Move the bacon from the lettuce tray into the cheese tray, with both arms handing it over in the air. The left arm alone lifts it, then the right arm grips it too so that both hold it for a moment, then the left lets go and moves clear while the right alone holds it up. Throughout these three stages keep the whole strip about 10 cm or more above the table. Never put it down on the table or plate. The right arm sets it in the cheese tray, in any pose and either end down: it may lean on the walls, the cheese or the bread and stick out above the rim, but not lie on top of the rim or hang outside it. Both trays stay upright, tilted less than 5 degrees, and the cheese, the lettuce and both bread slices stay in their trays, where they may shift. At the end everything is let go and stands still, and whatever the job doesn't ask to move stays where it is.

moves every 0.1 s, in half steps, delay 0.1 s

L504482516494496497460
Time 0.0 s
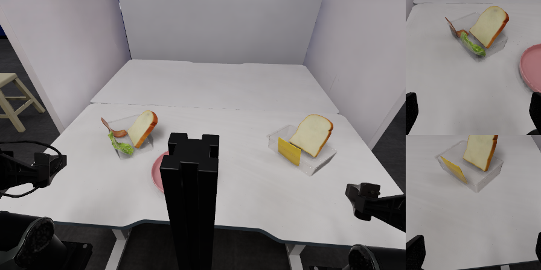C539 R582584305511559580598505483100 L425578320507555583600501491100

L508466531485494494460
L512444567478490486461
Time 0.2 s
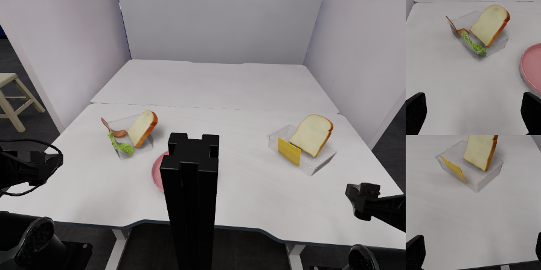C539 R582584305511559580598505483100 L425577321506557582600500492075

L515430595474486483480
L512442605478484480493
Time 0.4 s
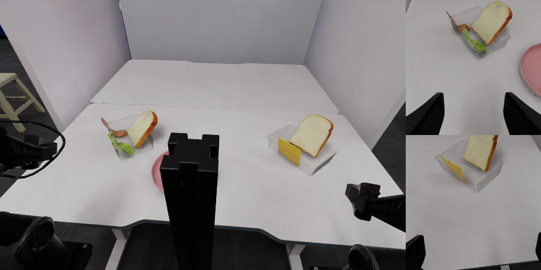C539 R582584305511559580598505483100 L425573326505564577600498495049

L508458600482484482500
L505472594484486484500
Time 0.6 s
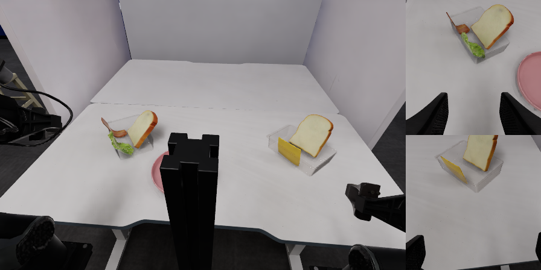C539 R582584305511559580598505483100 L426569334505569572600493500046

L504480564491492489500
L500488566493492489500
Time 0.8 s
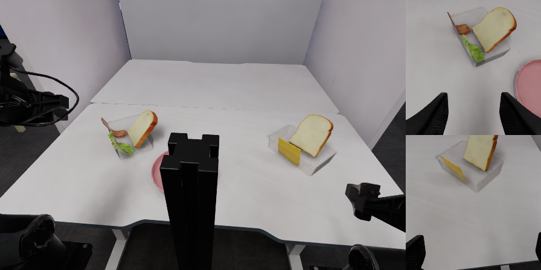C539 R582584305511559580598505483100 L426567341505573568599489505046

L497494575490490487500
L496496589488488487500
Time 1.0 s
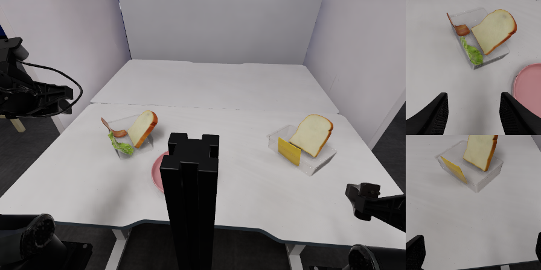C539 R582584305511559580598505483100 L426567346505575566599487508046

L498496567493492491500
L494502565493492491500
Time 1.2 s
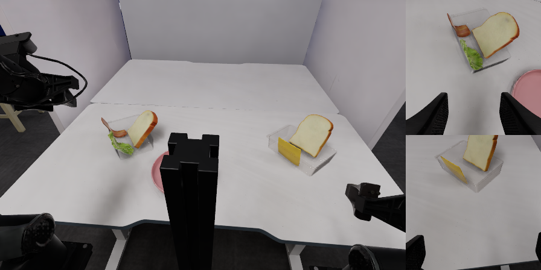C539 R582584305511559580598505483100 L426567352505577563598485511046

L493510573491490489500
L490514586490488487500
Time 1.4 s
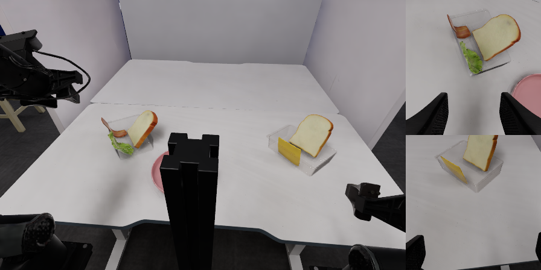C539 R582584305511559580598505483100 L425568357506579561598483513046

L493508563495490491500
L489514564495490491500
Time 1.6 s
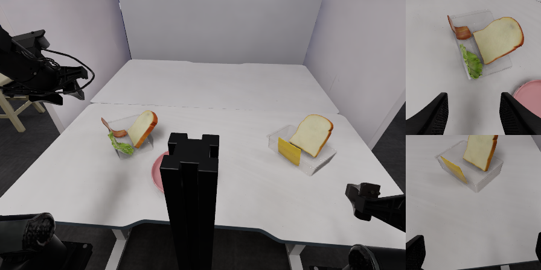C539 R582584305511559580598505483100 L424570363506582557597481517046

L486520570493488491500
L484528582493488489500
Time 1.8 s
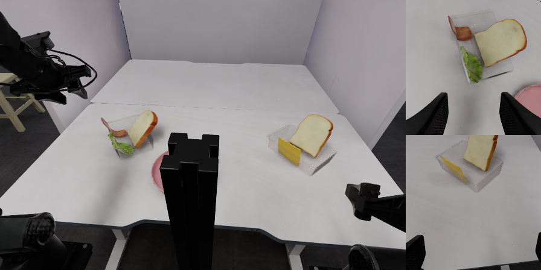C539 R582584305511559580598505483100 L423571367506583555596480519046

L489520560495490491500
L487524558495490491500
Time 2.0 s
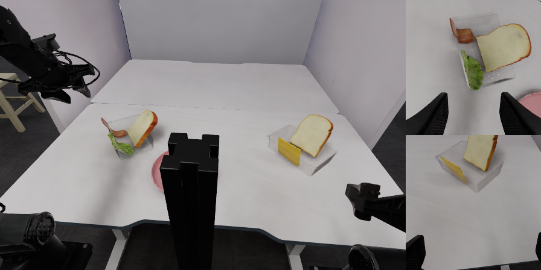C539 R582584305511559580598505483100 L422574373507585552595478523046

L483530564495488491500
L481540575493486489500
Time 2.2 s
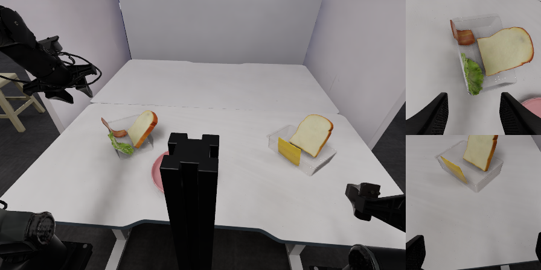C539 R582584305511559580598505483100 L421577377507586551594477525046

L486528556497490492500
L486532552497490492500
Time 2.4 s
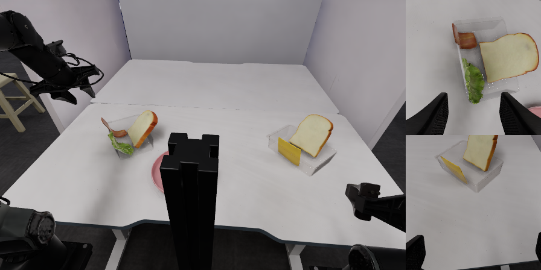C539 R582584305511559580598505483100 L420580381508587549593476528046

L482540556495490491500
L478550567495488491500
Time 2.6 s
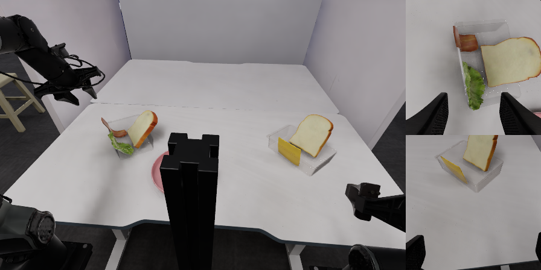C539 R582584305511559580598505483100 L418583386508588547592475531046

L484536550497490492500
L485538546497490492500
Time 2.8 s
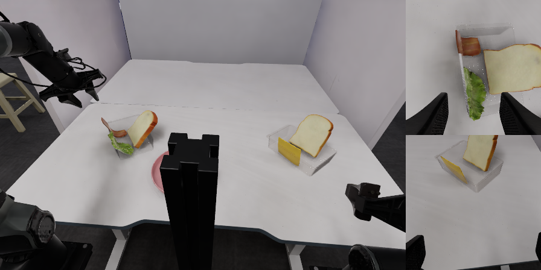C539 R582584305511559580598505483100 L417588390509589544590474535046

L484546550497488492500
L480554555495488493500
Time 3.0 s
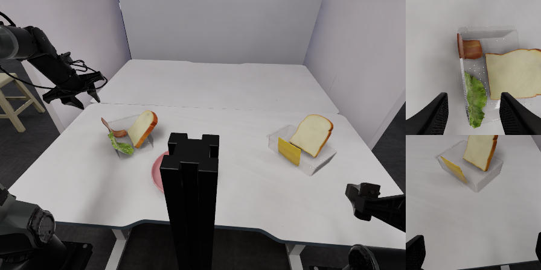C539 R582584305511559580598505483100 L416590392509590544589473536046

L485542542497490494500
L488536536499492494500
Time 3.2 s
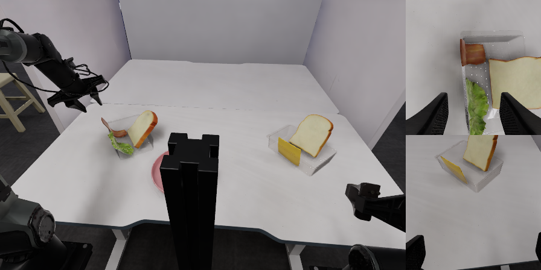C539 R582584305511559580598505483100 L415596396510590542588472539046

L490530531500492496500
L491528529502494496500
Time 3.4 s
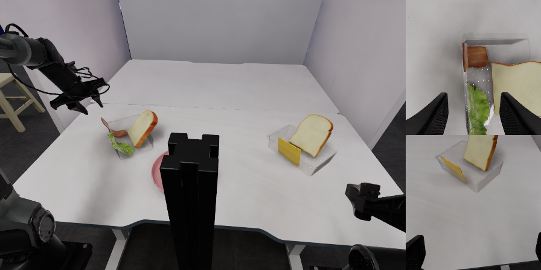C539 R582584305511559580598505483100 L413600399510591540586472542046

L493526525502494496500
L493520523
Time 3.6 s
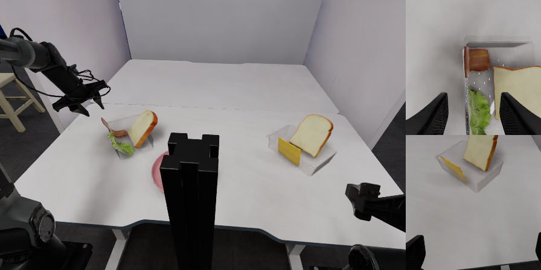C539 R582584305511559580598505483100 L413603400510591540586471543046

L494516521
L496512519502496500500
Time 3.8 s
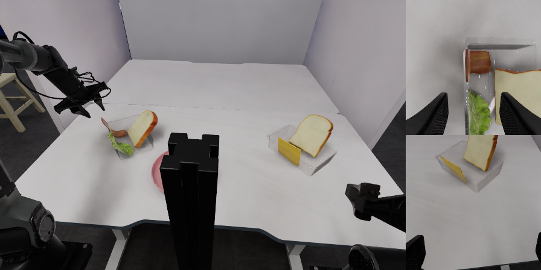C539 R582584305511559580598505483100 L413604401511591540585471544046

L496512517
L498512516
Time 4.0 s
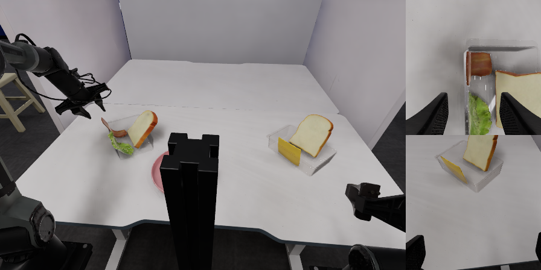C539 R582584305511559580598505483100 L412606402511591539585471545046

L496514517
L498508514
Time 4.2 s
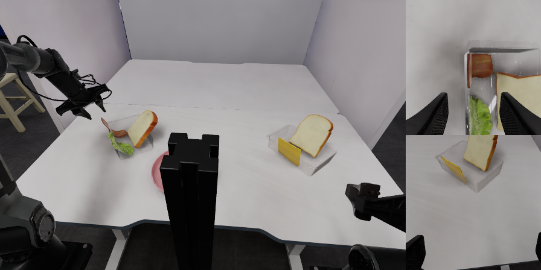C539 R582584305511559580598505483100 L412607403510591539584471545046

L497504512
L499498510
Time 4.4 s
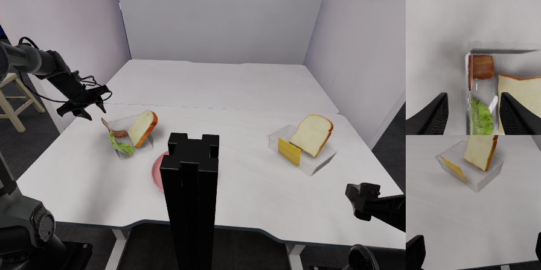C539 R582584305511559580598505483100 L412608403510591539584471545046

L499498508
L499498508
L499498508
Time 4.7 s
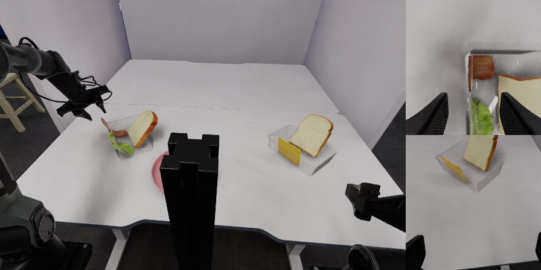C539 R582584305511559580598505483100 L412608403510591540584471545046

L499498508
L500500504
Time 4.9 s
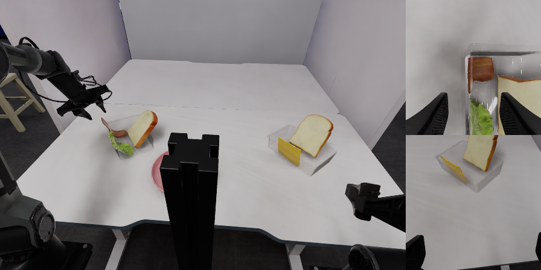C539 R582584305511559580598505483100 L412608404510591540584471545046

hold
hold
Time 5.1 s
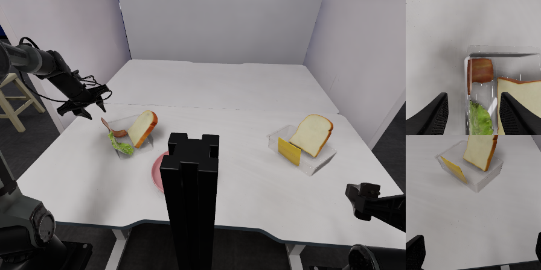C539 R582584305511559580598505483100 L411608404510591540584471545046

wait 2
L501526510500498496500
L502546518
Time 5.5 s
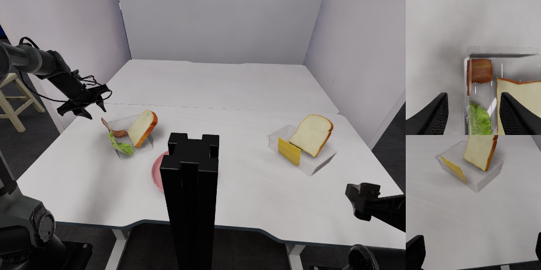C539 R582584305511559580598505483100 L411608404510591541584471545046

L500556520499498494500
L500550518
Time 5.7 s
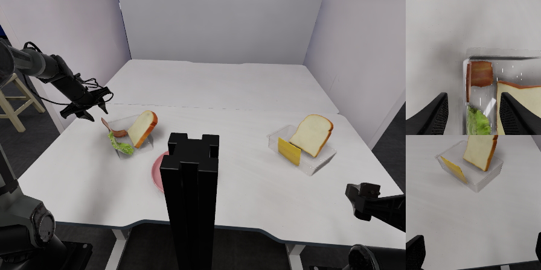C539 R582584305511559580598505483100 L412612406511591541583469547046

L499534512
L499526510502500498500
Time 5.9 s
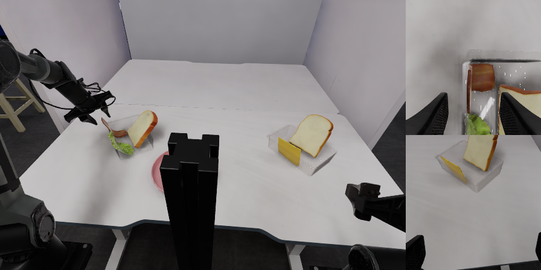C539 R582584305511559580598505483100 L412616407512591540582468547046

L499522510
L499520508
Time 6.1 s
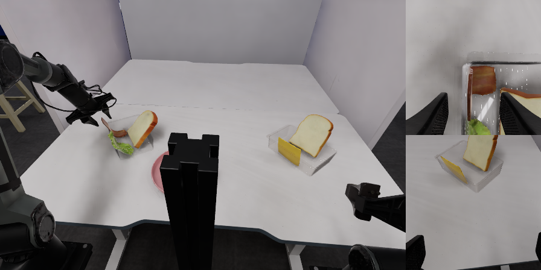C539 R582584305511559580598505483100 L412619409513590541582467547046

L501520506
L499516506
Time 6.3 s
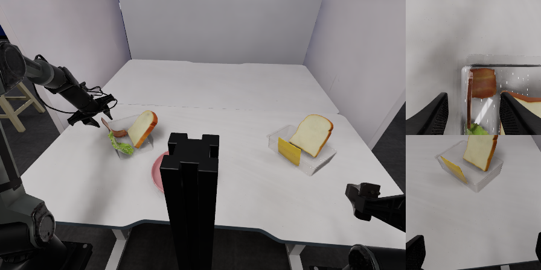C539 R582584305511559580598505483100 L412620409513590541582467547046

L499516506
L501514506
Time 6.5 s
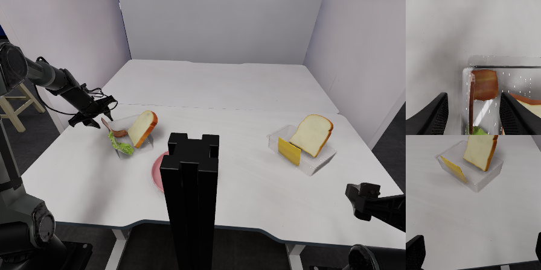C539 R582584305511559580598505483100 L412622410513590541581467548046

L501510508
L501504506
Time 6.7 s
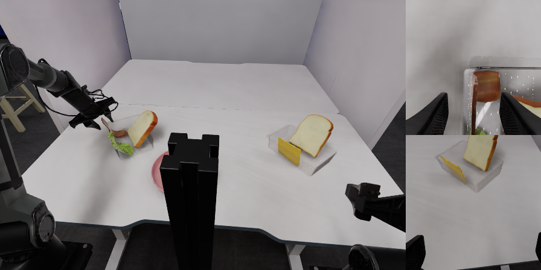C539 R582584305511559580598505483100 L412623410513590541581467548046

L500500504
L502498502
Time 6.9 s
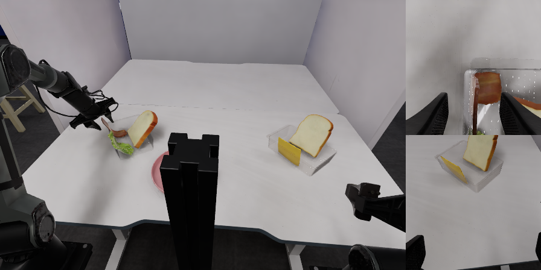C539 R582584305511559580598505483100 L412624410513590541581467548046

L502498502
hold
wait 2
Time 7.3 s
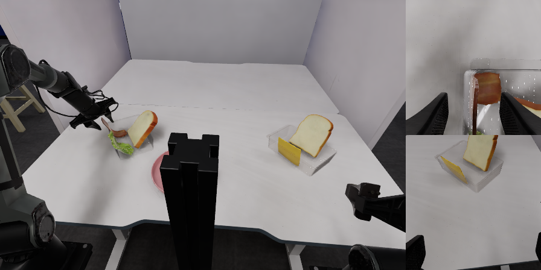C539 R582584305511559580598505483100 L412624410513590541581467548046

hold
hold
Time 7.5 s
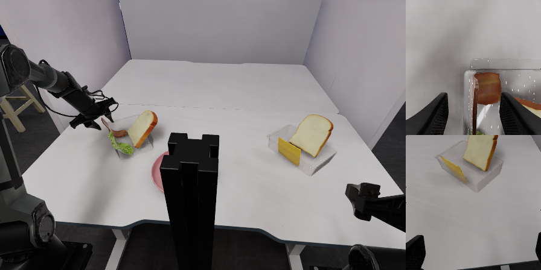C539 R582584305511559580598505483100 L412624410513590541582467547046

hold
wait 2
R500500500500500500475 L500498500500500500460
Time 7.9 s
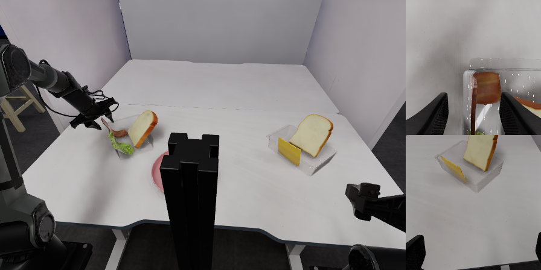C539 R582584305511559580598505483100 L412624410513590541582467547046

R500500500500500500475 L500498500500500500460
R500500500500500500487 L500498500500500500470
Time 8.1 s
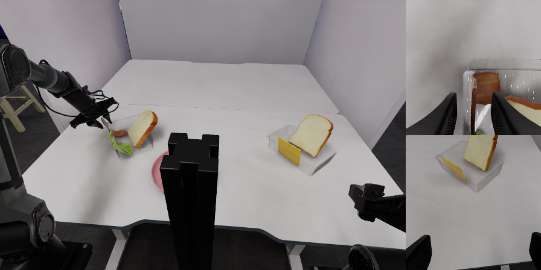C539 R582584305511559580598505483083 L412624411513590541582467547020

L500500500500500500490
hold
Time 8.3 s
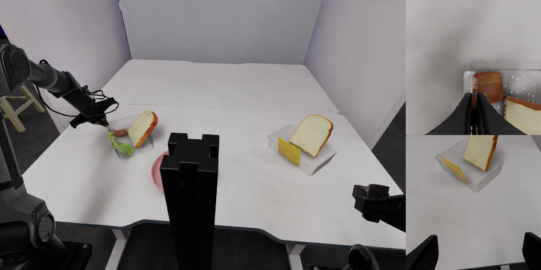C539 R582584305511559580598505483076 L412624411513590541582467547003

hold
hold
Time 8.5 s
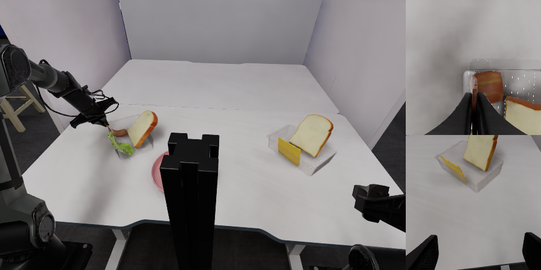C539 R582584305511559580598505483076 L412624411513590541582467547003

R496498502498496500500 L498490498
R495494505498494498500 L496480498
R487490510496488496500 L495460495
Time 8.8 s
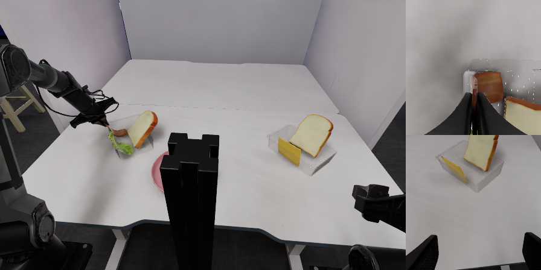C539 R581584305510559580599505484076 L412624411513590541582467547003

R484484514493484495500 L493440491
R476474519493476493500 L494422487500504498497
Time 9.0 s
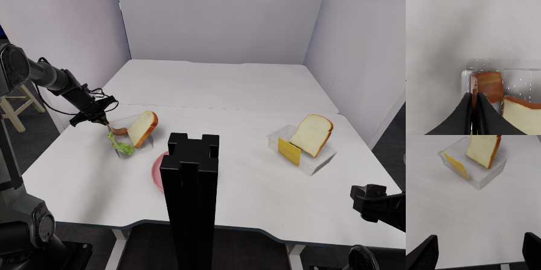C539 R581585306509560579599504485076 L413622411513590541582467547003

R471466526493472493500 L500412482
R475466523495476495500 L500424482500504496497
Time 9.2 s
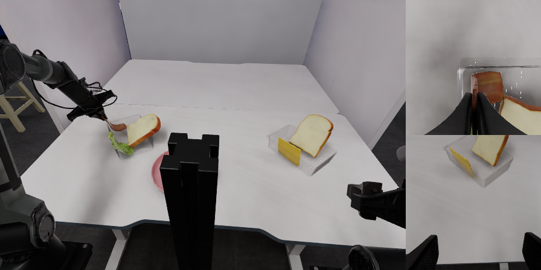C539 R579584307505564577600502492076 L413615410514590541583466545003

R473466527497476494500 L511426477500508496497
R471466530497474494500 L521428473497512494497
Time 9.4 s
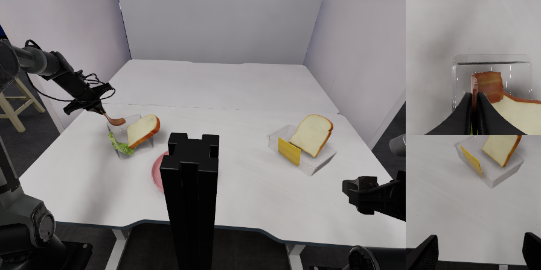C539 R576582309500566575600501499076 L414608410516590542583465543003

R468464532497470494500 L531420470497514492497
R477472525500478496500 L522442479499510494497
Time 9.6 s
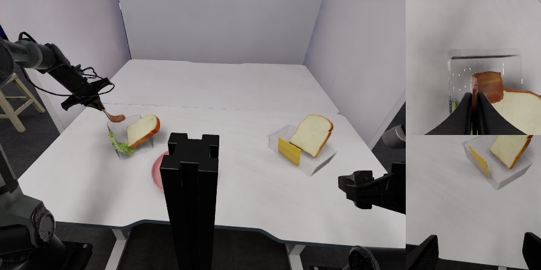C539 R575581310497567574600500504076 L415604408518590541584464542003

R475472527500478496500 L537454475499512492497
R471470532498476496500 L555462469499518490497
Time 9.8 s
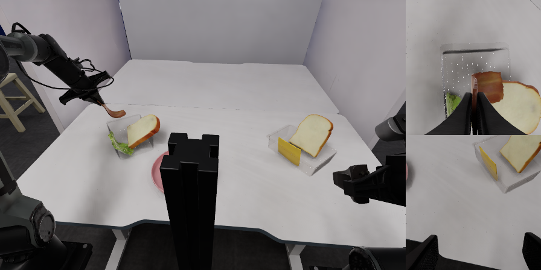C539 R572579312492569572599498513076 L417598407521589540584463539003

R468468536497472494500 L572458463501522488497
R464468540497470494500 L582464460500524486497
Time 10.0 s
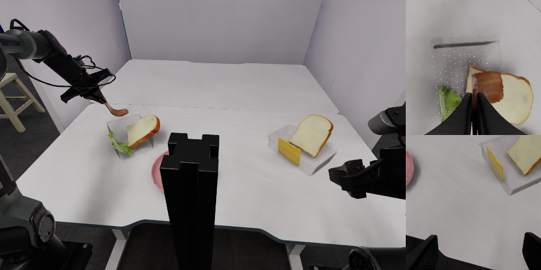C539 R571578314489571570598498518076 L420596405524589540585461536003

R463468543498468496500 L586474458498524486497
R461470545498468496500 L587482455498526486497
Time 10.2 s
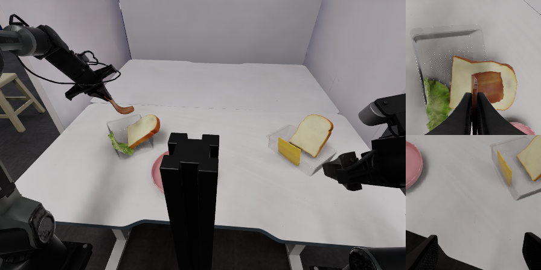C539 R567576317483573566596497528076 L428592403531587539585457529003

R474474533502478498500 L560488465497518490497
R472476536502478498500 L560490465497518490497
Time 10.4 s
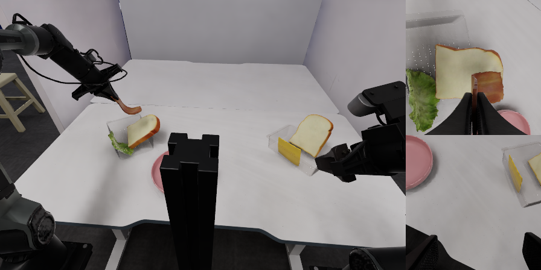C539 R564575320478575563593496536076 L434590400536586536586454523003

R468478540502476500500 L566492462499518490497
R463476549500472498500 L581492456499522488497
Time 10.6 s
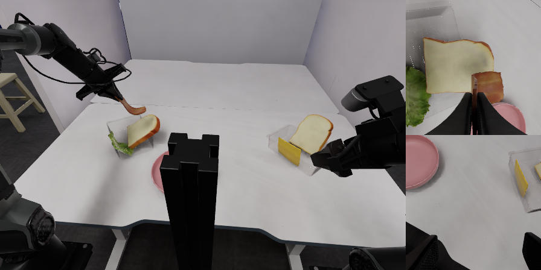C539 R562574322475575561591496541076 L439590398539585535586452520003

R472478536502480500500 L561494467499516490497
R470480540502480500500 L561492467499516490497
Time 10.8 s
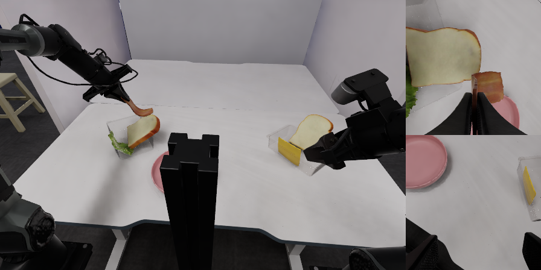C539 R560573325471577558588497548076 L445589396544584533585450515003

R465482544502476500500 L566494464499520488497
R458482553502470500500 L580494458499524488497
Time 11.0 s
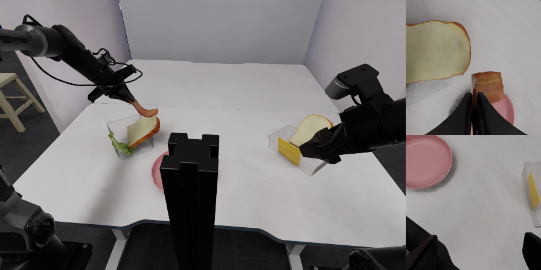C539 R558573327469577555585497553076 L449589394547583531584448512003

R468484540502478502500 L558494465499518490497
R465488542502478502500 L560496465499516490497
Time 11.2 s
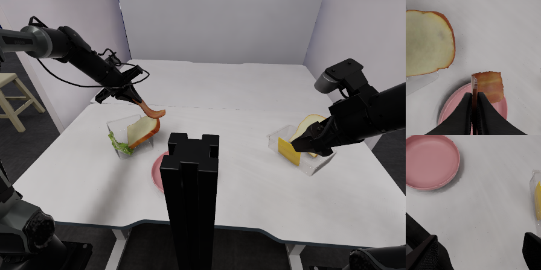C539 R555572331464578552580497559076 L456588392551581529583445506003

R459490549502476502500 L568496462499518490497
R452490558502472502500 L579496456499522488497
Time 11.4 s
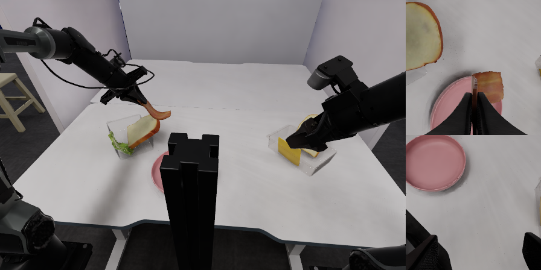C539 R552573334461579548577498564076 L460588389554580526582443503003

R465490544504480502500 L557496467499516490497
R461494545504478502500 L557496469499516490497
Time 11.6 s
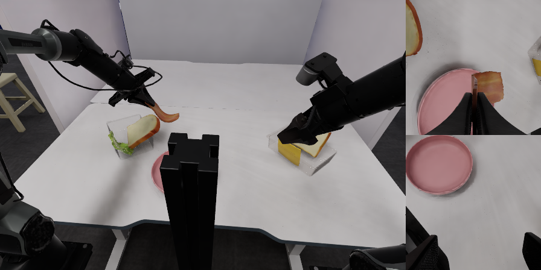C539 R549573338458579544572499570076 L467588386558578522580441498003

R456502554502476502500 L564496466499518490497
R447500563504470504500 L578496461501520488497
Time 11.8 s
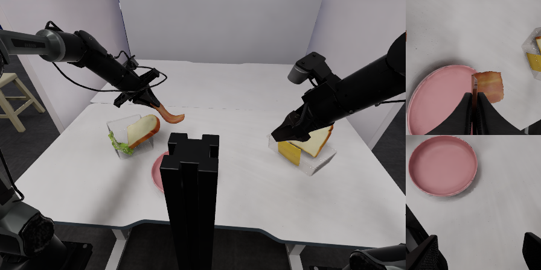C539 R547574340456579542569500572076 L469588385560577521579439496003

R461498547504480504500 L557500469499514492497
R459506547504480504500 L555502471499514492497
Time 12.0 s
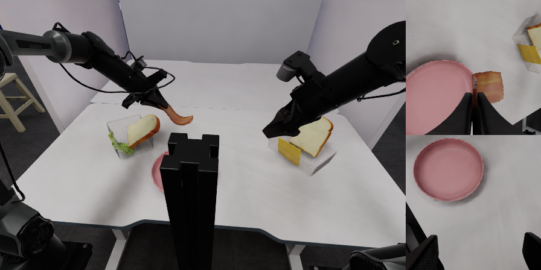C539 R543575344453580537563501578076 L476587382564575518577437491003

R452510552505476505500 L563504470499516490497
R447514559505474505500 L571506467499518488497
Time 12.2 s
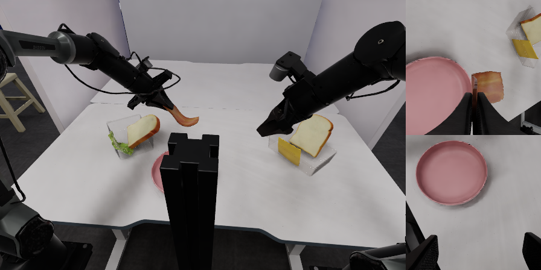C539 R540576347450580535559501581076 L480587380566574515575435488003

R457508547504480504500 L555508473497516492497
R463506541504484504500 L546510477497512494497
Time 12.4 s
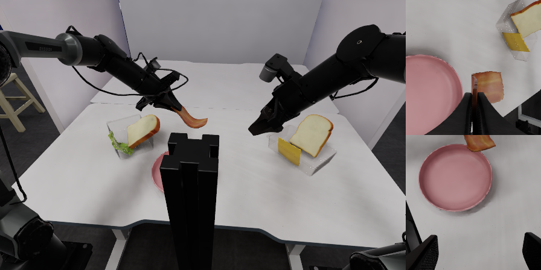C539 R536579351447579530552503585076 L486586378569571512572433483003

R468506536504486504500 L540508481497510494497
R470508534505488505500 L538506483499510494497
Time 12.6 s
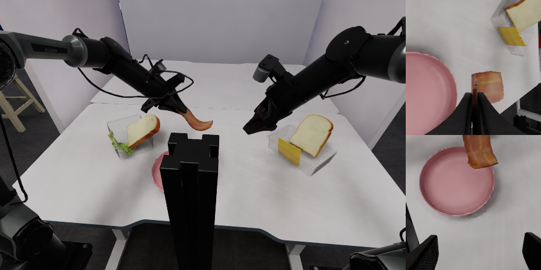C539 R532581355445579527547503588076 L491587376571570509570432481003

R473506529504490504500 L535506486499508494497
R479502525504492504500 L527504489500506496497
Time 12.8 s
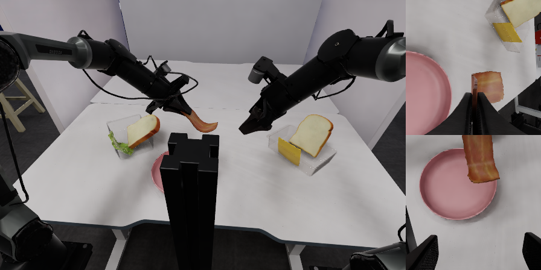C539 R531582356444579525545503589076 L494587374572569507569431479003

R482498522504494504500 L521504491500506496497
R484498520504494504500 L519504492498506496497
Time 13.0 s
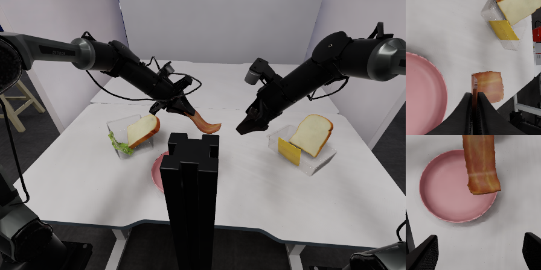C539 R529583358443578523542504591076 L496587373573568506568430477003

R482498520504494504500 L519504494500506496497
R484498520506494503500 L519502492500504496497
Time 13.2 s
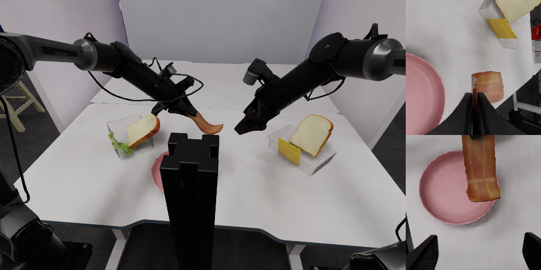C539 R528584359442578523541504591076 L498588373573568505567429477003

R484498518504496504500 L519502492500504496497
R488496516504496504500 L511502495
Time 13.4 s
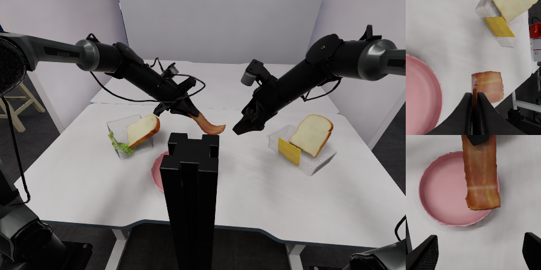C539 R527585359441578522539504592076 L499587372574567504566429476003

R491492513 L506504497
R495490511 L502504500
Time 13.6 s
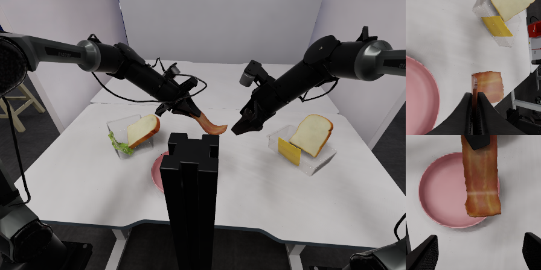C539 R526585360441578521538504592076 L500587372574567504565428475003

R495490509 L502504500
R495490509 L502504498
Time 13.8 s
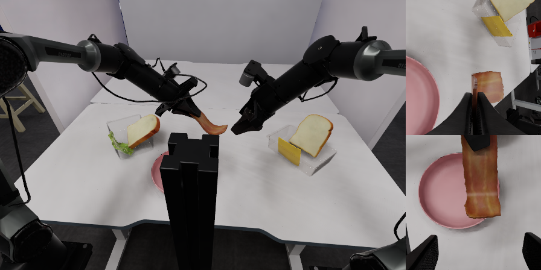C539 R526585360441578521538504592076 L500587372575567504565428475003

R497490508 L502504498
R497492506
R498496504
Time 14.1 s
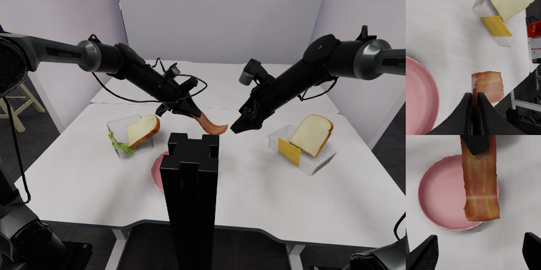C539 R526585361440577522538503593076 L500587372575566504565428475003

hold
hold
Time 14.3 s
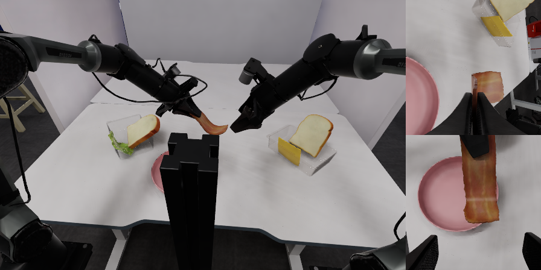C539 R525584361440577522538503593076 L500587372575566503565428475003

hold
R485518510500502498500
R472534517498502498500
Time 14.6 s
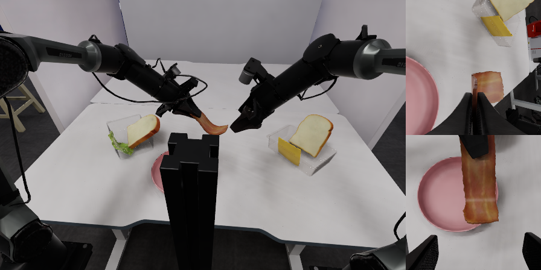C539 R525584361440577522537503593076 L500587372575566503565428475003

R468542520
R472538517496502500500
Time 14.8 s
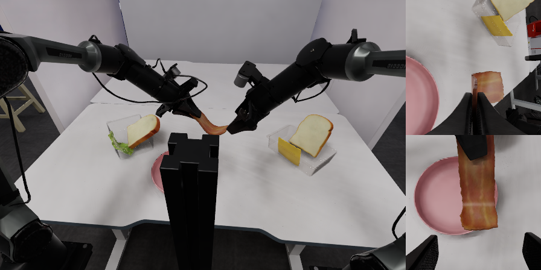C539 R523587362440577522537502593076 L500588372575566503565428475003

R481524512
R483518508
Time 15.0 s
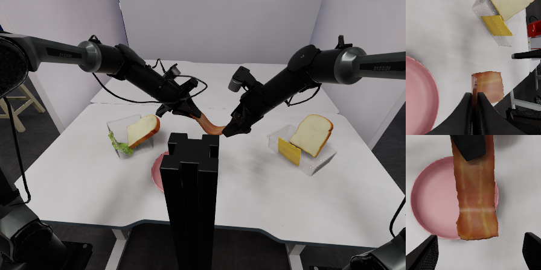C539 R521591364441578521538504592076 L500588372575566503565428475003

R485516508
R487514506
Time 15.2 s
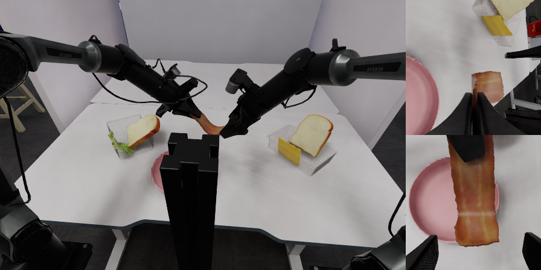C539 R519592365441578521538504592076 L500588372575566503565428475003

R489514505
R490512503498500498500
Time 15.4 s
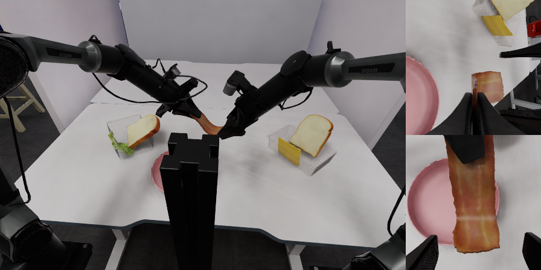C539 R518594365440577521539504592076 L500588372575566503565428475003

R490512503
R488512503
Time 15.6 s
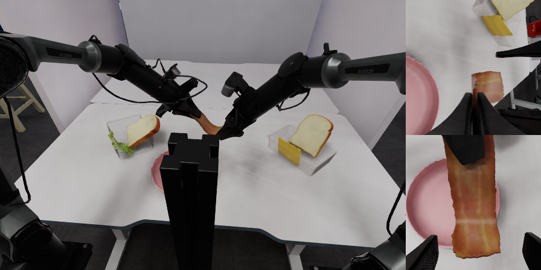C539 R517595366440578521538504592076 L500588372575566503565428475003

R492512503
R496508500
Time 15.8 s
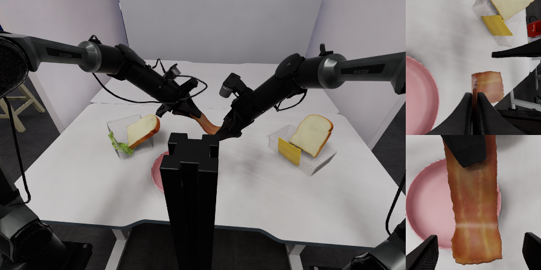C539 R516595366441578521538504592076 L500588372575566503565428475003

hold
hold
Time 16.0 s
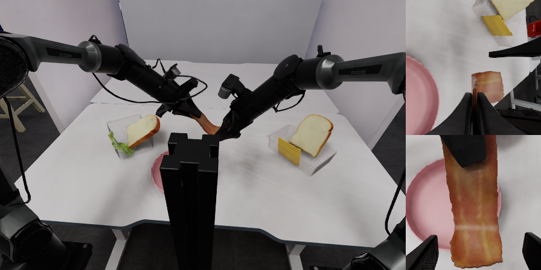C539 R516596366441578521538504592076 L500588372575566503565428475003

hold
R502502498500502500460
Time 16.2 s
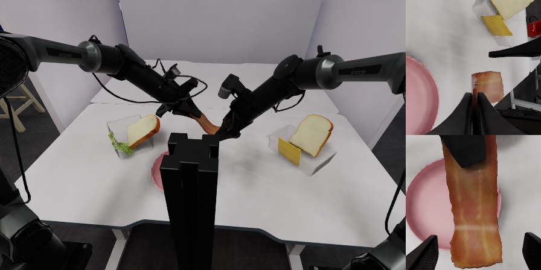C539 R516596366441578521538504592076 L500588372575566503565428475003

R502502498500502500460
R502502498500500500472
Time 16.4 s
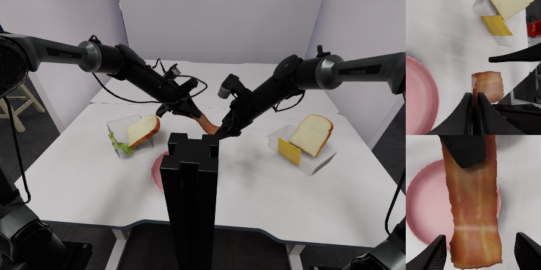C539 R516596367441578521538504592054 L500588372575566504565428475003

R502502498498500500487
R502502498498500500488
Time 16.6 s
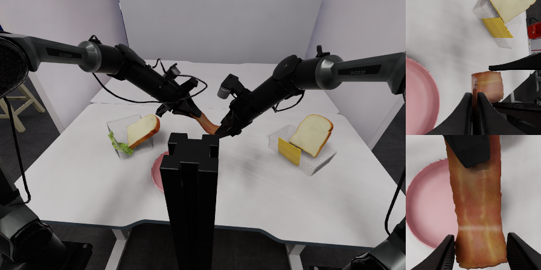C539 R515596367441578521538504592046 L500588372575566504565428475003

R502502496498500500488
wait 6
L500498500500502500532
L500498500500502500532
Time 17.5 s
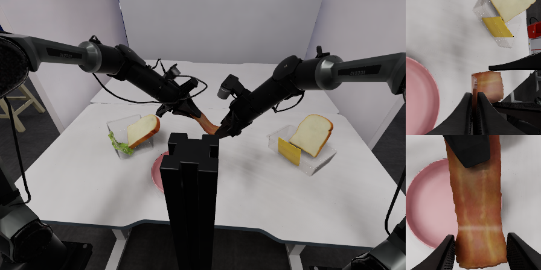C539 R515597366441578521538504592046 L500588372575566504565428475008

L500498502500500500522
R500496502 L500498504
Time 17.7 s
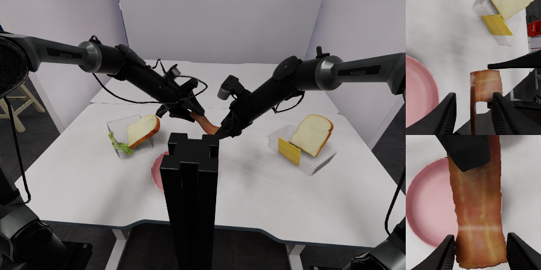C539 R516597366441578521538505592046 L500588371575566503565428475033

R500496502 L499498506
R500498502 L498498504
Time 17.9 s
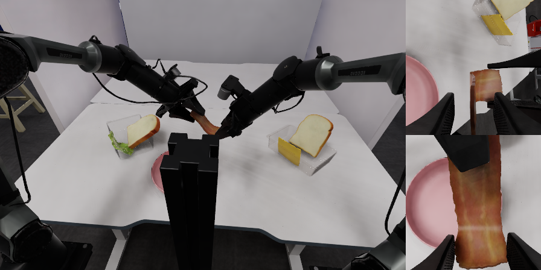C539 R516597366441578521538505592046 L500588371575566503565428475034

R500496502 L498500504
L476482503
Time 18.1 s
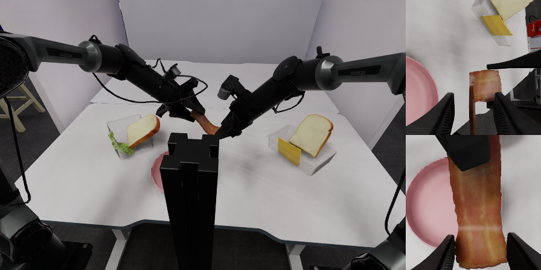C539 R516597366441578521538505592046 L501588372575566503565428475034

L456462499502500502500
L437444497504500504500
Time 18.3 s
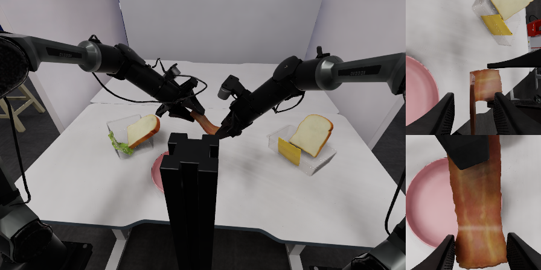C539 R516597366441578521538505592046 L499587372575567503565428475034

L431432494509502505500
L441442493509502505500
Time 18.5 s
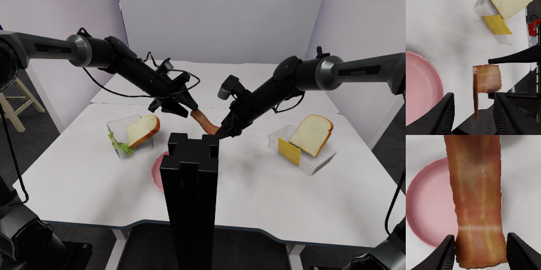C539 R516597366441578521538505592046 L494583372574567503566429474034

R515498506502504498490 L441446493513502509500
R531498508500506498490 L437444493517502510500
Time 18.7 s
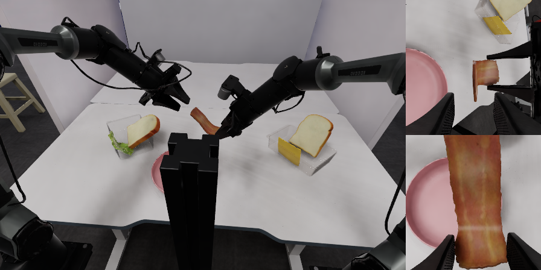C539 R516597366441578521538505592046 L490579372573568504566430473034

R535498508500506496490 L443448493517502510500
R553502508497508494490 L449454494519502510500
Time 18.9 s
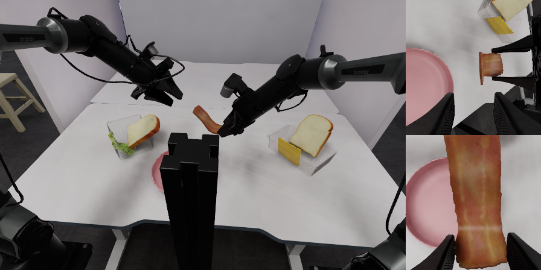C539 R518596368441578523541504591046 L485574372571570507568434468034

R569504508495512493490 L455458493522502512500
R580506509493514491490 L457462495522504514500
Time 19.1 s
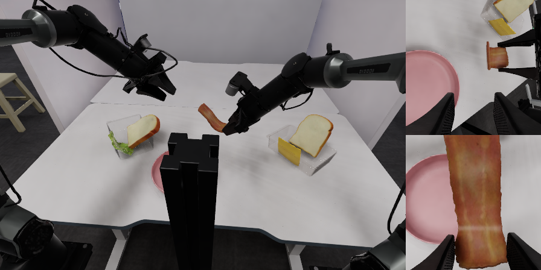C539 R522595369443578524543504590046 L481571371569571510570438465034

R586508508491514491490 L463468496520504512500
R588510508491514489490 L471474497517502510500
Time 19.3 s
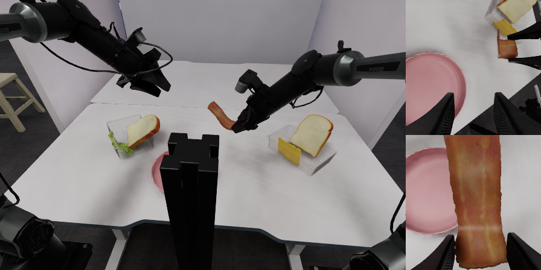C539 R529595371445580526548504588046 L478568371567573514572442461034

R584508508493514491490 L477478497515502508500
R584504512495514491490 L485484496511502505500
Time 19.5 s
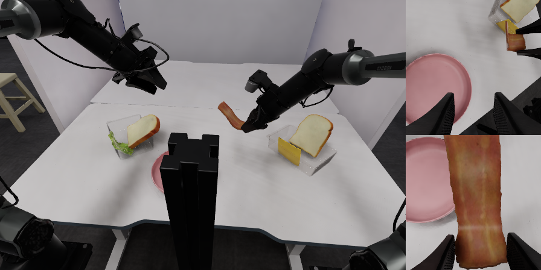C539 R536596371449582526552505585046 L476567371565574516573445458034

R586502514495514491490 L490488497508502501500
R584502514495514491490 L494492497
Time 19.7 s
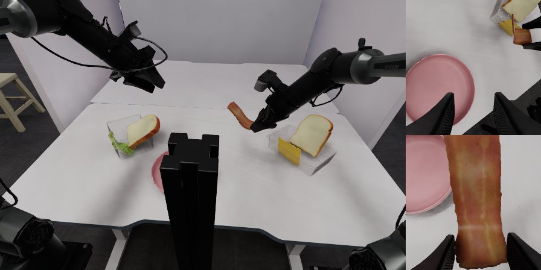C539 R543596373451583527556505583046 L475566371564575517573447456034

R584504514495514491490 L496492496
R584506514493514491490 L498494496
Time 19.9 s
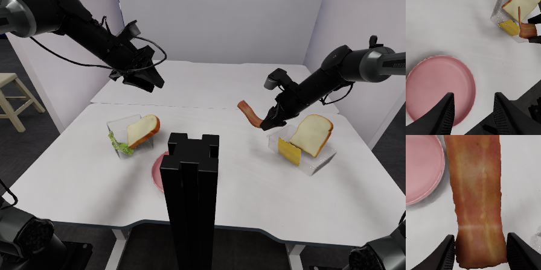C539 R550596374455584529560505580046 L475566371564575517573448456034

R582508514493514491490 L498494496
R584516514491514491490 L498496496
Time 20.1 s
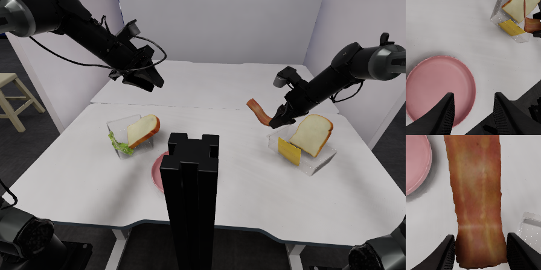C539 R557595375458585531564504577046 L474565371564575518573448455034

R584520514491516491490
R582522514491514491490
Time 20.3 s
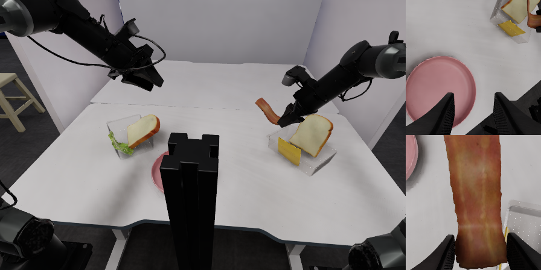C539 R564596377461587531567504574046 L474565371564575518573449455034

R584524514491514491490
R584526514491514491490
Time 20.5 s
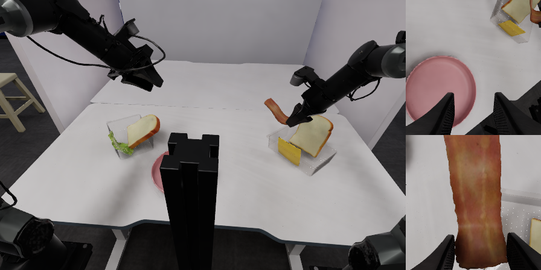C539 R570596378464588532570503571046 L474565371564575518573449455034

R578526513491514493490
R553522508493510495490
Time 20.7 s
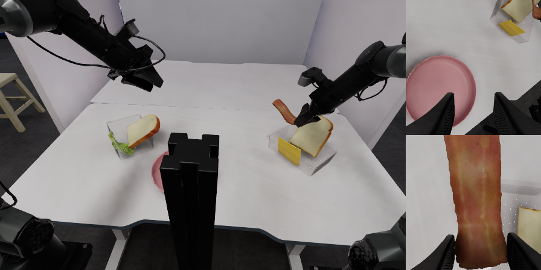C539 R576598379467589532573503568046 L474565370564575518573448455034

R543522505493508495490
R539524505493506495490
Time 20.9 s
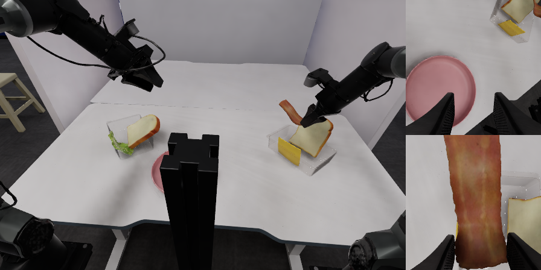C539 R582599381469590532576503565046 L474565370564575518573448455034

R539524507496506496490
R535524506496504496490
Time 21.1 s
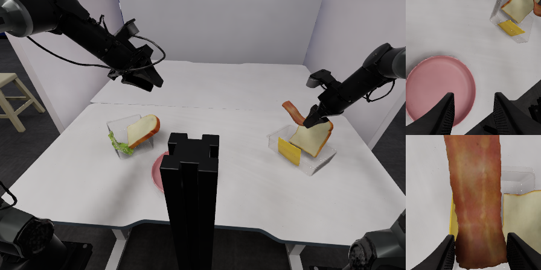C539 R586600381471590532577502563046 L474565370564574518573448455034

R529520505496504496490
R523518503
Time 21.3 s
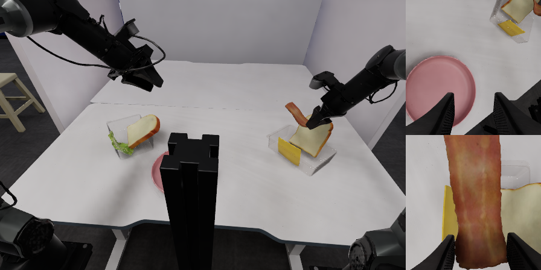C539 R588602381472591531579503562046 L474565370564574518573448455034

R519520504
R519520504498502496490
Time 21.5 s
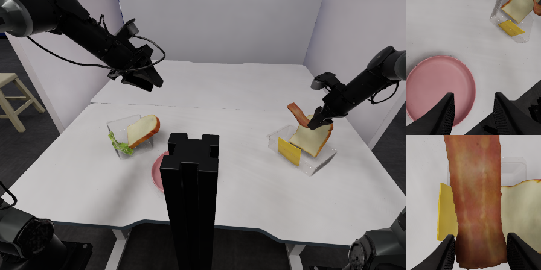C539 R589602381473591531579503561046 L474565370564574518573448455034

R519520504
R519520506
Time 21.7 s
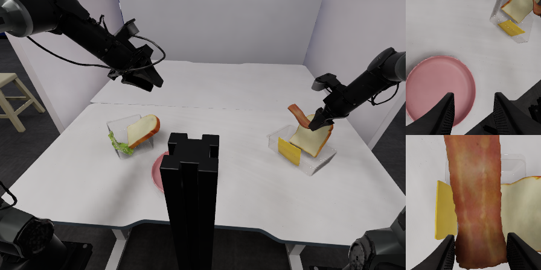C539 R590603381473591530580504560046 L474565370564574518573448455034

R515516506
R511512507
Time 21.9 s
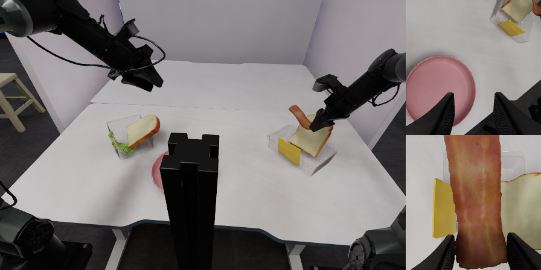C539 R591604381473591530580504560046 L474565370564574518573448455034

R509510505
R509508505
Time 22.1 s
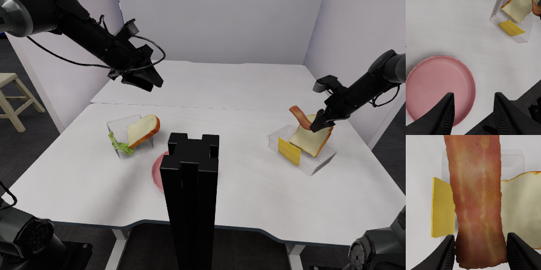C539 R591604381473591530580504560046 L474565370564574518573448455034

R509510505
R507508505
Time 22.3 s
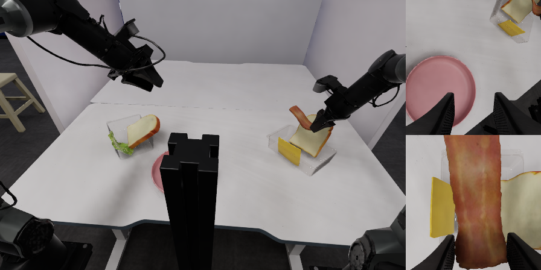C539 R592605381473591530580504560046 L474565370564574518573448455034

R504504504
hold
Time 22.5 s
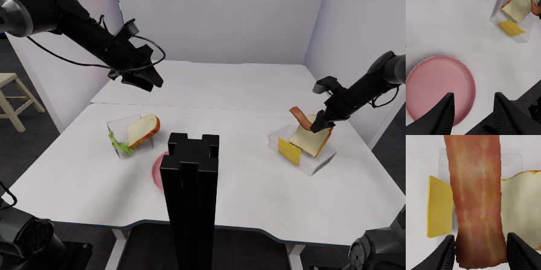C539 R592605382474592530580503560046 L474565370564574518573448455034

hold
hold
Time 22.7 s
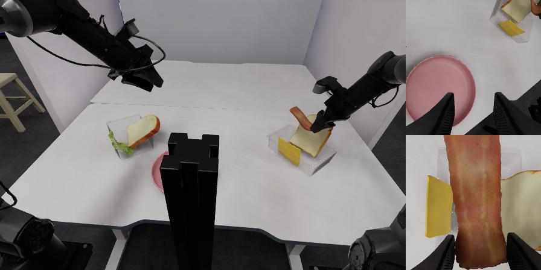C539 R593605382474592530580503560046 L474565370564574518573448455034

hold
R501528490491502495490
R502558480485500490490
R498580470480502488490
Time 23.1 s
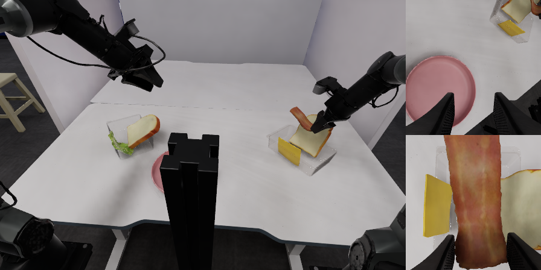C539 R594607382476593529580502560046 L474565370564574518573448455034

R494570470483500490490
R491572475483500492490
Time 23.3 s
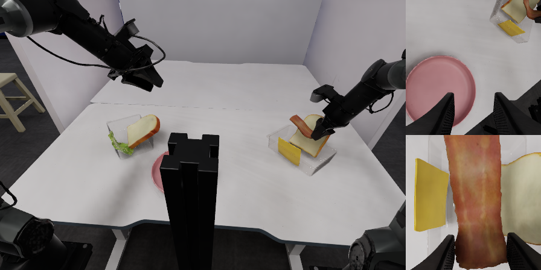C539 R594613380480595525580501560046 L474565370564574518573448455034

R494570481485502492490
R494572483485502492490
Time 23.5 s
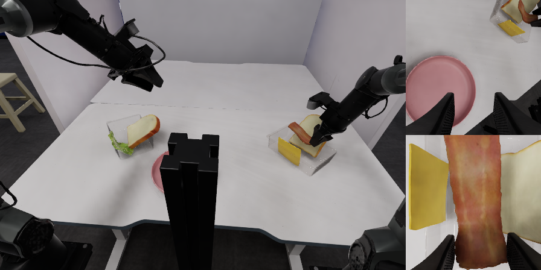C539 R594618378482596521580501561046 L474565370564574518573448455034

R492564483487502493490
R492552485489500495490
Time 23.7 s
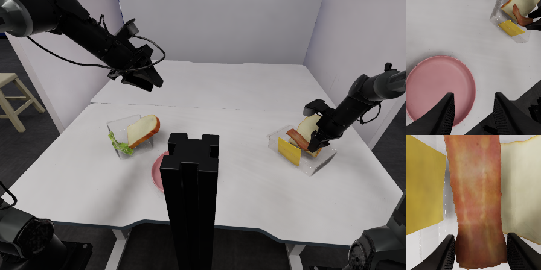C539 R594622378484597519580502560046 L474565370564574518573448455034

R492542487490500497490
R492536487492500497490
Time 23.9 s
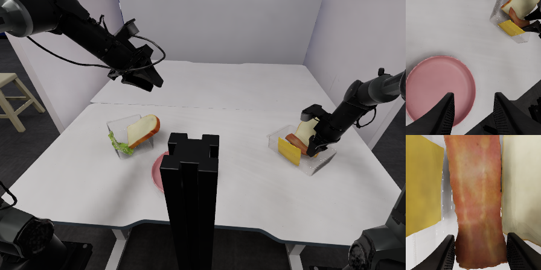C539 R594627377486598516580501560046 L474565370564574518573448455034

R490530487492502499490
R491526489494502499490
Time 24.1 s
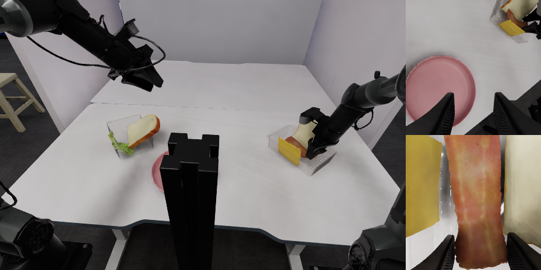C539 R595630377487598514580502560046 L474565370564574518573448455034

R491524489494502499490
R491524489494500499490
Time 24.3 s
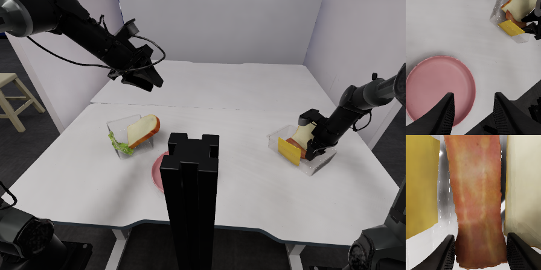C539 R595631377488598514580501560046 L474565370564574518573448455034

R491526489494500499490
R491522489494500499490
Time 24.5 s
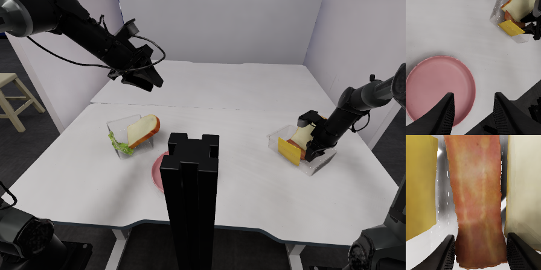C539 R595632377488598513580501560046 L474565370564574518573448455034

R491516489494502501490
R490510487
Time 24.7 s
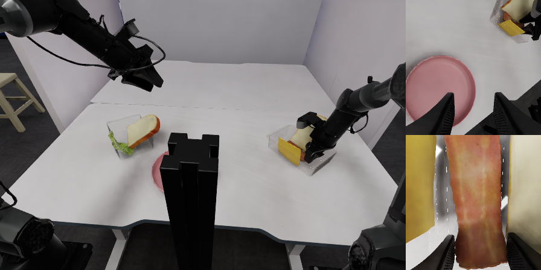C539 R595634376489599512580501560046 L474565370564574518573448455034

R491508489
R491508489
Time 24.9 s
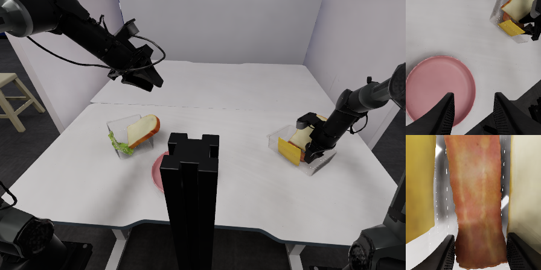C539 R595634376489599512580501560046 L474565370564574518573448455034

R491508489
R493506491
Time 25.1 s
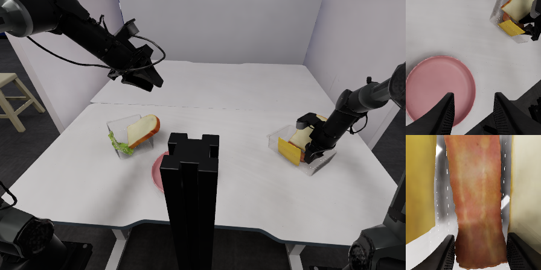C539 R594634376489599512580502560046 L474565370564574518573448455034

R495504495
R498502496
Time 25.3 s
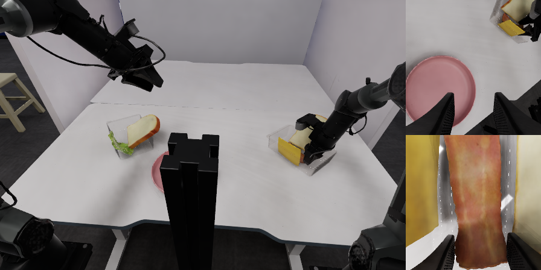C539 R594635375489599511580502560046 L474565370564574518573448455034

hold
hold
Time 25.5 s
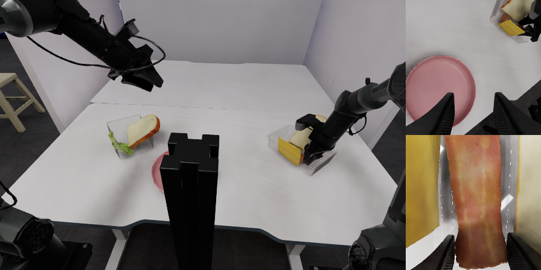C539 R594635375489599511580503560046 L474565370564574518573448455034

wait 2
R500500500500500500514
R500500500500500500514
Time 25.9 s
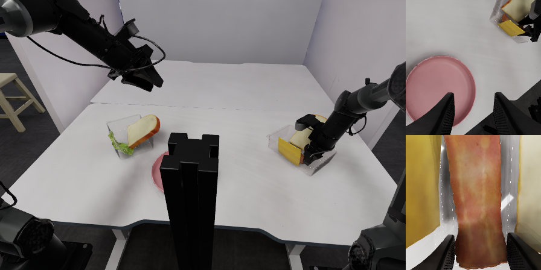C539 R594635375489599511580503560047 L474565370564574518573448455034

R500500500500500500510
hold
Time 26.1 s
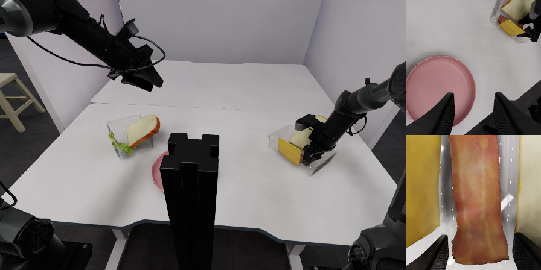C539 R594635375489599511580503560058 L474565370564574518573448455034

hold
hold
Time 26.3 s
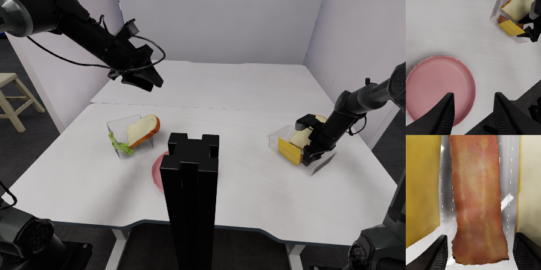C539 R594635375489599511580503559058 L474565370564574518573448455034

hold
R502476498
R504450496
R507416493504502502500
R511390491508504503500
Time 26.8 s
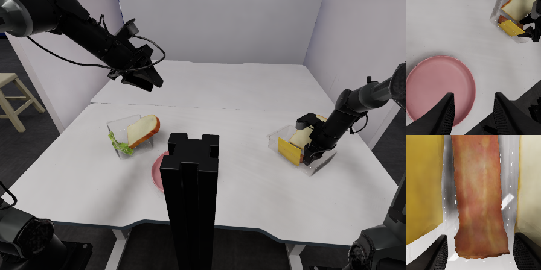C539 R593632374489599510580503560058 L474565370564574518573448455034

R517378490515510508500
R522378485520514512500
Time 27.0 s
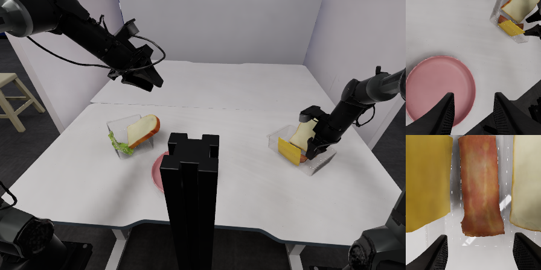C539 R593626374488599511580503560058 L474565370564574518573448455034

R522386481524518515500
R520392478528518517500
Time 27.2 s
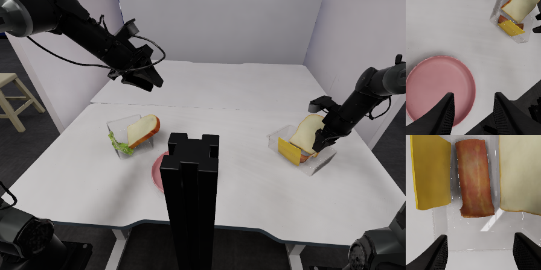C539 R596614372486597518583501555058 L474565370564574518573448455034

R516416478526516517500
R512438478522514516500
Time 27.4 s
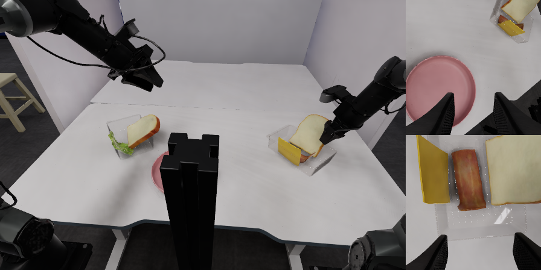C539 R598606371484595527586500550058 L474565370564574518573448455034

R504462485516508512500
R499478492509504507500
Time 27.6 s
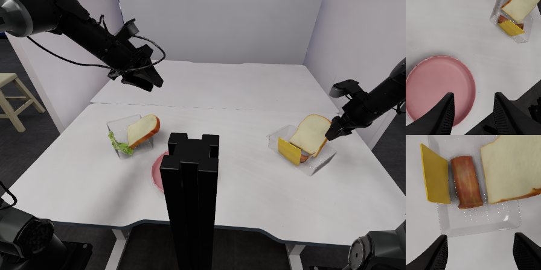C539 R600602369482593532588501547058 L474565370564574518573448455034

R498488498
R498490500
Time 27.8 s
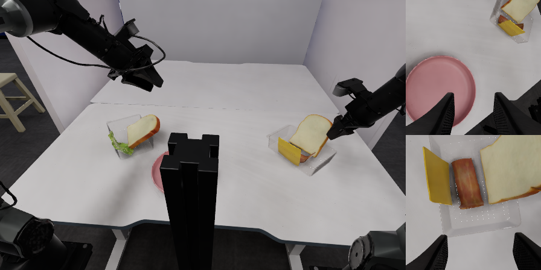C539 R600601369481592534589502546058 L474565370564574518573448455034

R498490500
R498490498
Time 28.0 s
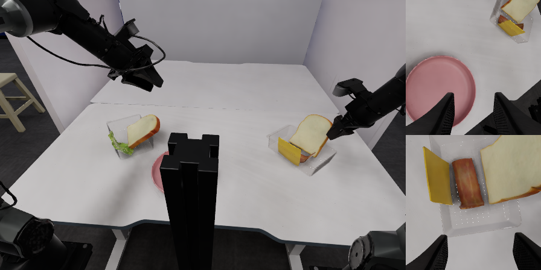C539 R599601369481592534589502546058 L474565370564574518573448455034

R498492498
R500494500
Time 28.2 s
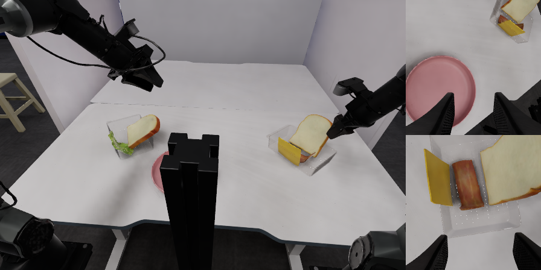C539 R599600369480592535589502546058 L474565370564574518573448455034

hold
hold
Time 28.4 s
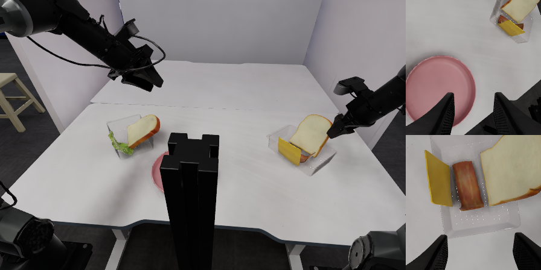C539 R599600369480591535589502546058 L474565370564574518573448455034

hold
hold
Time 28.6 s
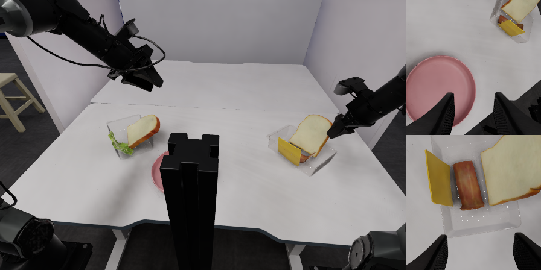C539 R599600369480591535589502546058 L474565370564574518573448455034

hold
hold
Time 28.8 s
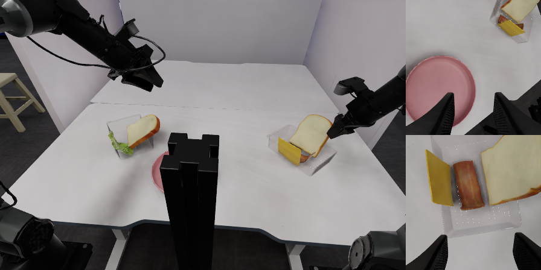C539 R599600369480591535589502546058 L474565370564574518573448455034

hold
hold
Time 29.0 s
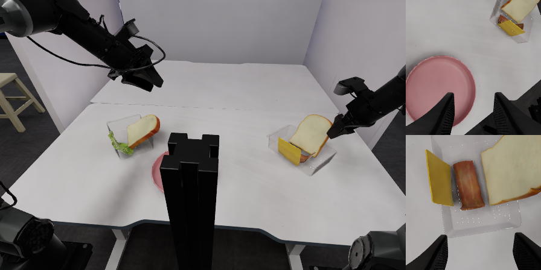C539 R599600369480591535589502546058 L474565370564574518573448455034

hold
hold
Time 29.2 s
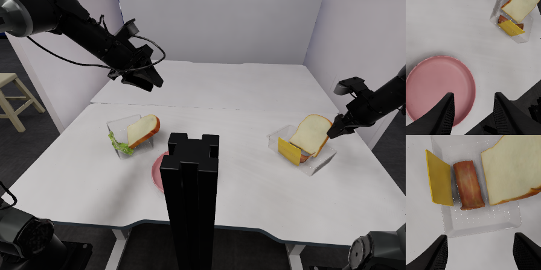C539 R599600369480591535589502546058 L474565370564574518573448455034

hold
hold
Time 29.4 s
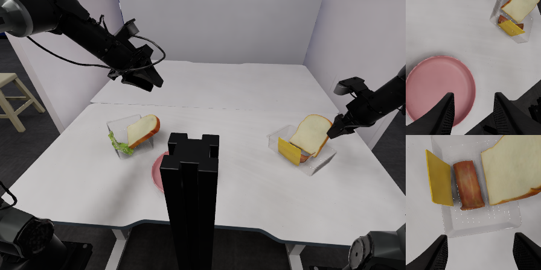C539 R599600369480591535589502546058 L474565370564574518573448455034

hold
hold
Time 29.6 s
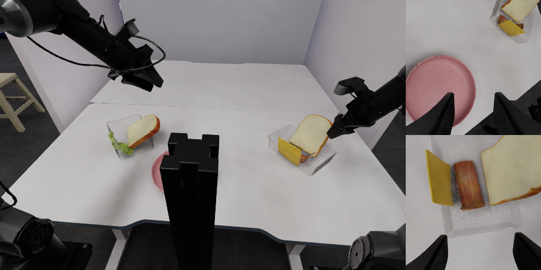C539 R599600369480591535589502546058 L474565370564574518573448455034

done
